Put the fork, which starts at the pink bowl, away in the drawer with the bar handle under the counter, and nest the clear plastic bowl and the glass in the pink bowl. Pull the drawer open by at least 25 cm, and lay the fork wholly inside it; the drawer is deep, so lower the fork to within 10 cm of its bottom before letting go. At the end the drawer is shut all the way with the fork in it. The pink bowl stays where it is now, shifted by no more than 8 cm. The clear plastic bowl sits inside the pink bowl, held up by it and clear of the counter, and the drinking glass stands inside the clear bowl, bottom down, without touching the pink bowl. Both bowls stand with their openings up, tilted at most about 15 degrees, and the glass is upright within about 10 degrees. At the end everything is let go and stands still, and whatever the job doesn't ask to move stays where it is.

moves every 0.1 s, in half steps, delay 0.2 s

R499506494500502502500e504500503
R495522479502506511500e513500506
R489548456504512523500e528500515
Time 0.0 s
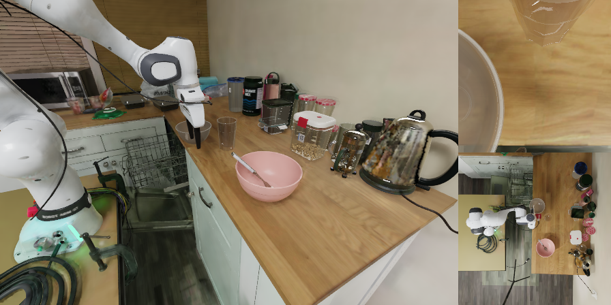C530 R462588419504600504543502410083e367471360

R480574432508518538500e547500522
R471596412516524549500e567502525
R460608405525532557500e587506524
R452612407535538560500e602510518
R444606416545544560500e614516508
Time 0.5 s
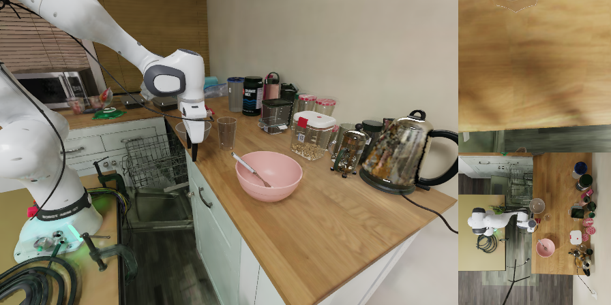C530 R458596411490599507535510407083e371471362

R446596431556550555500e620522495
R454582446563558548500e623528479
R470568459569564537500e621536465
R489554466569570525500e613540449
R509542467569574515500e604544433
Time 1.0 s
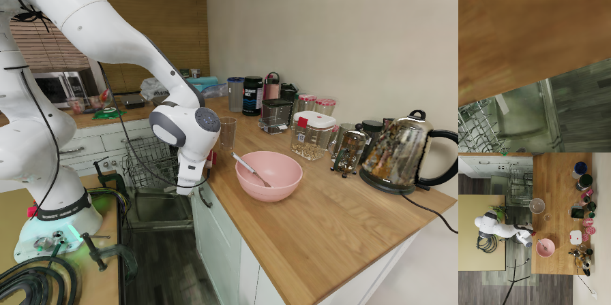C530 R447617393461580546493547412083e392475361

R528530466564576504500e589546423
R540524464556574495500e574546419
R547518461546570489500e557542424
R547514461534562487500e541536432
R540508464526552488500e527528446
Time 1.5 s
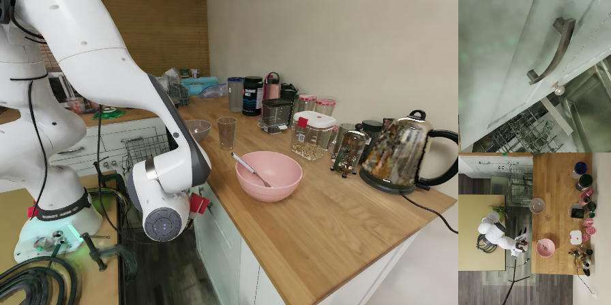C530 R448625386484553583457572446083e409482351

R530502474518536489500e514518462
R520494489511522492500e503508480
R514490498507512493500
R512488504503508494500
R510488504503506494500
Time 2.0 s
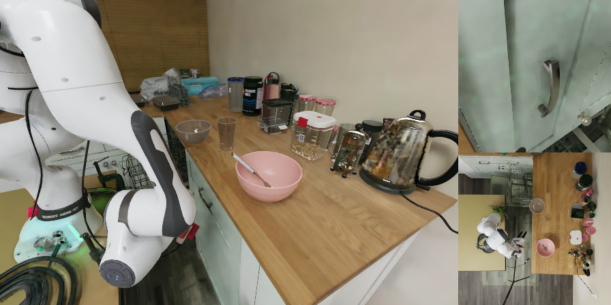C530 R454629379512539591449581472083e416488341

R510488504503506494500
R510488504503506496500
R510488504503506496500
R510488504503506496500
R510488504503506496500
R510488504503506496500
R506490503503504496500
R502492502
R500494502
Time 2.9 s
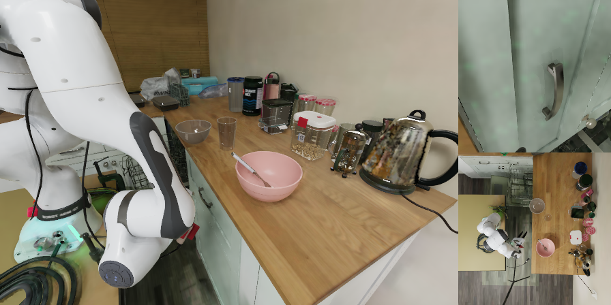C530 R455629379514538591449582474083e416488340

R498494500
R498496500
R498496500
R498496500
R498496500
R498496500
R498496500
R498496500
R498496500
R498496500
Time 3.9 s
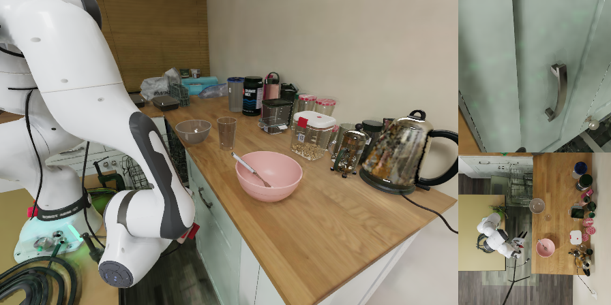C530 R455628379515537592450583475083e416488340

R498496500
R500496500
R500496500
R513516520504496490477
R524534540507492481477
R528546551509488479488
R533566562514484478477
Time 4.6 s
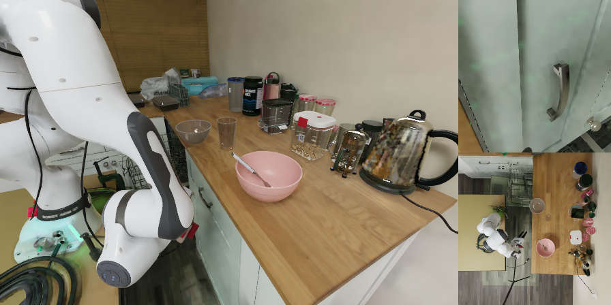C530 R456628380517536592452584476068e416489340

R539578563514484478478
R542580557513484480489
R538574555512488486494
R535564550509490491495
R531552545507492495500
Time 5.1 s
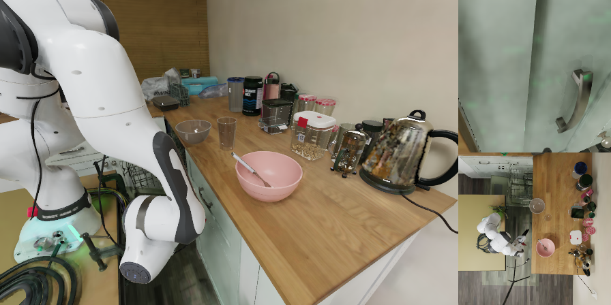C530 R460634389516528595468592478039e425496338

R524542538505494497500
R521534534502494498500
R517530531
R516530529
R514532528
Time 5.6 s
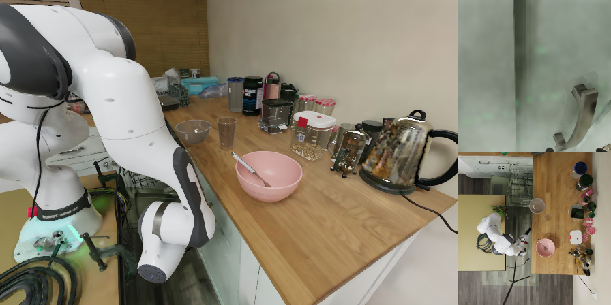C530 R464639395515524596472594481036e431503337

R513536530
R513538530
R510538526
R507538521497496504500
R505536517497496504500
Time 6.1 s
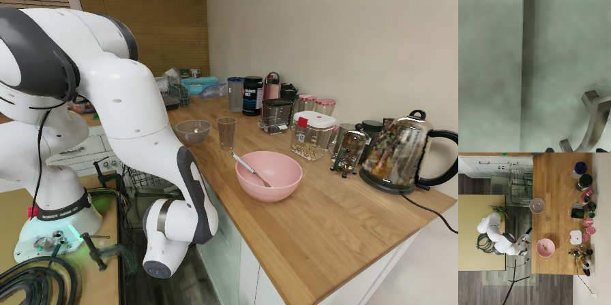C530 R466638398516523596472594482036e432504338

R506534513
R504534513498496502500
R504534513498496502500
R504534513498496502500
R504534513497496504500
R504534513497496504500
R504530513
R504524511
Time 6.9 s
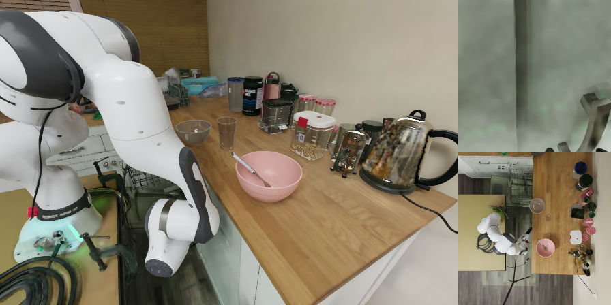C530 R466640399515524596472594481036e433505338

R504522511
R505518509
R503514507
R501512504
R501510504
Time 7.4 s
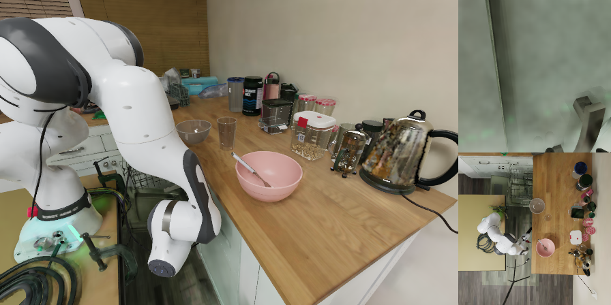C530 R467642400514524596472594481036e434507339

R501510504
R501510504
R501510504
R501510504
R501510504
R501508504
R502506502
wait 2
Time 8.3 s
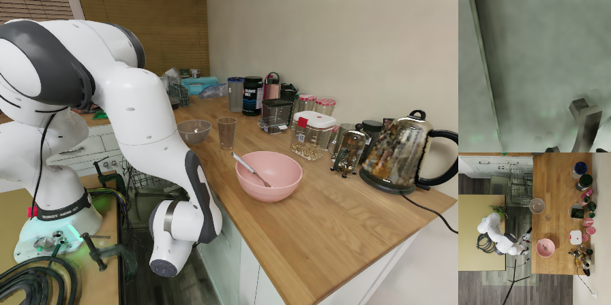C530 R467643400514525596472594480036e435507339

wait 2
R500500500500500500492
R500500500500500500492
R500500500500500500485
R500500500500500500485
R500500500500500500486
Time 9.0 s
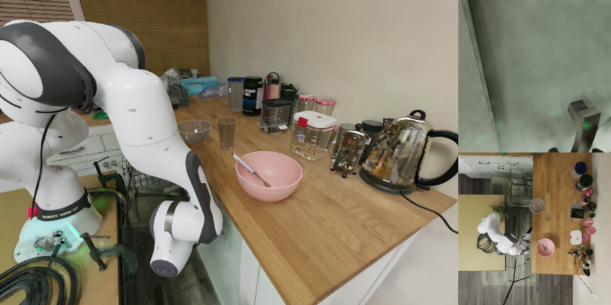C530 R467643400514525596472594480026e435508339

R500500500500500500489
R498502500500500502491
R498502500500500502495
R498502500500500502495
R474502488500500500494
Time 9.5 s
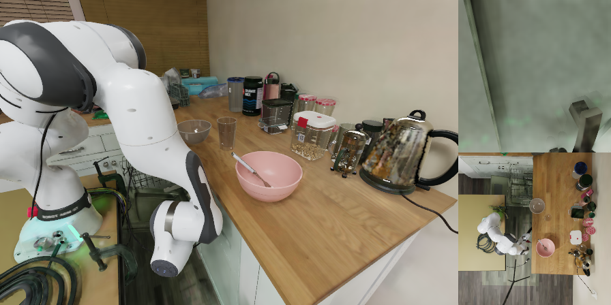C530 R467643400514524596472594480014e435508339

R448502473
R421502461
R397500449
R378502440
R365502434
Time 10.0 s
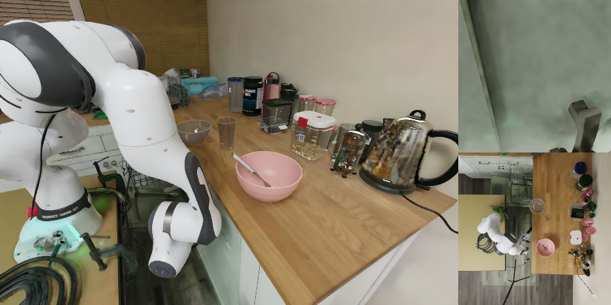C530 R465643399514524596471594481014e435508338

R380502440496494499490
R401502450494492499490
R423502461492492499490
R440502470492492499490
R455502479492492499523
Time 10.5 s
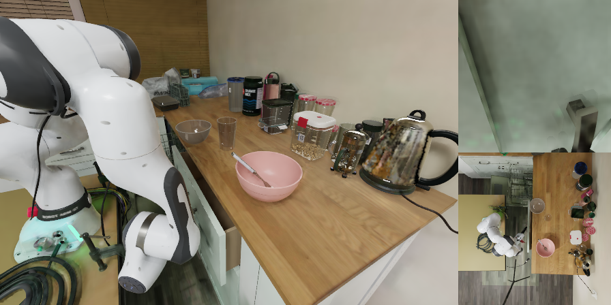C530 R452643393516521596470594484013e433508333

R460502482492492499523
R462498484494492497516
R465488488499492496500
R467484493501492496500
R469484493501494496500
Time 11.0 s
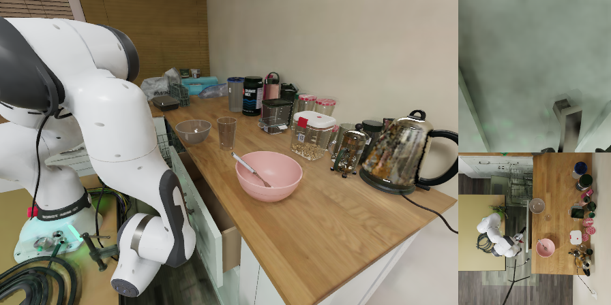C530 R449645390516525596470593481034e432507333

R469484493501494496500
R465466480500494500500
R463450468498494502500
R469422455490500515500
R480396448483506528500
R490372448478510537500
R493358454473510540500
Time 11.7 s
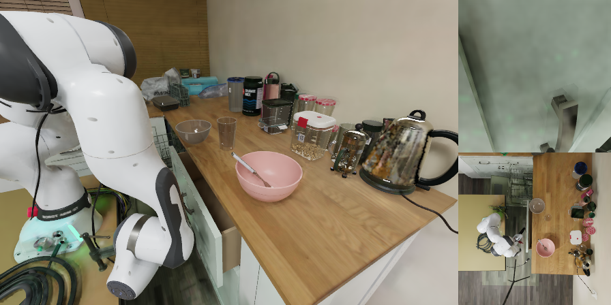C530 R448644388515526595468593480035e431506333

R492362462468506535500
R489372468465502527500
R486392472465494515500
R486410472465490507500
R487426470464484496500
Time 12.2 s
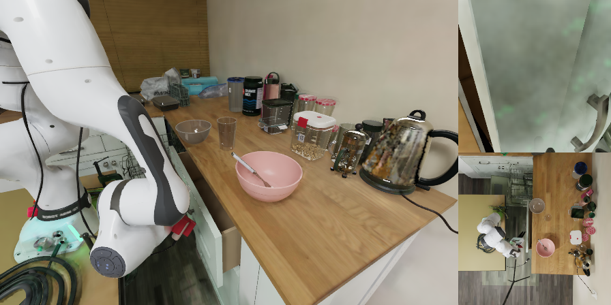C530 R453624377515545588445577469035e408483345

R489438468463480490500
R491448468460474484495
R495452469458470481495
R497454469459468477495
R499454469459466475500
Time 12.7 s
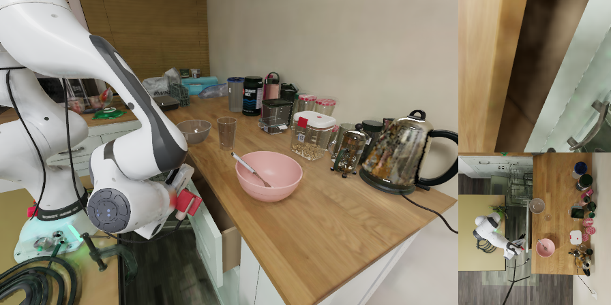C530 R457613371510563577452571448032e388474355

R503456468459466475500
R508460465457466475500
R520466465457464475492
R530472464460462473492
R548484463463460476486
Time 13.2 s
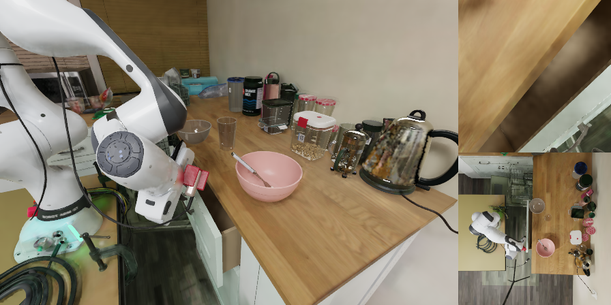C530 R462606366509579561473561425027e377472360

R558496465467462481489
R560504467472466485494
R555512470475470490492
R547516473481474495495
R540518476484476497495
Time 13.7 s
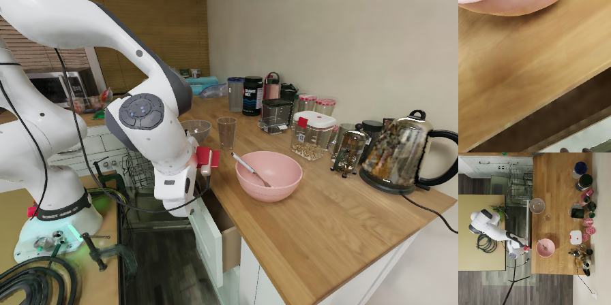C530 R472603361511588545496546411008e375472362

R532516477486480498500
R526512478488482498500
R521510481488484498500
R517508482490484498500
R517506482490486498500
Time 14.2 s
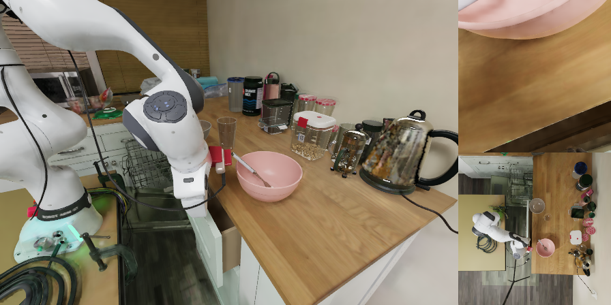C530 R479605359511591540505540408000e382472361

R517506482490486498500
R513506482490486500500
R506506485492488501500
R502506486494490501500
R500504486494492501500
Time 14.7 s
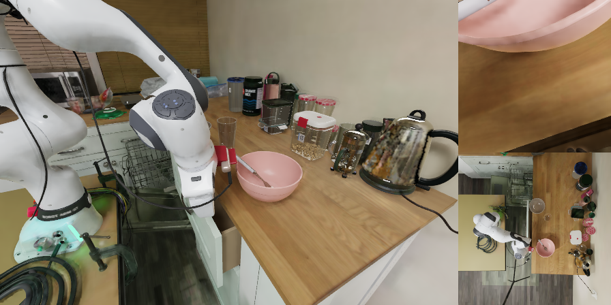C530 R483606358511592537510536407000e384473360

R498504486494492501500
R498502486496492501500
R496502487496492501500
R496502487496492501500
R496502487496492501500
R496502487496492501500
R496502487496492501500
R498502488495492503500
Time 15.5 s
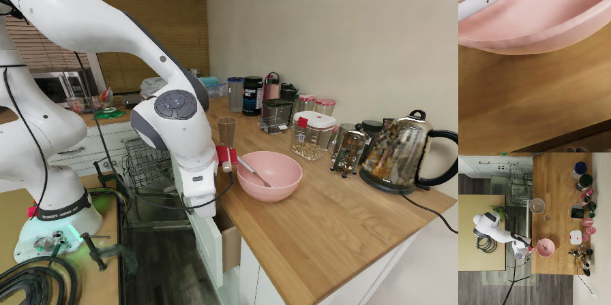C530 R483606358511592537510536407000e385473360

R500502490498494502500
R499502492
R499502494
R497500493
R499500494
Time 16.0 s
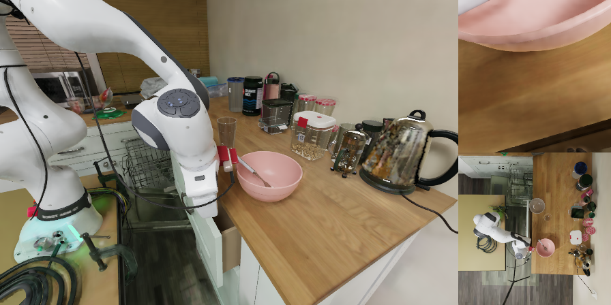C530 R483607357510593535513534407000e386473360

R499498494
R499498494
R497498493
R497500493
R497500493
R497500493
R497516493
R499532494
R499546494
R501556496
R502558498
R506558503
R499540504
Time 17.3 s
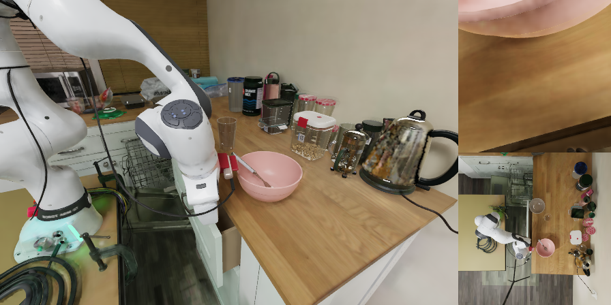C530 R482613356508594534515533407000e390474359

R491522503505504497500
R466508486503506505500
R438502468502508511500
R435502465500508510500
R413502450499510516500
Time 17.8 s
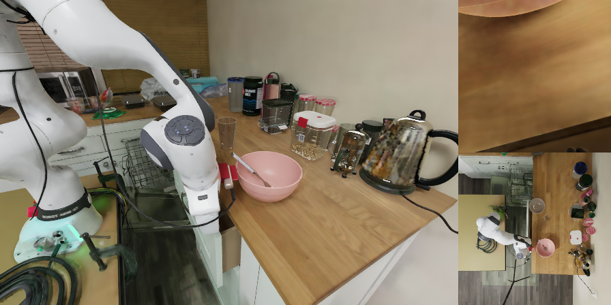C530 R482619355507594534515533407000e395475357

R394500441497508520500
R397498447497508520500
R388496442497510520500
R384494439497510522500
R398494451497508518500
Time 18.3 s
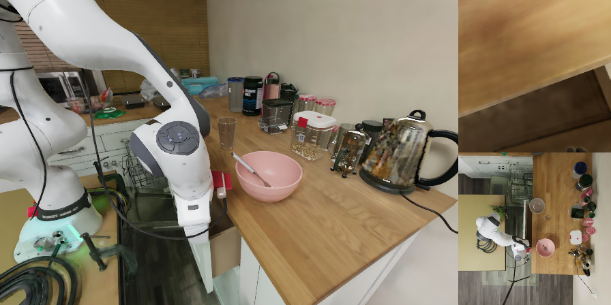C530 R474620348501594534511534407000e393475356

R397492449497510520500
R393490449497510520500
R407488459497508518500
R404488454495508517500
R398488451495510519500
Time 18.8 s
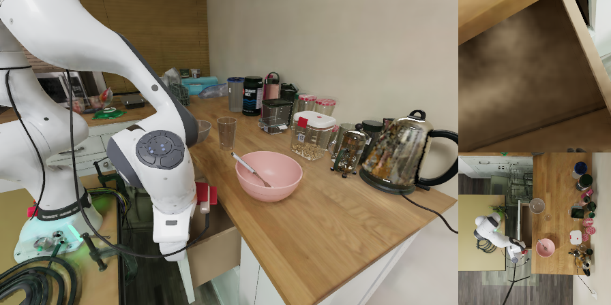C530 R461620339492594533505534406000e390474355

R411488462496510515500
R404488456497510518500
R396486451497510518500
R409486459496508515500
R422486469496508512500
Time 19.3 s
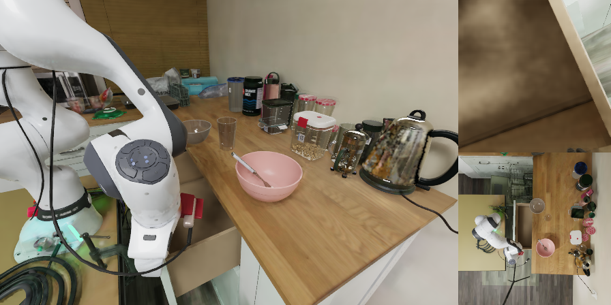C530 R450620331483593532499532405000e388474354

R434486481497506508500
R445484491497506504500
R452484496
R467446505
R478410513
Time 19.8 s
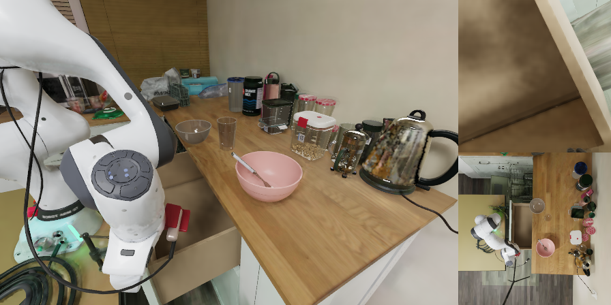C530 R442620326479592532496532405000e386473353

R489378520
R501358522496504499500
R518358529492508499514
R529366537490510500507
R545382548486514500509
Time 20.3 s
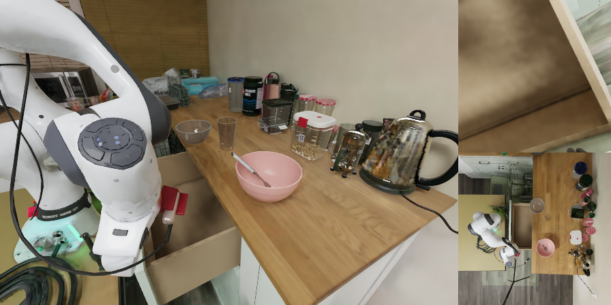C530 R442609327478592533496532406000e378472358

R560394558482518501505
R571402566480520501513
R578404571480522501509
R579406573482524501513
R580406571482524499510
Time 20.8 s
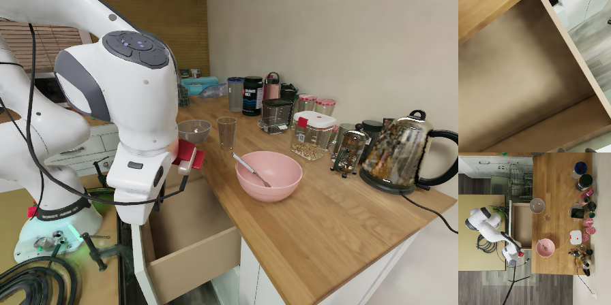C530 R453586335482595525488523403018e367472366

R576418567486522500511
R571432564488520500507
R558450554489518502500
R563466552491516503500
R568476553491514505500
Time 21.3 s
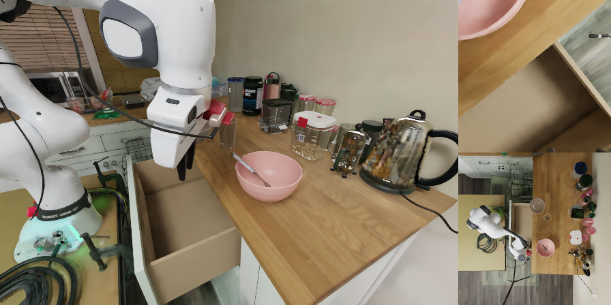C530 R469571346486598515476512404035e368472368

R567482549493512505500
R573490550493512505505
R577496551493512505505
R575500548491510505500
R579502553491510505500
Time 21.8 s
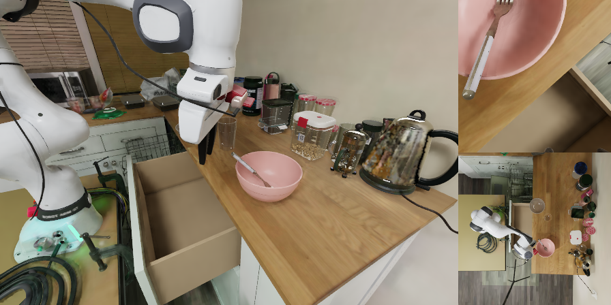C530 R481567355488599512469507405038e375472367

R583504554491510503500
R581504553494510501500
R562504540496508501500
R554502533496506501500
R546502528496506501500
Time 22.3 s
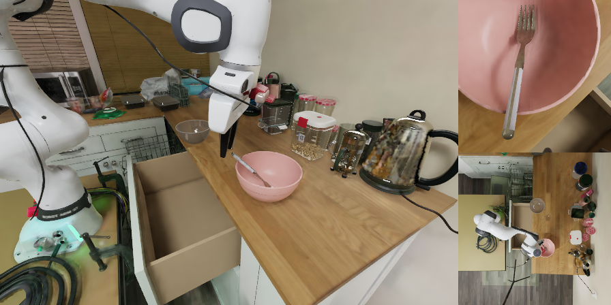C530 R494568364487599508465503406040e386473364

R540498527496506501500
R536498528496506499500
R530498525496506501500
R525498522496506501500
R523498520496504501500
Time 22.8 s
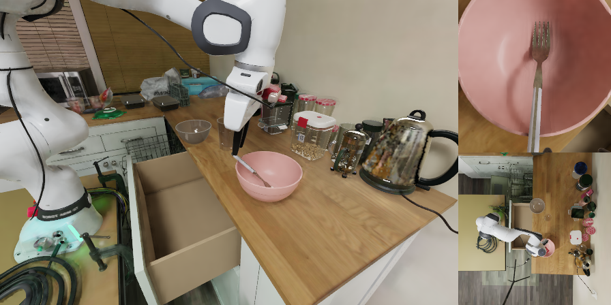C530 R502569368487599507463501407040e394475362

R519496519
R519496519
R515496519498504502500
R510496516
R506496513
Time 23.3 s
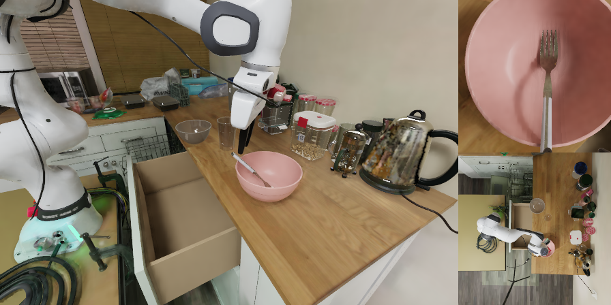C530 R505569370487599506462501407040e397476361

R502494511
R501494508
R499494508
R498494510
R498494510
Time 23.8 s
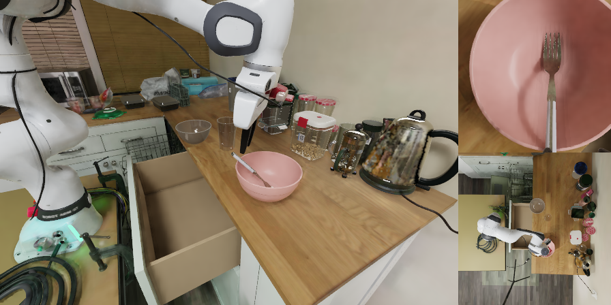C530 R507569371488599506462501408040e398476360

R498494510
R499494508
R499494508
R499496508
R497498506
R497498506
R497498506
R497498506
R497498506
R497496506
R499496506
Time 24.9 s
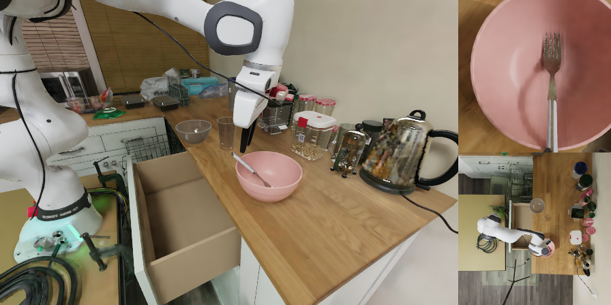C530 R507569372487599506461500408040e399477360

R499498504
hold
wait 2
R516524499500504500500
R533550499500506500500
R536554500
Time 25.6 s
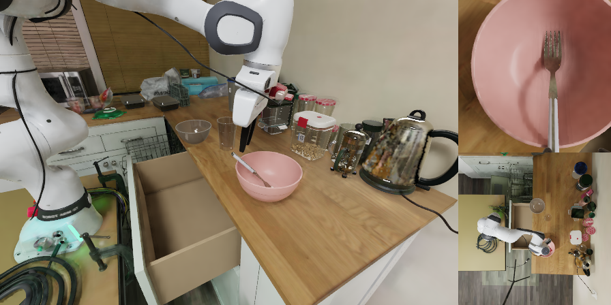C530 R506569372487599505461500408040e399477361

R536566502
R530566503500504498500
R522548501
R514540502
R506534503
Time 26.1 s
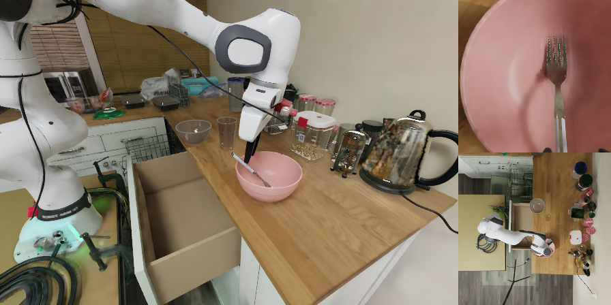C530 R510579372485599505458498409040e405479358

R502532502
R498526500
R494526499
R494524497
R492524497
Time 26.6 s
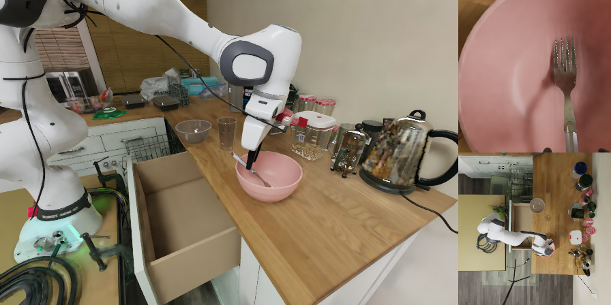C530 R512585373485599506458499409040e409481357

R492526497
R492526497
R492528497
R495522495
R495516495
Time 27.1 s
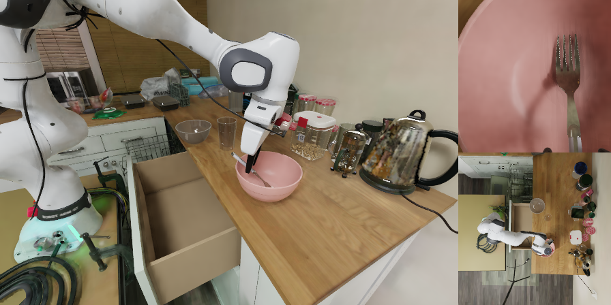C530 R511588373485599506458499409040e409481357

R495510495
R495506495
R495506495
R495506495
R493504495
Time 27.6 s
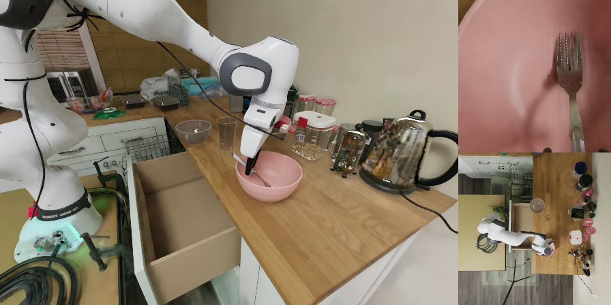C530 R511590373485599506458499409040e410482357

R493500495
R493496495
R495492495
R495490495
R495490495
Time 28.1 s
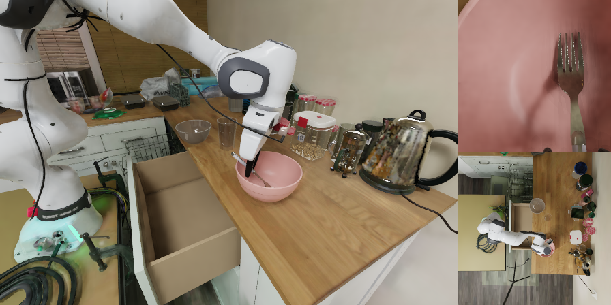C530 R511592373486599506457499410040e410482357

R494492497
R494492497
R494492497
R494492497500500500495
R496492497500500500495
R496494497500500500490
R496494499500500500490
R496496499500500500490
R496496499500500500490
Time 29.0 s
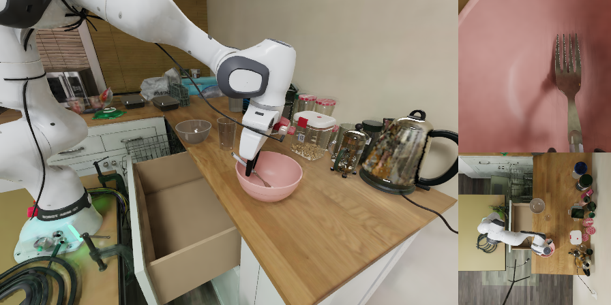C530 R511591373487599505457499410030e409481357

R496494499500500500490
R496494499500500500490
R496494499500500500492
R496494499500500500493
R496496499500500500495
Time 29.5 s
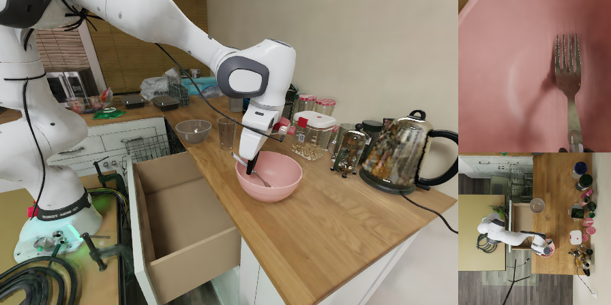C530 R511591373487599505457499410012e409481357

R496496499500500500495
R496496501500500500495
R487462506500500500505
R476426508
R466394513
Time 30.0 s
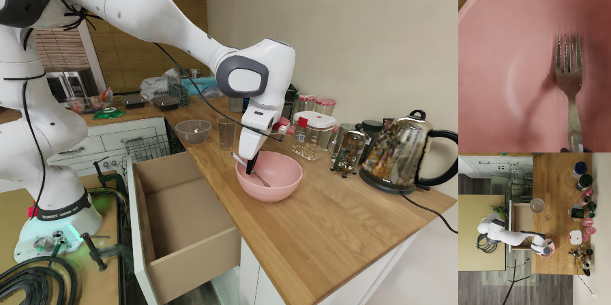C530 R511591372487599505457499410011e409481357

R457374517
R456368523
R457370530508500501500
R469408528510500504500
R484448524512500504500
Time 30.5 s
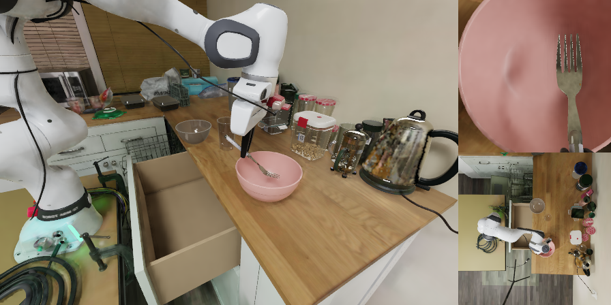C530 R505573372488599501457496410011e399477361

R497480520512498504500
R503498519513498506500
R505502519513498506500
R505502519513498506500
R505502519513498506500
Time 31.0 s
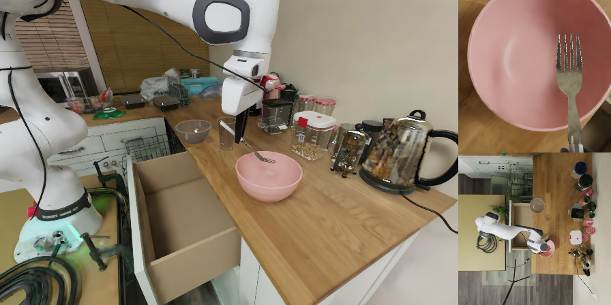C530 R502564373489599500457495410011e392474363

R505502519513498506500
R505502519514498504500
R507502521514498504500
R507502521514498504500
R507502519514498504500
R507502519514498504500
R477508515517490505500
R448512510524484504500
R426516505526480502500
R409512498526478500500
R402508495527476496500
R403506497525476494500
R403508497526476492500
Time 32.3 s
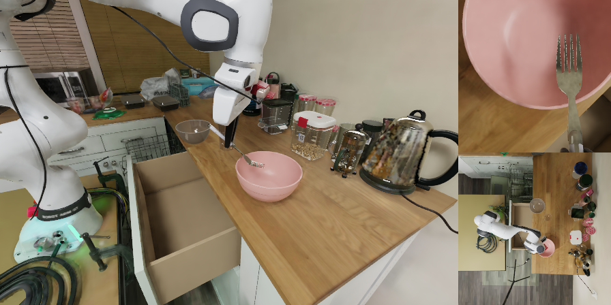C530 R494567373486599507464501407011e388473364

R403512497526476492500
R409512498525478494500
R411512498527478494500
R411512500528478492500
R414510505527478494500
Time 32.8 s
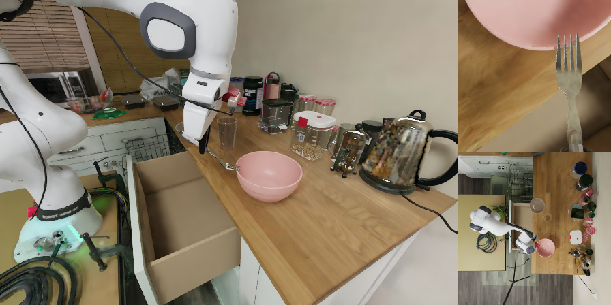C530 R474570369484597517479514403011e370472368

R410512506527476494500
R407512510527476494500
R419510513525478494500
R425522516525480494500
R430534519523482494500
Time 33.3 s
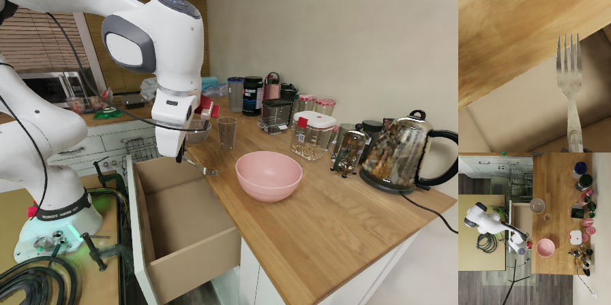C530 R458575365482595526492525403011e358473370

R450530520521486495500
R464544523517490495500
R480558525513492492500
R490554525511494492500
R496566526511494492500
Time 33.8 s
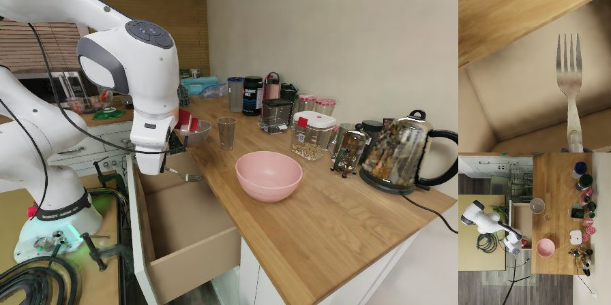C530 R446582364480593531501532405011e351474371

R504572527509496493500
R510576526509498495500
R512586528507498497500
R516592529507498497500
R516592529508498499500
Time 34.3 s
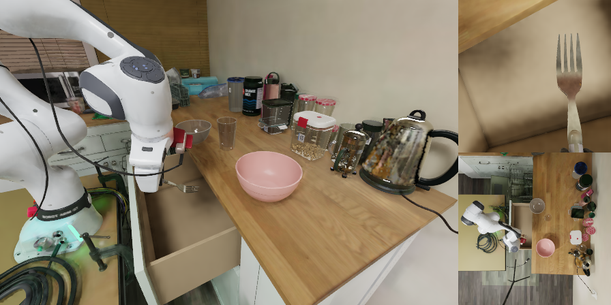C530 R442596365482593532504533406011e353474370

R516594529508498499500
R516596527508498499500
R516594527506498499500
R514596527506498501500
R514600527506498501500
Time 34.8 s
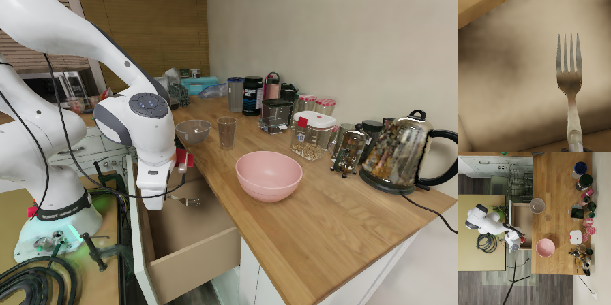C530 R442613367483594531505532405011e364472367

R514594527506500501500
R514598525508500501500
R515602523508500501500
R515592521506498501500
R519596519506498503500
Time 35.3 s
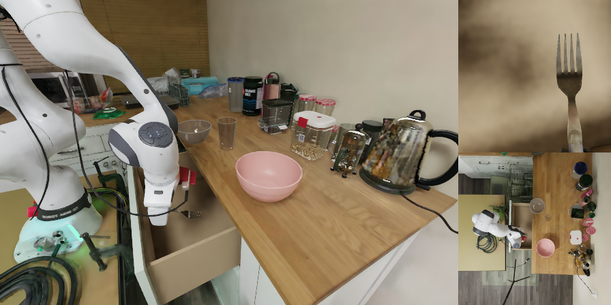C530 R441629368483594531505532405011e382473363

R525594522508498503500
R526590524508500501500
R526570524508500501500
R525562524508500501500
R525554522506500499500
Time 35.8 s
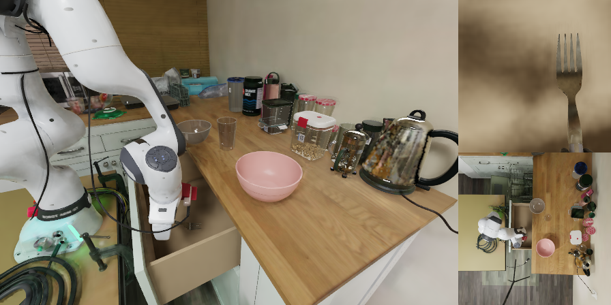C530 R440644368482594530505531405011e401478359

R525548522506502499500
R521544522506502499500
R519540523506502499500
R519536521506500499500
R519534521506500499500
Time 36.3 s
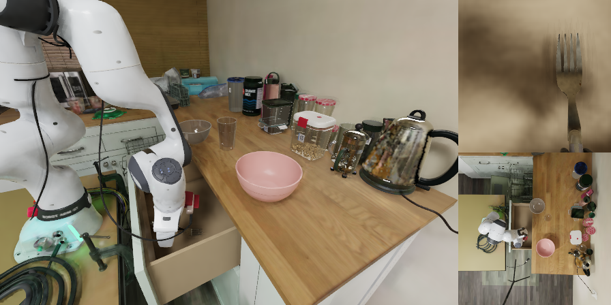C530 R441652368481594530505531405011e412483357

R519534521508502499500
R519534521509502497500
R519530521507502497500
R519524521506502499500
R517518521506502499500
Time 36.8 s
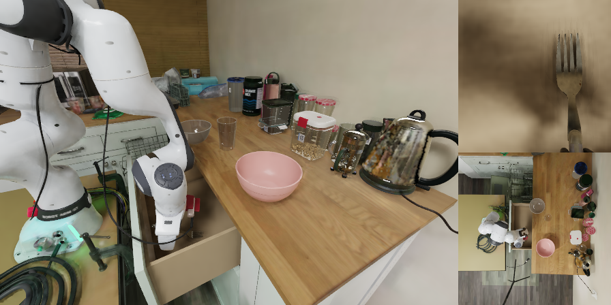C530 R441655368481593530505531405011e416485357

R517514519508502499500
R517512519506502499500
R517512519506502499500
R515512519506502499500
R515512519506502499500
R515512519506502499500
R515512519506502499500
R515512519506502499500
R514512516506502499500
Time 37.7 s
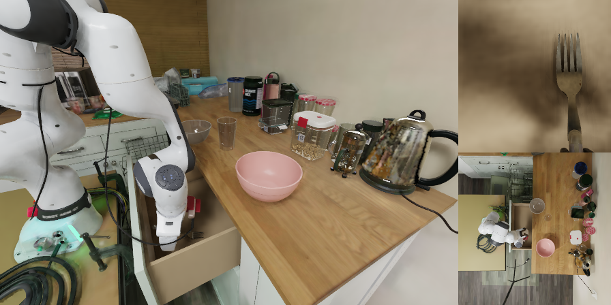C530 R441656368481594530505531405011e417487356

R508510511506502499500
R503508505
R502506500
hold
hold
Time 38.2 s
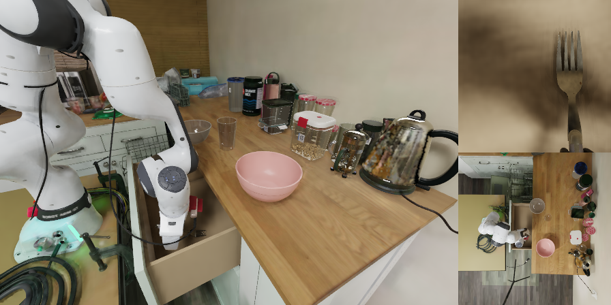C530 R443658371482593532505533406011e419488356

hold
hold
R500502500502500500519
R498502500500500500519
R500500500500500500512
hold
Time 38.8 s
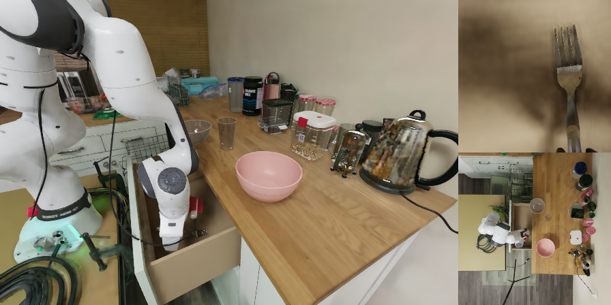C530 R443658371482593533505534406017e420488355

hold
hold
hold
R501454494
R502410488
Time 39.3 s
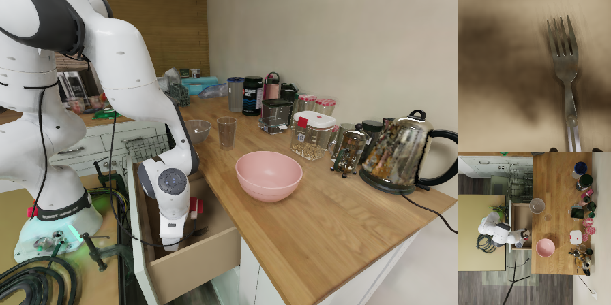C530 R443658371482593533505534406029e420489355

R503368484
R498334477
R485362479
R473360478
R467362477493498503500
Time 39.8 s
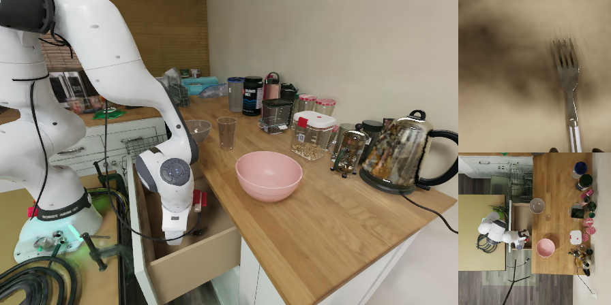C530 R447649370482592535504536407029e411482357

R466362460495498505500
R469362440
R468374410499502504495
R465388387501502504495
R467400373503502507490
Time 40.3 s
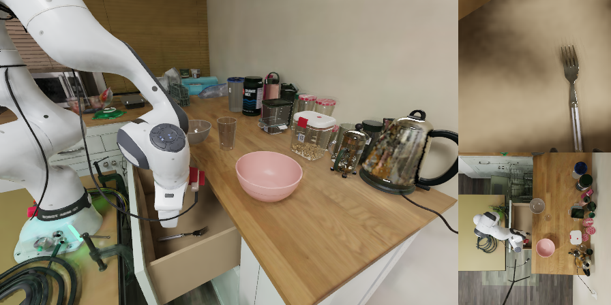C530 R448623365482592536506537407029e384473361

R472408368505500507490
R469426378505500507490
R465442389505498507491
R462458409505498507493
R453474416505498509495
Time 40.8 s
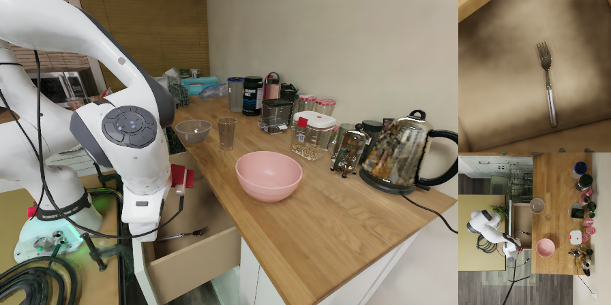C530 R445606344483590541503542409012e372471361

R445486414504498511495
R442496420504498511500
R439504415506498511500
R433510412506500511500
R436510419506498513500
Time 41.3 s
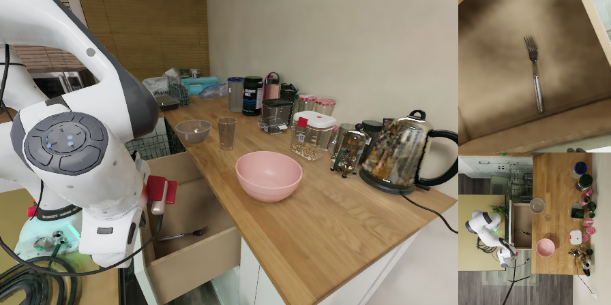C530 R439602330484588545502546411000e373472359

R444530430504498513500
R452548444504498513500
R464570462502496512500
R472588471500496510500
R485596481499496508500
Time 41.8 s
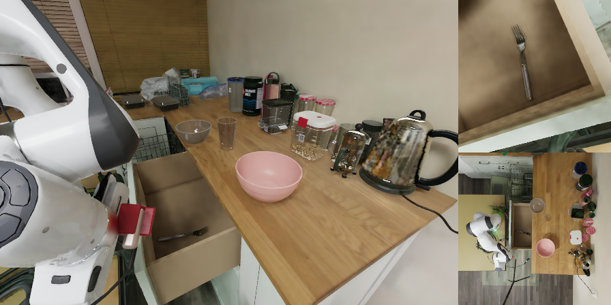C530 R432606320484585549500550413000e377472354

R493596491501498506500
R524570512506506499500
R554544531509514491500
R558518529507512491500
R568504531508514487500
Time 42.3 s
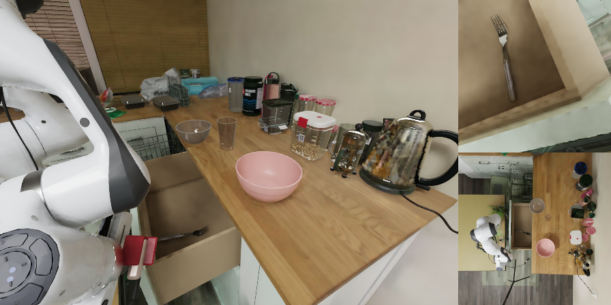C530 R431623318484584551498552414000e390475345

R585498540511518483500
R583498539508516485500
R592498543508518485500
R598498546511518483500
R587498540510516485500
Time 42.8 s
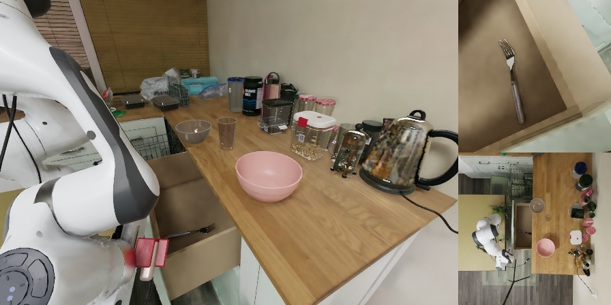C530 R442625323497581558494558419000e394477343

R591500541511516483500
R592500543511518483500
R581502537510516485500
R585502540510516485500
R591502541510518485500
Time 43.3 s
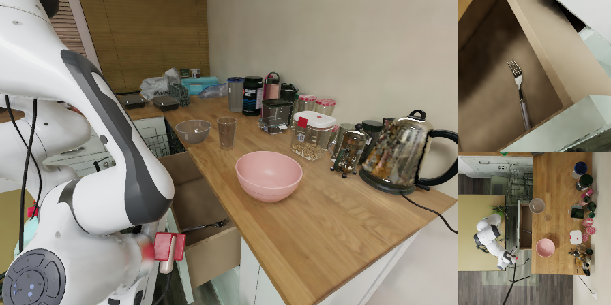C530 R456625331513576563492564424000e398478343

R581502537510516487500
R587502538510516485500
R593504541511516483500
R581504535510514485500
R587504538510516485500
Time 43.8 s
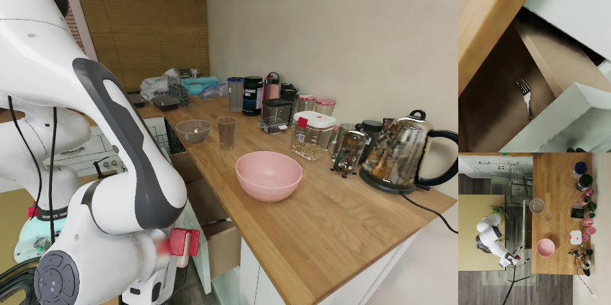C530 R468625337527570566490570429000e402480342

R591504541510518485500
R581504539510516487500
R575502536507510491500
R568502533505504495500
R551502524
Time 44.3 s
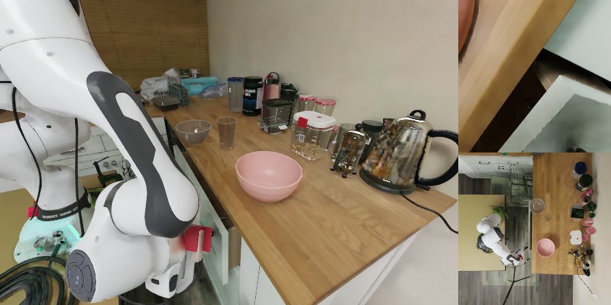C530 R483626344543561566490577436000e407483341

R547502522
R543502521
R539502520
R532502517
R532500517
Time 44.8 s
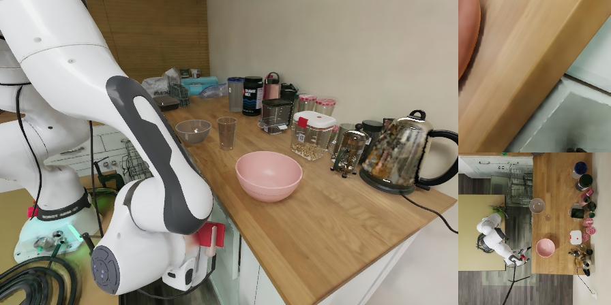C530 R491626347546559567492578438000e410485341

R530500517
R532500517
R532500517
R534500517
R532500517
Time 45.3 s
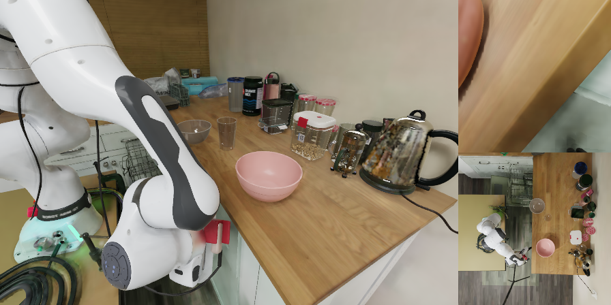C530 R494626349546559567493578437000e412485341

R526500514
R522500512
R522500514
R522500514
R522500514
R522498514
R522498514
R522498514
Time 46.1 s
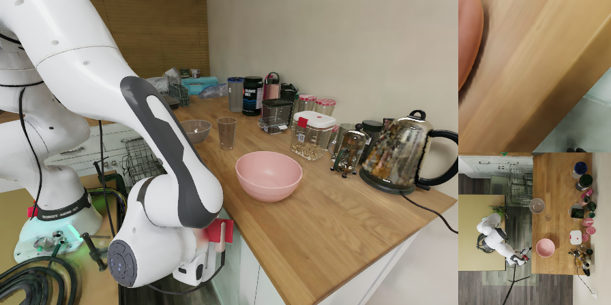C530 R495626349546559567493577437000e412486341

R522498514
R522498514
R522496514
R522496514
R522498514
R491476505
R462454494
R438428492499500506500
R414406490497498508500
R407380514489490518500
R409364538483484528500
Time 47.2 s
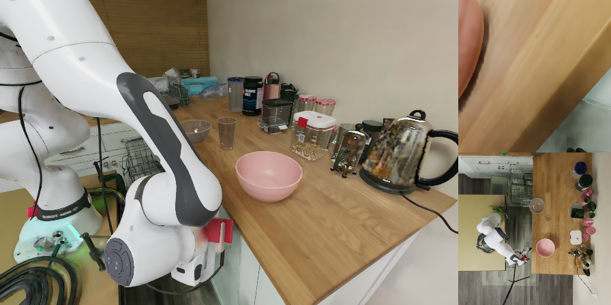C530 R495624348546559566491577437000e409484343

R420352558476480535500
R428354570470478536500
R434366575466476535506
R432380572466476535506
R432400572467472529508
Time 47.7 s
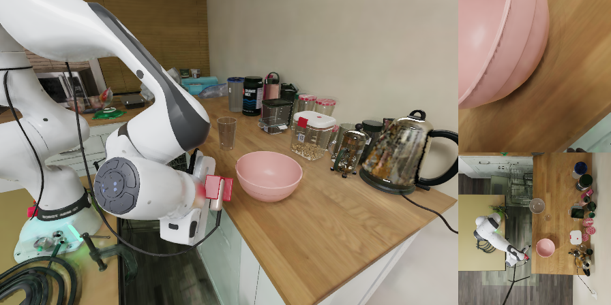C530 R487601354529572563485568428000e389474355

R434412569468470525507
R442426572467466517508
R446436574468464513506
R450448573468462509511
R450454571469462505509
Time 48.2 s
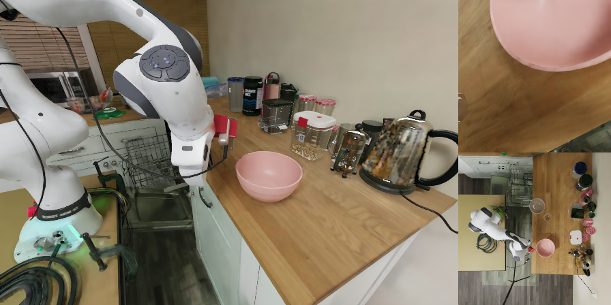C530 R481582371508585552493552415009e372472366

R456466548473470504505
R457468544473472502509
R455466543471470502508
R458470534473474502500
R457468542474476500507
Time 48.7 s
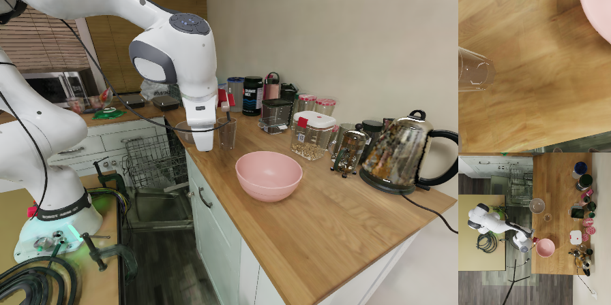C530 R477576386499591542511542410023e366472370

R456468546474476500507
R458472536476480500500
R455474539476482500505
R455474543476482500505
R458478534478486501500
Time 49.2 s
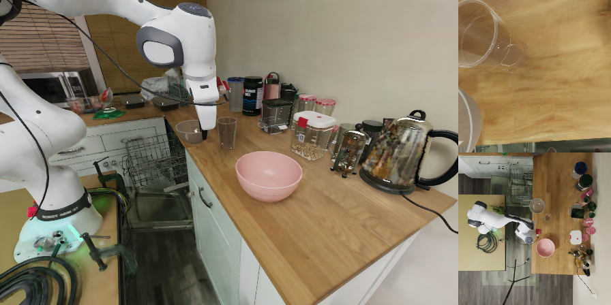C530 R473571401494594533528533410033e361473372

R458480538478488501500
R455484541480492501500
R458486536482494501500
R455490539484496501500
R455492539484500499500
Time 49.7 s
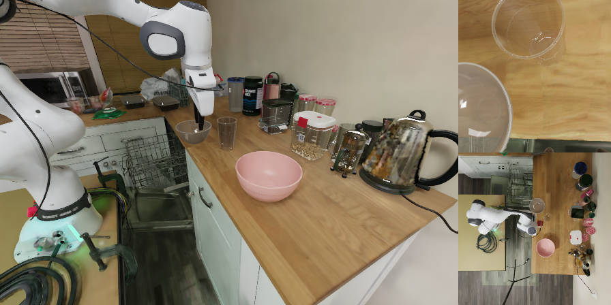C530 R468568415492596526538527412037e359473374

R456494536486502500500
R467494519488502498500
R472492512488504498500
R478492509490504496500
R481492507492506497500
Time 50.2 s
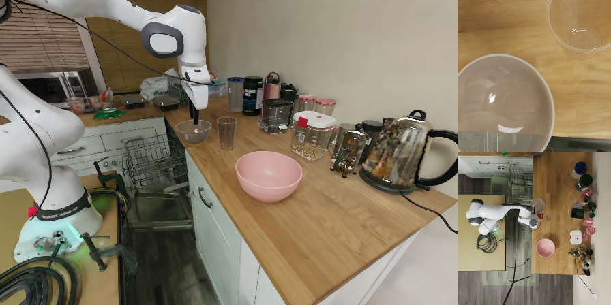C530 R461568429490597523541525412037e357474375

R483494507492506497500
R485494504492506497500
R488494502494506497500
R488492500494506497500
R488492498494506497500
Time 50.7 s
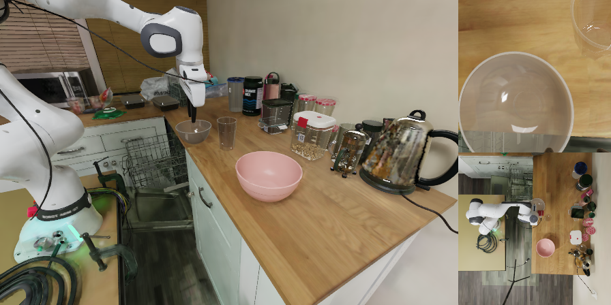C530 R458569435490597521541523412037e356474376

R488492500494506497500
R490494498494506497500
R493494493496506497500
R496494487496506497500
R497494483496506499500
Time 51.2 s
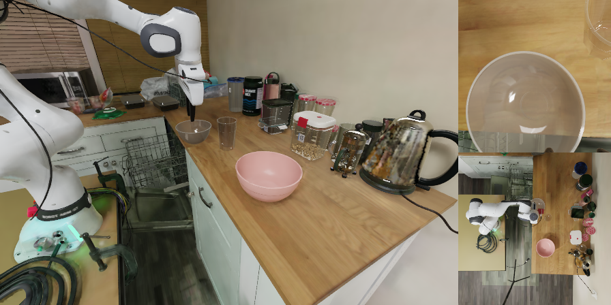C530 R456569438490597520541523412037e356474376

R497494483496506499500
R497494483496506499500
R497494483496506499500
R497494483496506499500
R497494483
R497494483
R497494483
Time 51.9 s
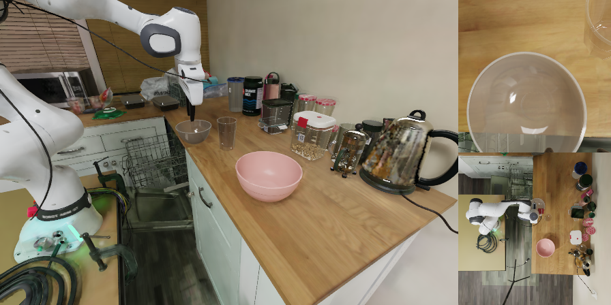C530 R456568438491597520540523411037e356474376

R494496485
R494500489
R493504491
R495508493
R497508493
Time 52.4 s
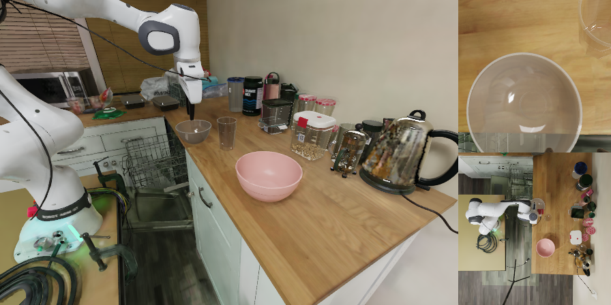C530 R456567437491597521538522410037e355474376

R499508492
R499508492
R501508492
R499508494
R501508494
R501508494
R501508494
R515532494
R531558495
R535558495
R540572504
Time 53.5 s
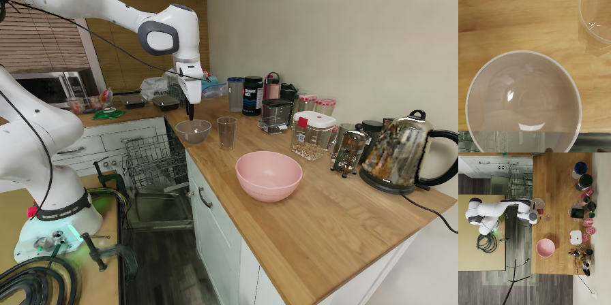C530 R455567436491598520538522410037e354475376

R541574509
R539564512
R530562513
R524556512
R518550513
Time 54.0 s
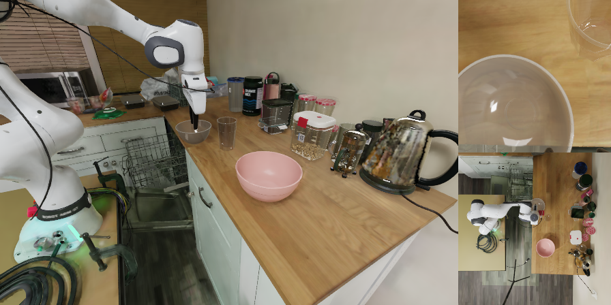C530 R459577435492598519538521410037e361473375

R517540511
R515536508
R515532508
R515534508
R515536508
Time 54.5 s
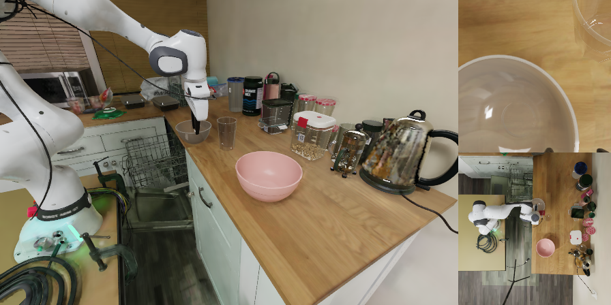C530 R460583437491598519538521410037e366473375

R515538508
R515536508
R515530508
R515522506
R515518506
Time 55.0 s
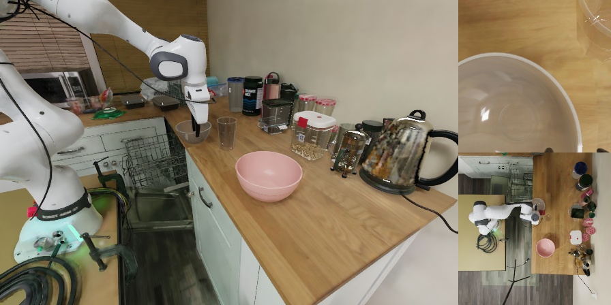C530 R460586437491598519538521410037e367473375

R515516506
R515516506
R515516506
R515516506
R513514506
R509510506
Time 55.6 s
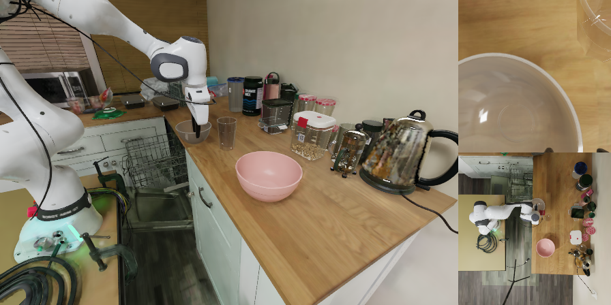C530 R460587437492598519539521410037e368473375

R507502505
R505496505
R505492505
R503490507
R503492505
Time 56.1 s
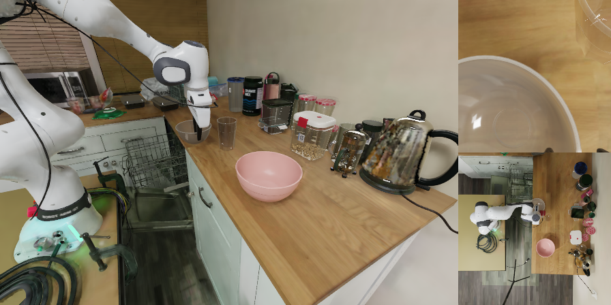C530 R461590437491598519538521410037e371473376

R503492505
R501492504
R501492504
R501492504
R503492505
R501492504500500500494
R501492504500500500494
R501494504500500500488
R502494502500500500488
R502494502500500500488
R502494502500500500488
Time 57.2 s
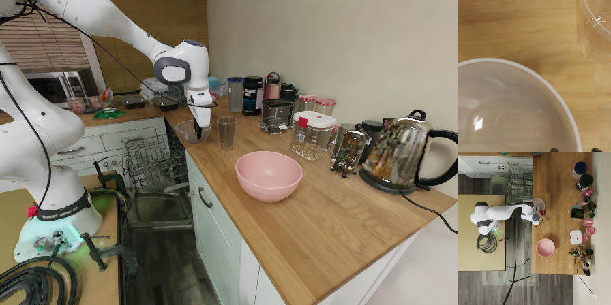C530 R462589438492598519539521410028e371473376

R502494502500500500489
R500494502500500500492
R500496502500500500494
R498498500500500500495
R498498500
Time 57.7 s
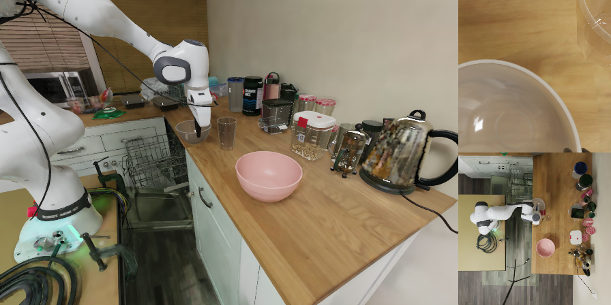C530 R462589438492598519539521410006e371473376

hold
R498472500500500500504
R498444500
R496414497
R495390493
R494370487
R490358484
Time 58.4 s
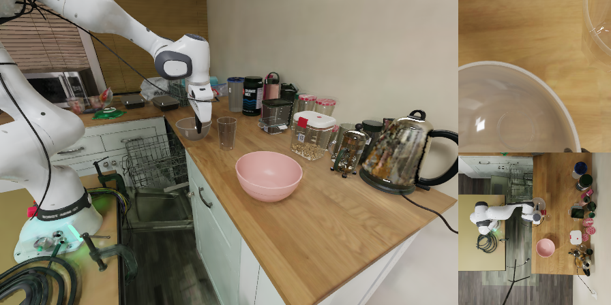C530 R463583439491598520539522410005e370473376

R492354476
R495354471
R500358462
R505362454
R502400464
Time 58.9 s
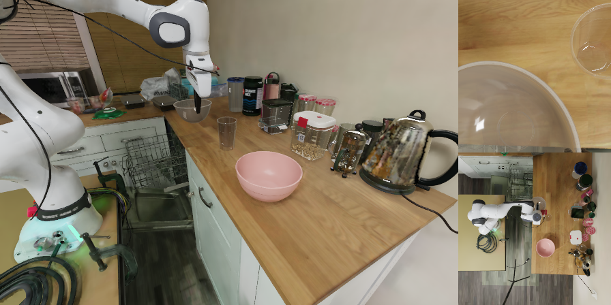C530 R464562438492598519539521410005e362473376

R498440477
R490472488
R485488496
R483490495
R485490496
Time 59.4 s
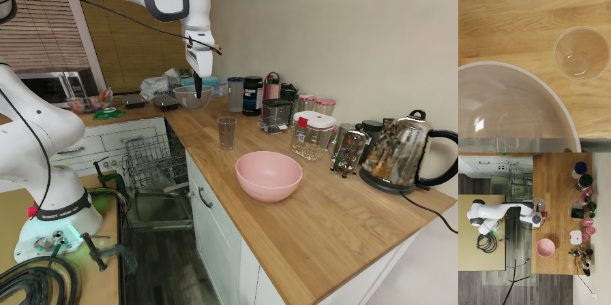C530 R467546433493598519537520410005e360473375

R485490496
R485490496
R485490496
R485490496
R486490498
R490490498
R492490499
R494492499
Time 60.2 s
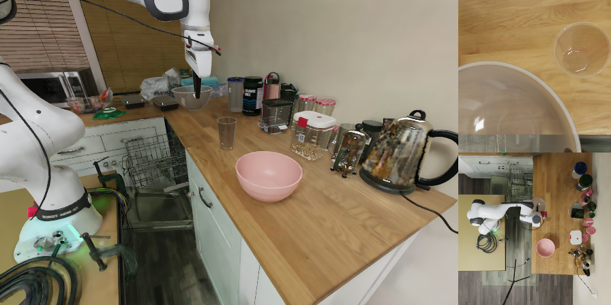C530 R466546432492598518537520410005e360473375

R494494499
R496496499
R496496501
R496496501
R496496501
R496496501
R496496501
R496496501
R496496501
R495498503
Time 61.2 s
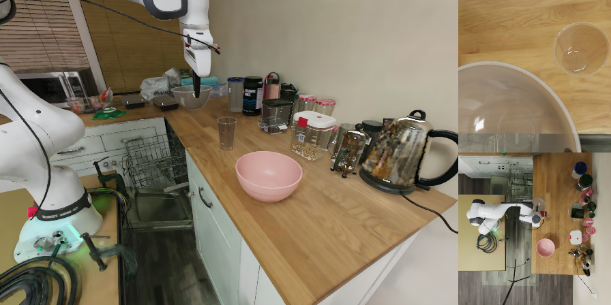C530 R465545432492598518538520410005e359474375

R495500503
R495502505
R497502504
R497502504
R498504502
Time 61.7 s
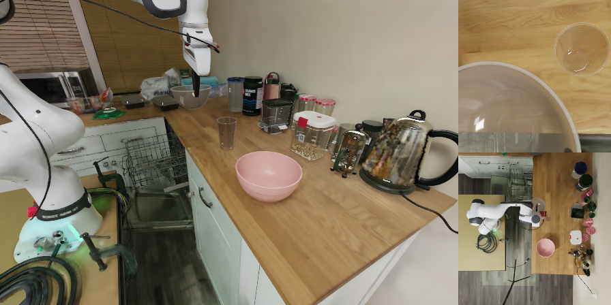C530 R465545432492598518539520410005e359474375

R498504502
R515498492504502501500e513498496
R561488459508510501500e543492483
R628482407514520500500e587488465
R699488341518530501500e640488445
R674502372514524502500e635490453
R705534328511528506500e673500442
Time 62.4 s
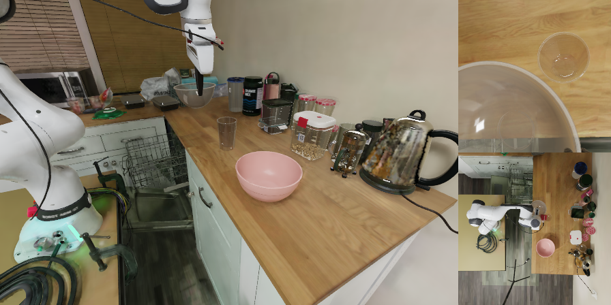C530 R472541423495597522534523409005e362473373

R719570284503536507500e694514436
R672562333499528506500e656518450
R669582290495530505500e662532447
R651596275487532506500e654542449
R613574334487524504500e615536466
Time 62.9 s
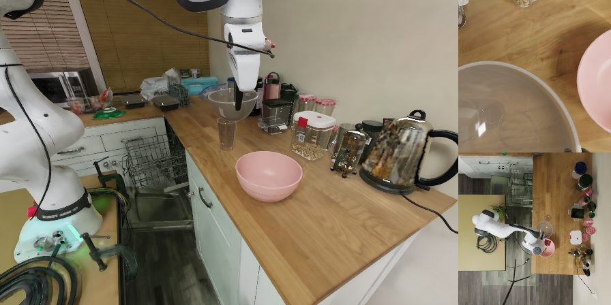C530 R504545385500596529513529405005e384473363

R594574339487520504500e606538468
R571560382487514504500e583534477
R553540423489510502500e557526485
R538526464492504501500
R528516492494500501500
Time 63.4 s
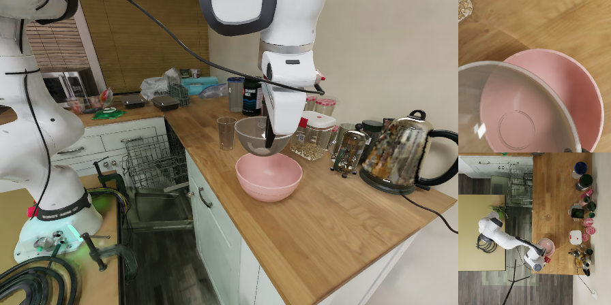C530 R520558352501597524497524403005e401478356

R522512499
R518514501
R516516499
R516518499
R514518498
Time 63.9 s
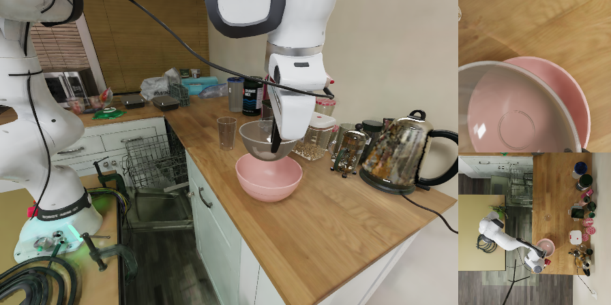C530 R522558349501597523497523403005e404479356

R514518498
R514518498
R514518498
R514518498
R516516501
R516514501
R512508500
R508504499
R506500499
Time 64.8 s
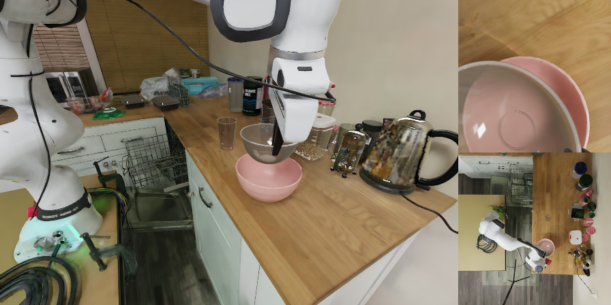C530 R523560349500598521498521402005e405479356

R504498501
R504498501
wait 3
R504530501
R504562501
R502570500
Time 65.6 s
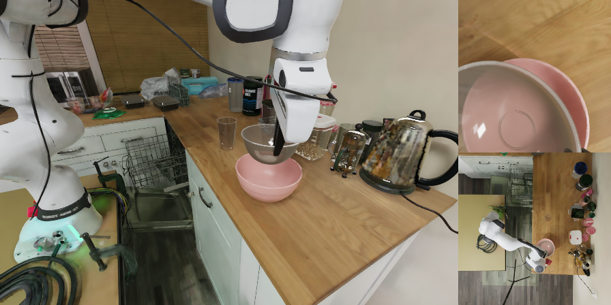C530 R524560349500598521497521402005e406480356

R496588499
R492588501
R489576502
R489566502
R488554502
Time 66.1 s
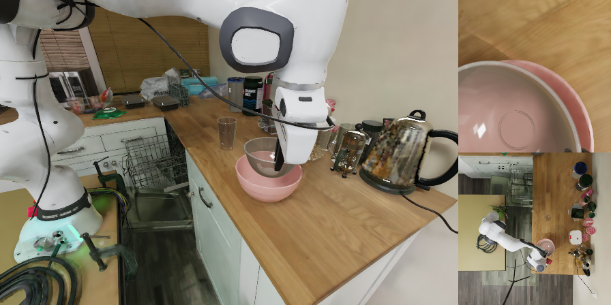C530 R525573349500598520495520402005e409482355

R488546502
R488534502
R489528502
R489524502
R489524502
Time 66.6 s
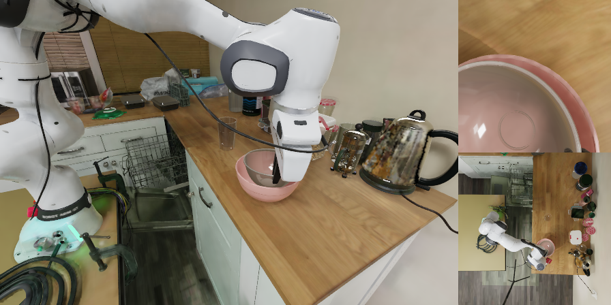C530 R525582349499598520495520402005e411483355

R489526504
R489528504
R491528505
R491522505
R491516505
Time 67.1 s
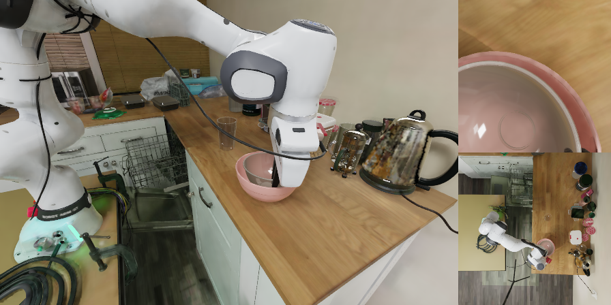C530 R525585349499598519495519402005e412483355

R489512504
R489512504
R489510504
R489510504
R489510504
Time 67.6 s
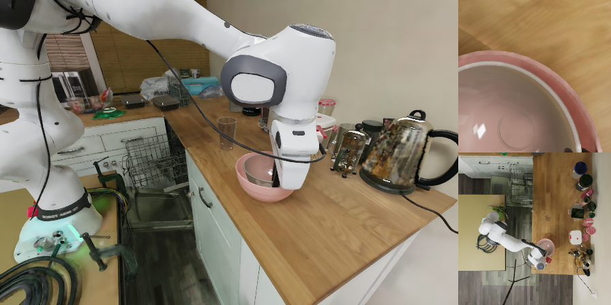C530 R525586349500598519496519402005e413483355

R489510504
R489510504
R489510506
R487508506
R489506506
R489506508
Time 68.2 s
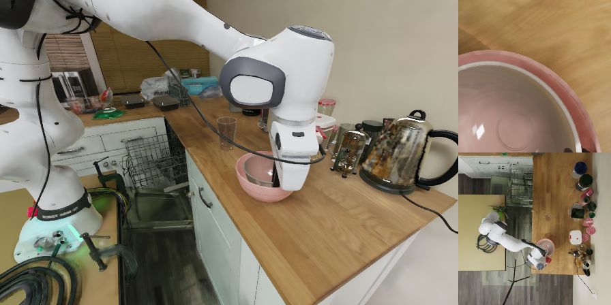C530 R525587348500598519497519402005e412483355

R489506508
R489504508
R489504508
R489504508
R489504508
R489504508
R491504507
R491502503
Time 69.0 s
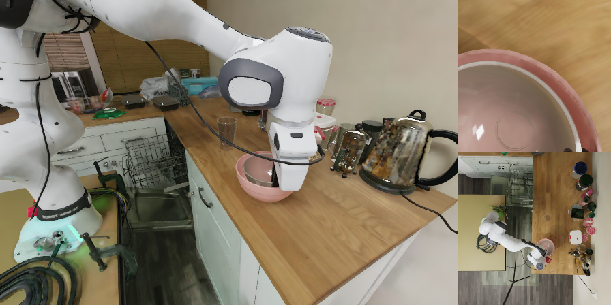C530 R525587349501598520496520402005e412483355

R494502501
R494502501
R494502501
R494502501
R494502501
R494502501
R494502501
R496502499
hold
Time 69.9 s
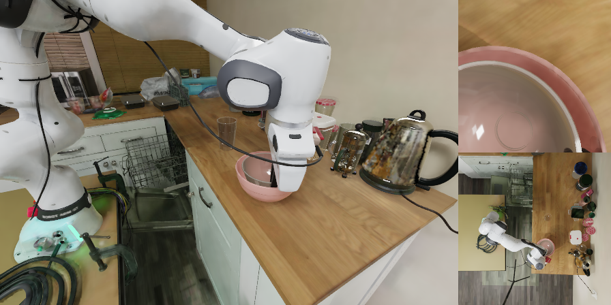C530 R524588349501598521496521402005e412483355

hold
hold
R498500500500500500514
R498500500500500500512
R502496498500500500507
R512486498
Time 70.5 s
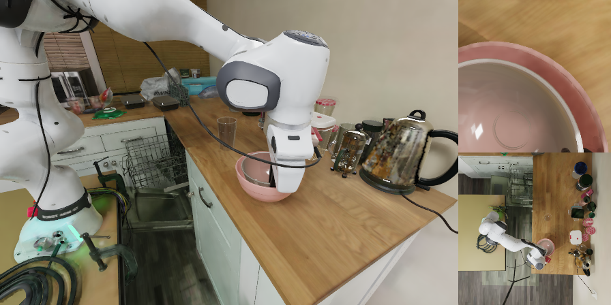C530 R524588349500598521496521402009e412483355

R519478497
R519478497499502494500
R520450491499502494500
R518424487499502494500
R512392498499502496510
R507368509499502496510
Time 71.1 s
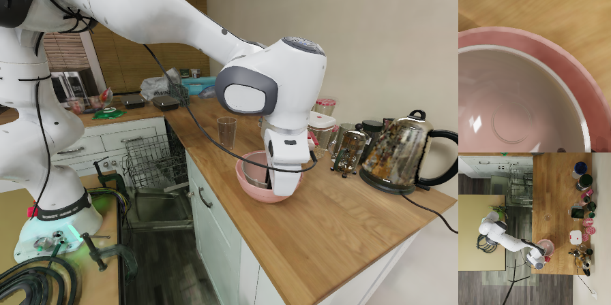C530 R522590350498598521497521402016e411482355

R500352528498502498519
R493346543498504498515
R498384536496506497508
R505422521496506497500
R512456504496506499500
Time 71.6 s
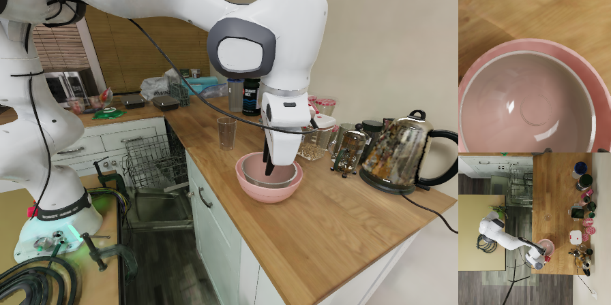C530 R519571354499597523499523403039e404479356

R513478492496506501500
R514482490496506501500
R516482490496506501500
R516482490496506501500
R516482490496506501500
R518482491494506501500
R518482489494506501500
R518482489494506499500
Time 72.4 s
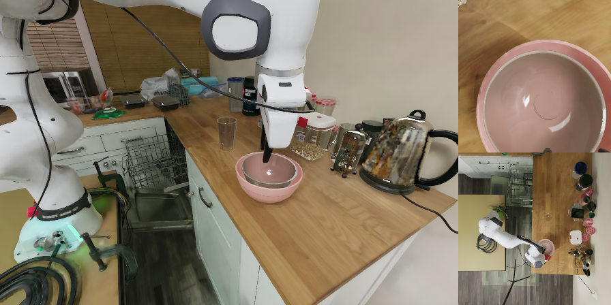C530 R518566357500597523499523403040e401478357

R518482489494504499500
R518482489494504499500
R515480510494500497500e503500505
R507476570491488491500e481492517
R490470650491470480500e449482530
R459464730489454470500e409470538
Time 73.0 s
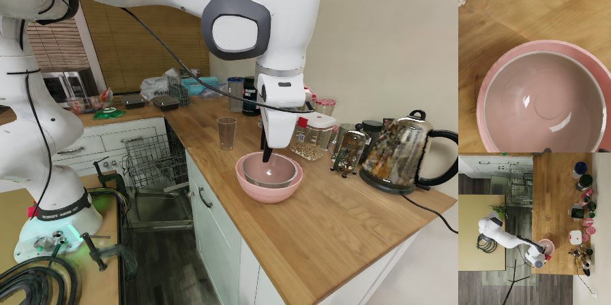C530 R518566358500597523498523403040e400477358

R413458778488440460500e369464532
R416462697489454468500e384470516
R388462683492454464500e371472498
R380464657495454465500e374480478
R379468647498454463500e385486470
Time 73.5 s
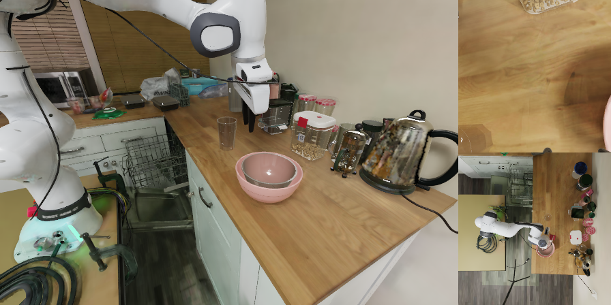C530 R510563402508597523530519407040e389474364

R399472614499462469500e408490467
R438476557498476477500e437496474
R478478511496490485500
R506478487496496489500
R519480485496498489500
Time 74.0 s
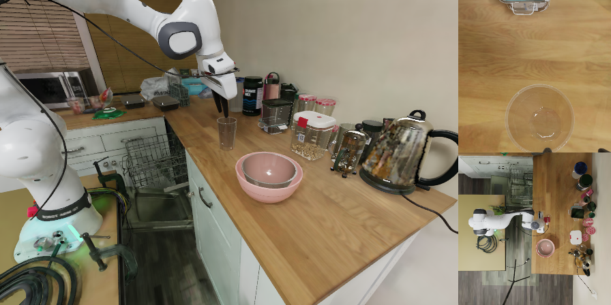C530 R490561428516595527552515416040e374472361

R520480487495498491500
R518480487495498491500
R518480487495498491500
R518480487495500491500
R518480487495500491500
R518478489497500491500
R518478489497500491500
R518478489497500491500
R518478489497500491500
R518478489497500491500
R514480490497500493500
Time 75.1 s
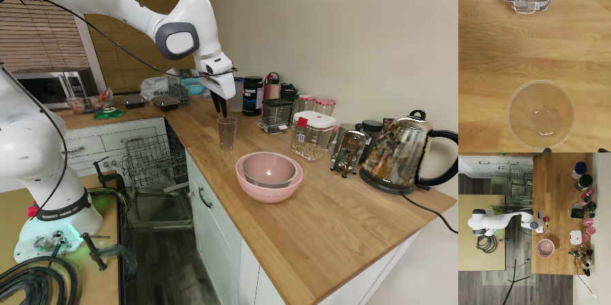C530 R489561427517595527554514417040e372471360

R509484493
R505488497
R504492499
R502494498
R502496498
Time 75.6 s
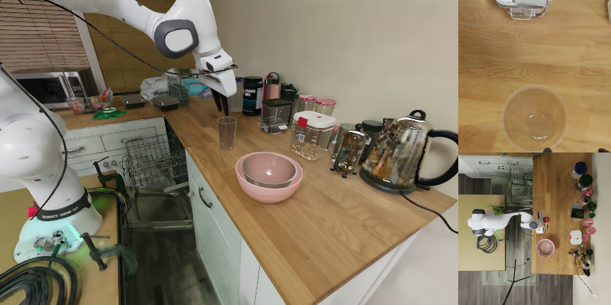C530 R491559426520594526554511417040e372471360

R502494498
R502494498
R502496498
R502494498
R502494498
R502494498
R502494498
R502496498
R517520509
R529546519
R531552521
R534570526
R534576530
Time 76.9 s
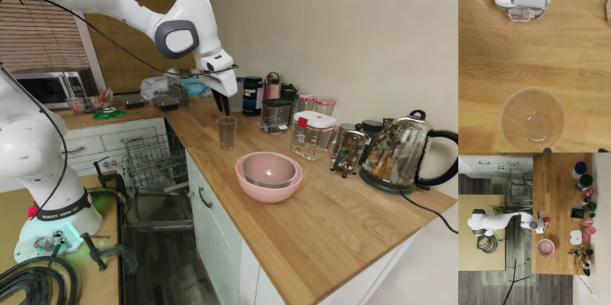C530 R492560426521594526554511417040e373472360

R528564529
R522558530
R517550531
R513544530
R510532528
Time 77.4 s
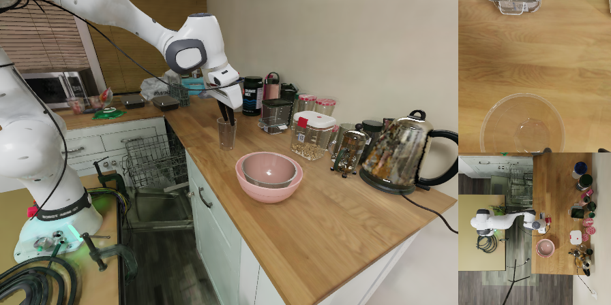C530 R496570428521595525553510416040e379472364

R508530526
R508528526
R508530526
R508532528
R506534527
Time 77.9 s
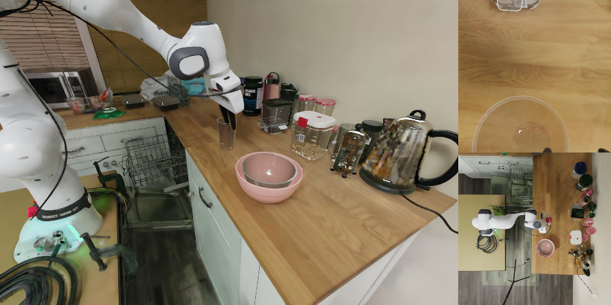C530 R498575429521595524554509416040e383473365

R506532527
R504526525
R502520525
R502516523
R502514523
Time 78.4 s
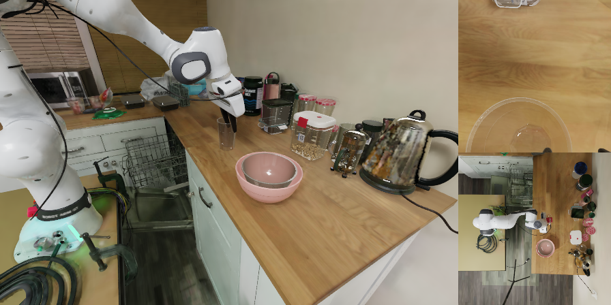C530 R499578430521595524554509416040e385473366

R502514523
R501514522
R501514522
R501512520
R501510518
R503508517
R502506514
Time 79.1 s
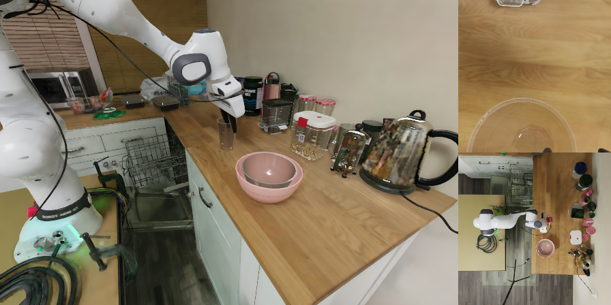C530 R498579431521595524554509416040e386473367

R502504512
R502500511
R502500511
R502498511
R502498511
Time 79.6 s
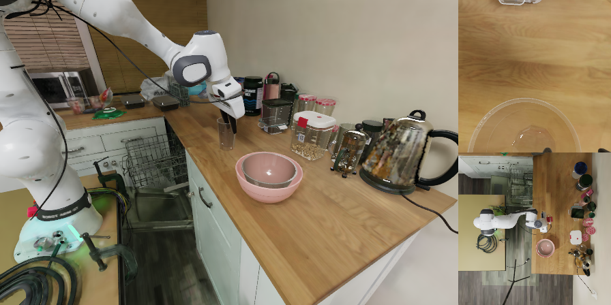C530 R498580431521595524554509417040e386473367

R502498511
R502498511
R502498511
R503500509
R503500507
R503502505
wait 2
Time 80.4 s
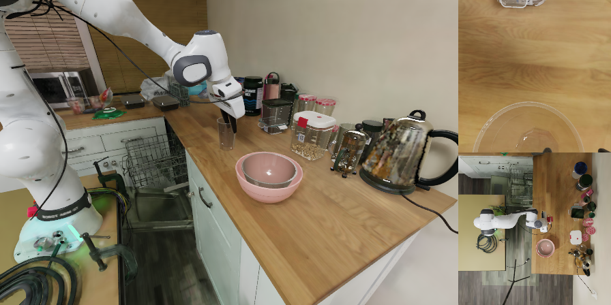C530 R499580432521595525554510417040e387473367

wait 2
R500500500500500500491
R500500500500500500491
R498500500500500500482
R498500500500500500482
R498500500500500500484
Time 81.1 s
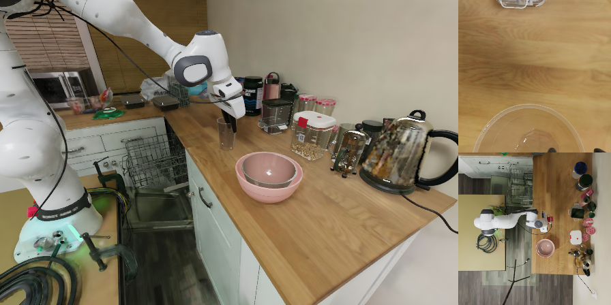C530 R499580433520595525554511417029e387474368

R500500500500500500488
R500500500500500500490
R500500500500500500494
R500500500500500500495
R500500500500500500495
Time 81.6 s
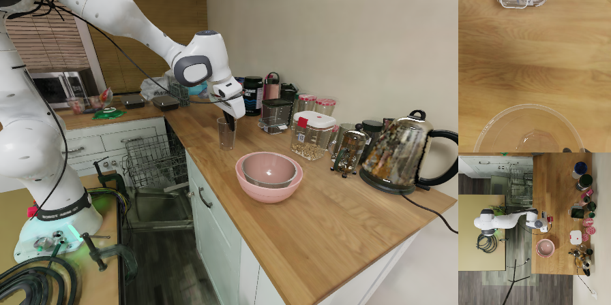C530 R499580433520595525554511417007e387474368

R500474500
R500446500
R499418494
R496392489
R490374472
R487364457
R483360441
R484362433
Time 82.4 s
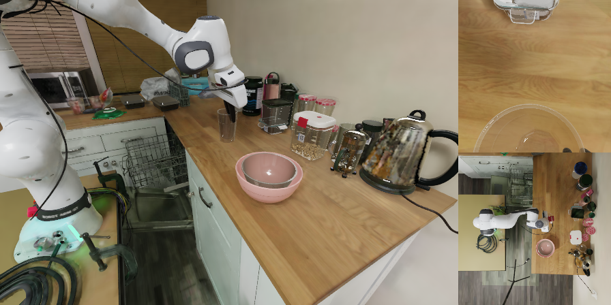C530 R500571435519595526555512418007e385473367

R487398441496504497494
R491436454494502497494
R493468465494502497494
R497486469492502499494
R498490471492502499494
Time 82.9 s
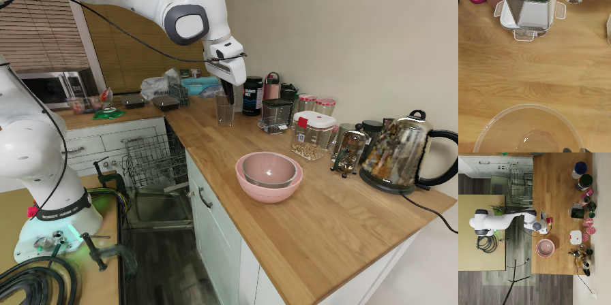C530 R498551430519594528555514418007e377472362

R498490471492502499494
R500488472492502497494
R500488472492502497494
R502488472492502497494
R502488472492502497494
R502488472492502497494
R502488472492502497494
R502488472492502497494
R500488474494502497494
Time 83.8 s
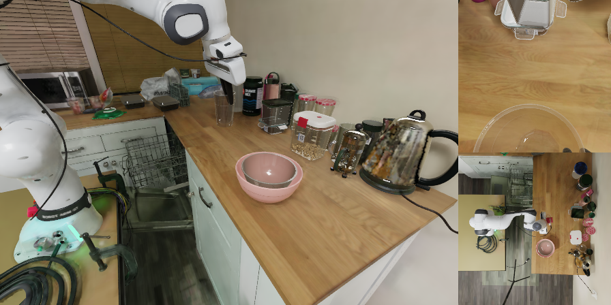C530 R497551429519594528555513418007e376472362

R497488479
R496488485
R493488491
R493490493
R495492493
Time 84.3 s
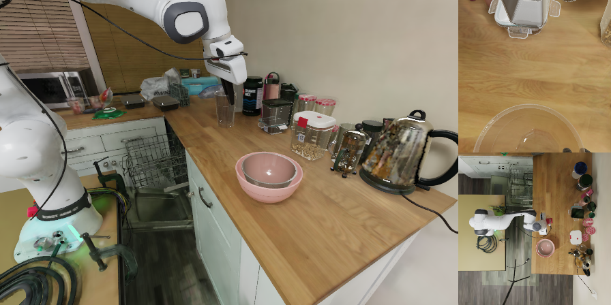C530 R498551427520594526555511417007e376472361

R495492493
R495492493
R495492493
R495492493
R495492493
R495494495
R497496495
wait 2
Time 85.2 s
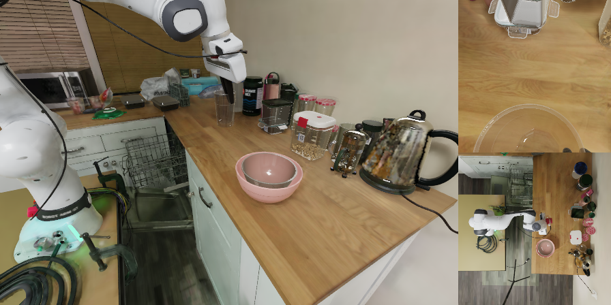C530 R498549426520595526555510417007e375472361

R498506500
R498506500
R498506502
R498506502
R498506502
R498506502
R498506502
R516506476500508500494e506500503
R559506406500526500494e515502504
R607506310500548500494e529502507
R642506215500566500494e544504505
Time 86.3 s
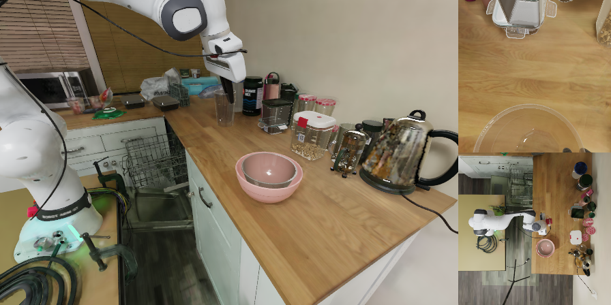C530 R498549424521595525553511416007e375472361

R618506270500552500494e544504505
R610506254500554500494e556506503
R588506275500550500494e559506497
R572504315502542500494e555506497
R553504385502528498494e545506497
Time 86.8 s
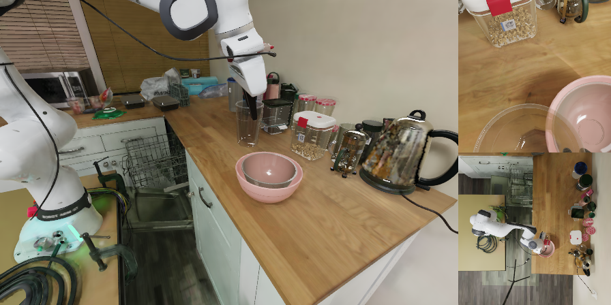C530 R515549378528595515520510402007e377472360

R538502453502514498494
R530502505
R525500522
R525500520
R524500514
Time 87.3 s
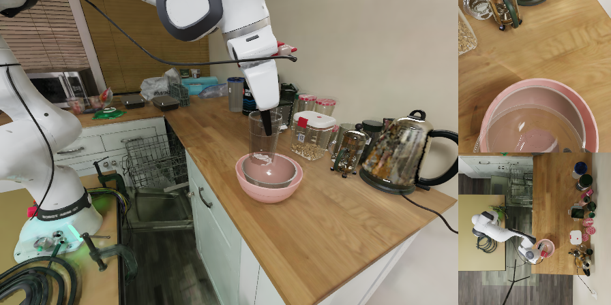C530 R520550356530595510504509401007e381472360

R525500510
R525500510
R525500510
R523500508
R519502507
R514502504
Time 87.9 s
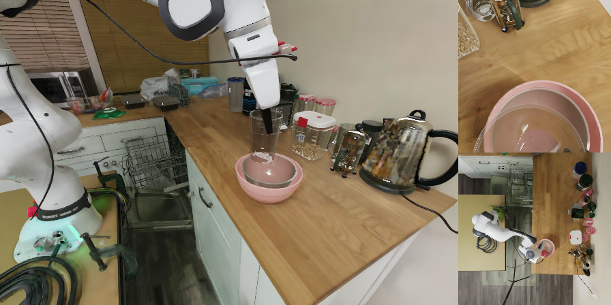C530 R520550358530595511504510401007e382472360

R508502503
R503500505
R501500504
R501498504
R501498504
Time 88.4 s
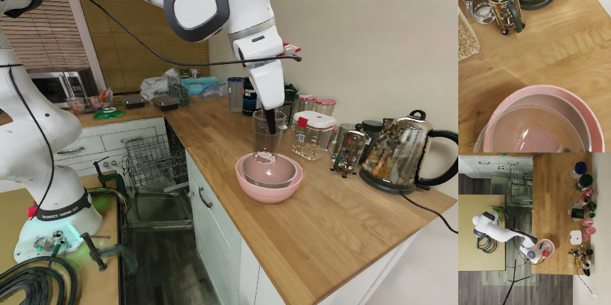C530 R523550359530595511504510401007e384473360

R501498504
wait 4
R508530501
R512560502
R512564502
R510580502
R506578501
R502564502
R495556503
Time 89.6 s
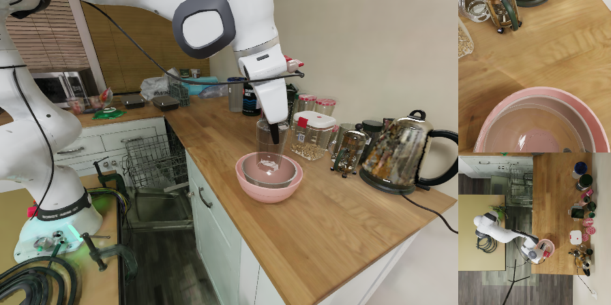C530 R526558358531595510503510401007e388473360

R491548505
R489540504502494500494
R487530504502494500494
R489526504500494498494
R489524504
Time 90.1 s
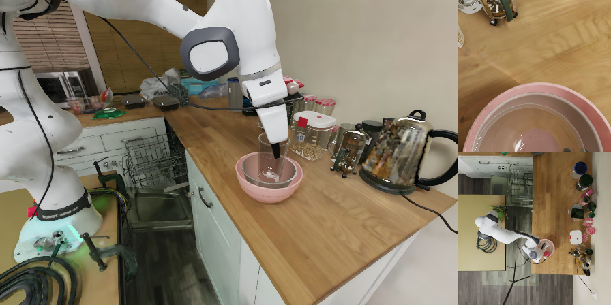C530 R527568358530595510502510401007e392474360

R487526504
R487528504
R487528504
R487526504
R489520504
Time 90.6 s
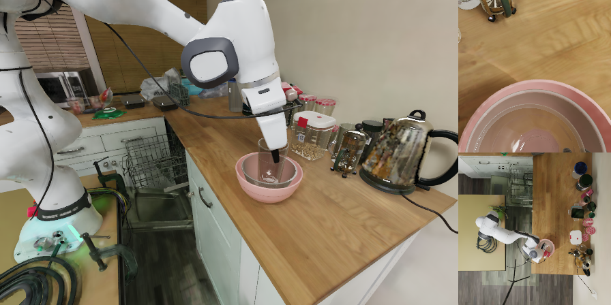C530 R527571358530595510502510400007e393475360

R489514506
R489510506
R487506506
R487506506
R487506506
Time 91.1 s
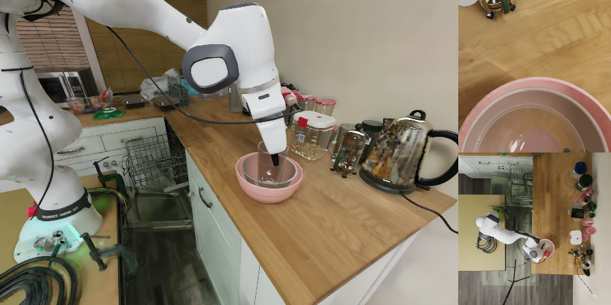C530 R527573358530595510502510400007e394475360

R487506506
R487506506
R487506504
R490502500
R490498498
R492494499
R494492499
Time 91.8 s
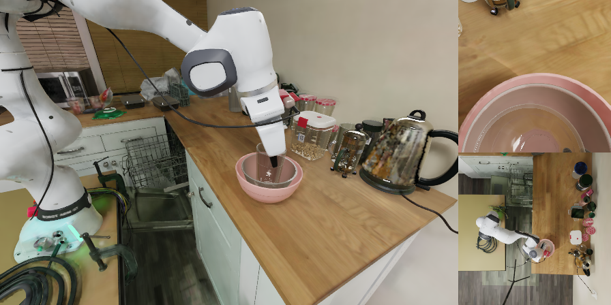C530 R526575359530595511505510401007e394475360

R494492499
R494492499
R494492499
R494492499
R494492499
R494494499
R494496499
R496498497
hold
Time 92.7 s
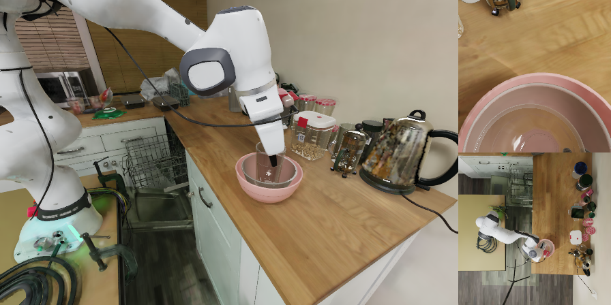C530 R526574359531594511505510401007e393475360

hold
hold
R500502498502500502528
R500502500502500502528
R500502500500500502520
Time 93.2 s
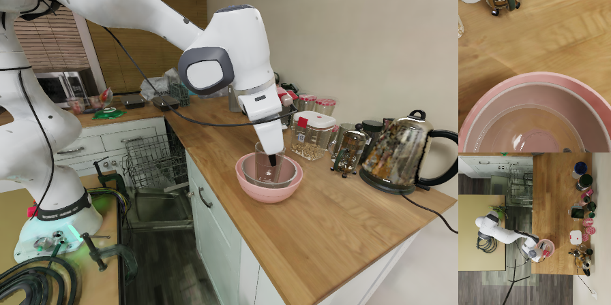C530 R526574359531594511505510401010e392475360

R500508500
R498512500
R498516500
R498516498
R491494494
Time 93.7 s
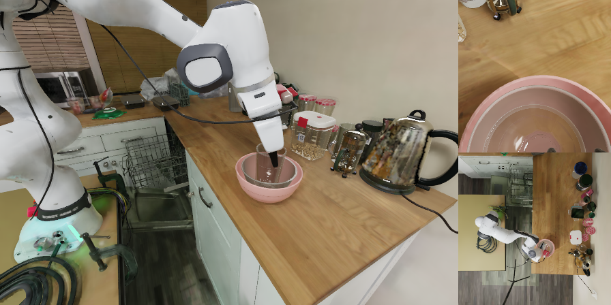C530 R526572359532594512505511401033e392474360

R485472492
R475450490
R469436489
R457426489499500506524
R449422488497500506524
R439418488497500506539
R431416485497500506528
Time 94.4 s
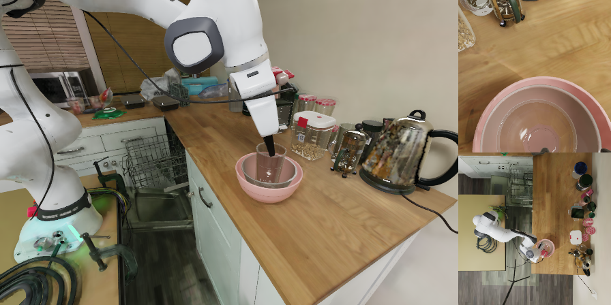C530 R522563358533594513505512401044e385473360

R448446484495502507515
R466478483493502507500
R482508483493504507500
R495526481493504509500
R497530481493504509500
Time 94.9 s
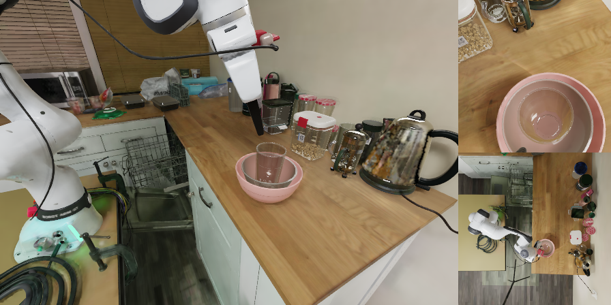C530 R512545359533593515507514401083e371471360

R499526480493504507500
R501522480493504507500
R503522480493504507500
R503522480493504507500
R503522480493504507500
R503522480493504507500
R503522480493504507500
R503520480493504507500
R504516485493504505500
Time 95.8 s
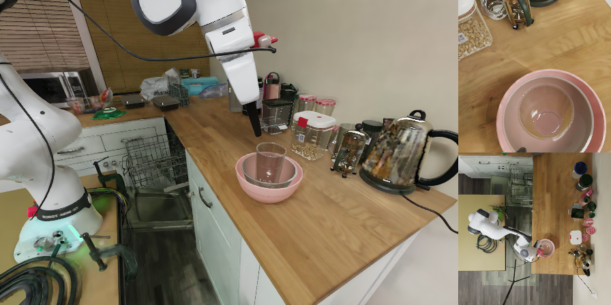C530 R511546359532593515507514401083e371471360

R506508491495502503500
R505502495
R505498495
R505498495
R505498495
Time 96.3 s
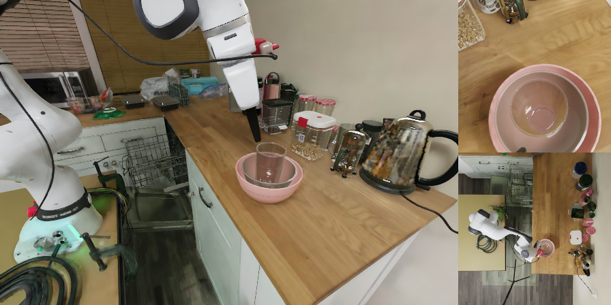C530 R511549357531594513505512401083e372471360

R505498497
R507498497
R506498501
R506498501
R506498501
R506498501
R506498501
R506498501
R506498501
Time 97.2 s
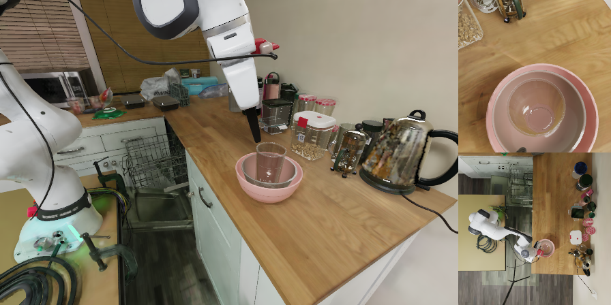C530 R511549357530594512505511401083e372471360

R504498501
hold
hold
hold
hold
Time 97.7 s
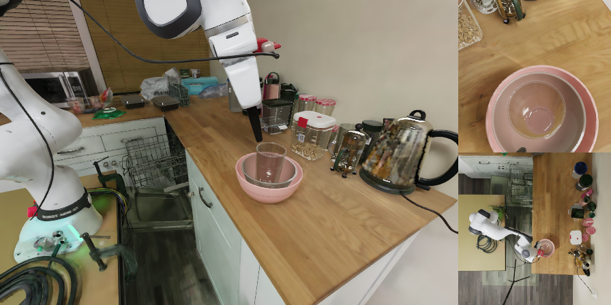C530 R512549357530595512505511401083e373471360

hold
hold
hold
hold
hold
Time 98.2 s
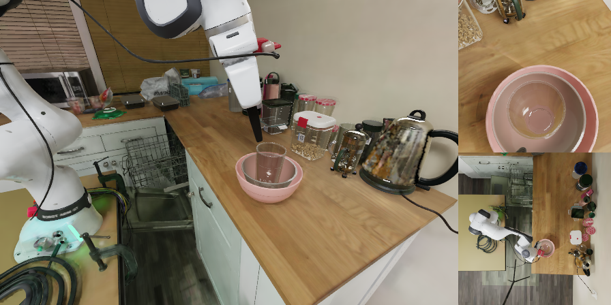C530 R512549357530595512505511401083e373471360

done
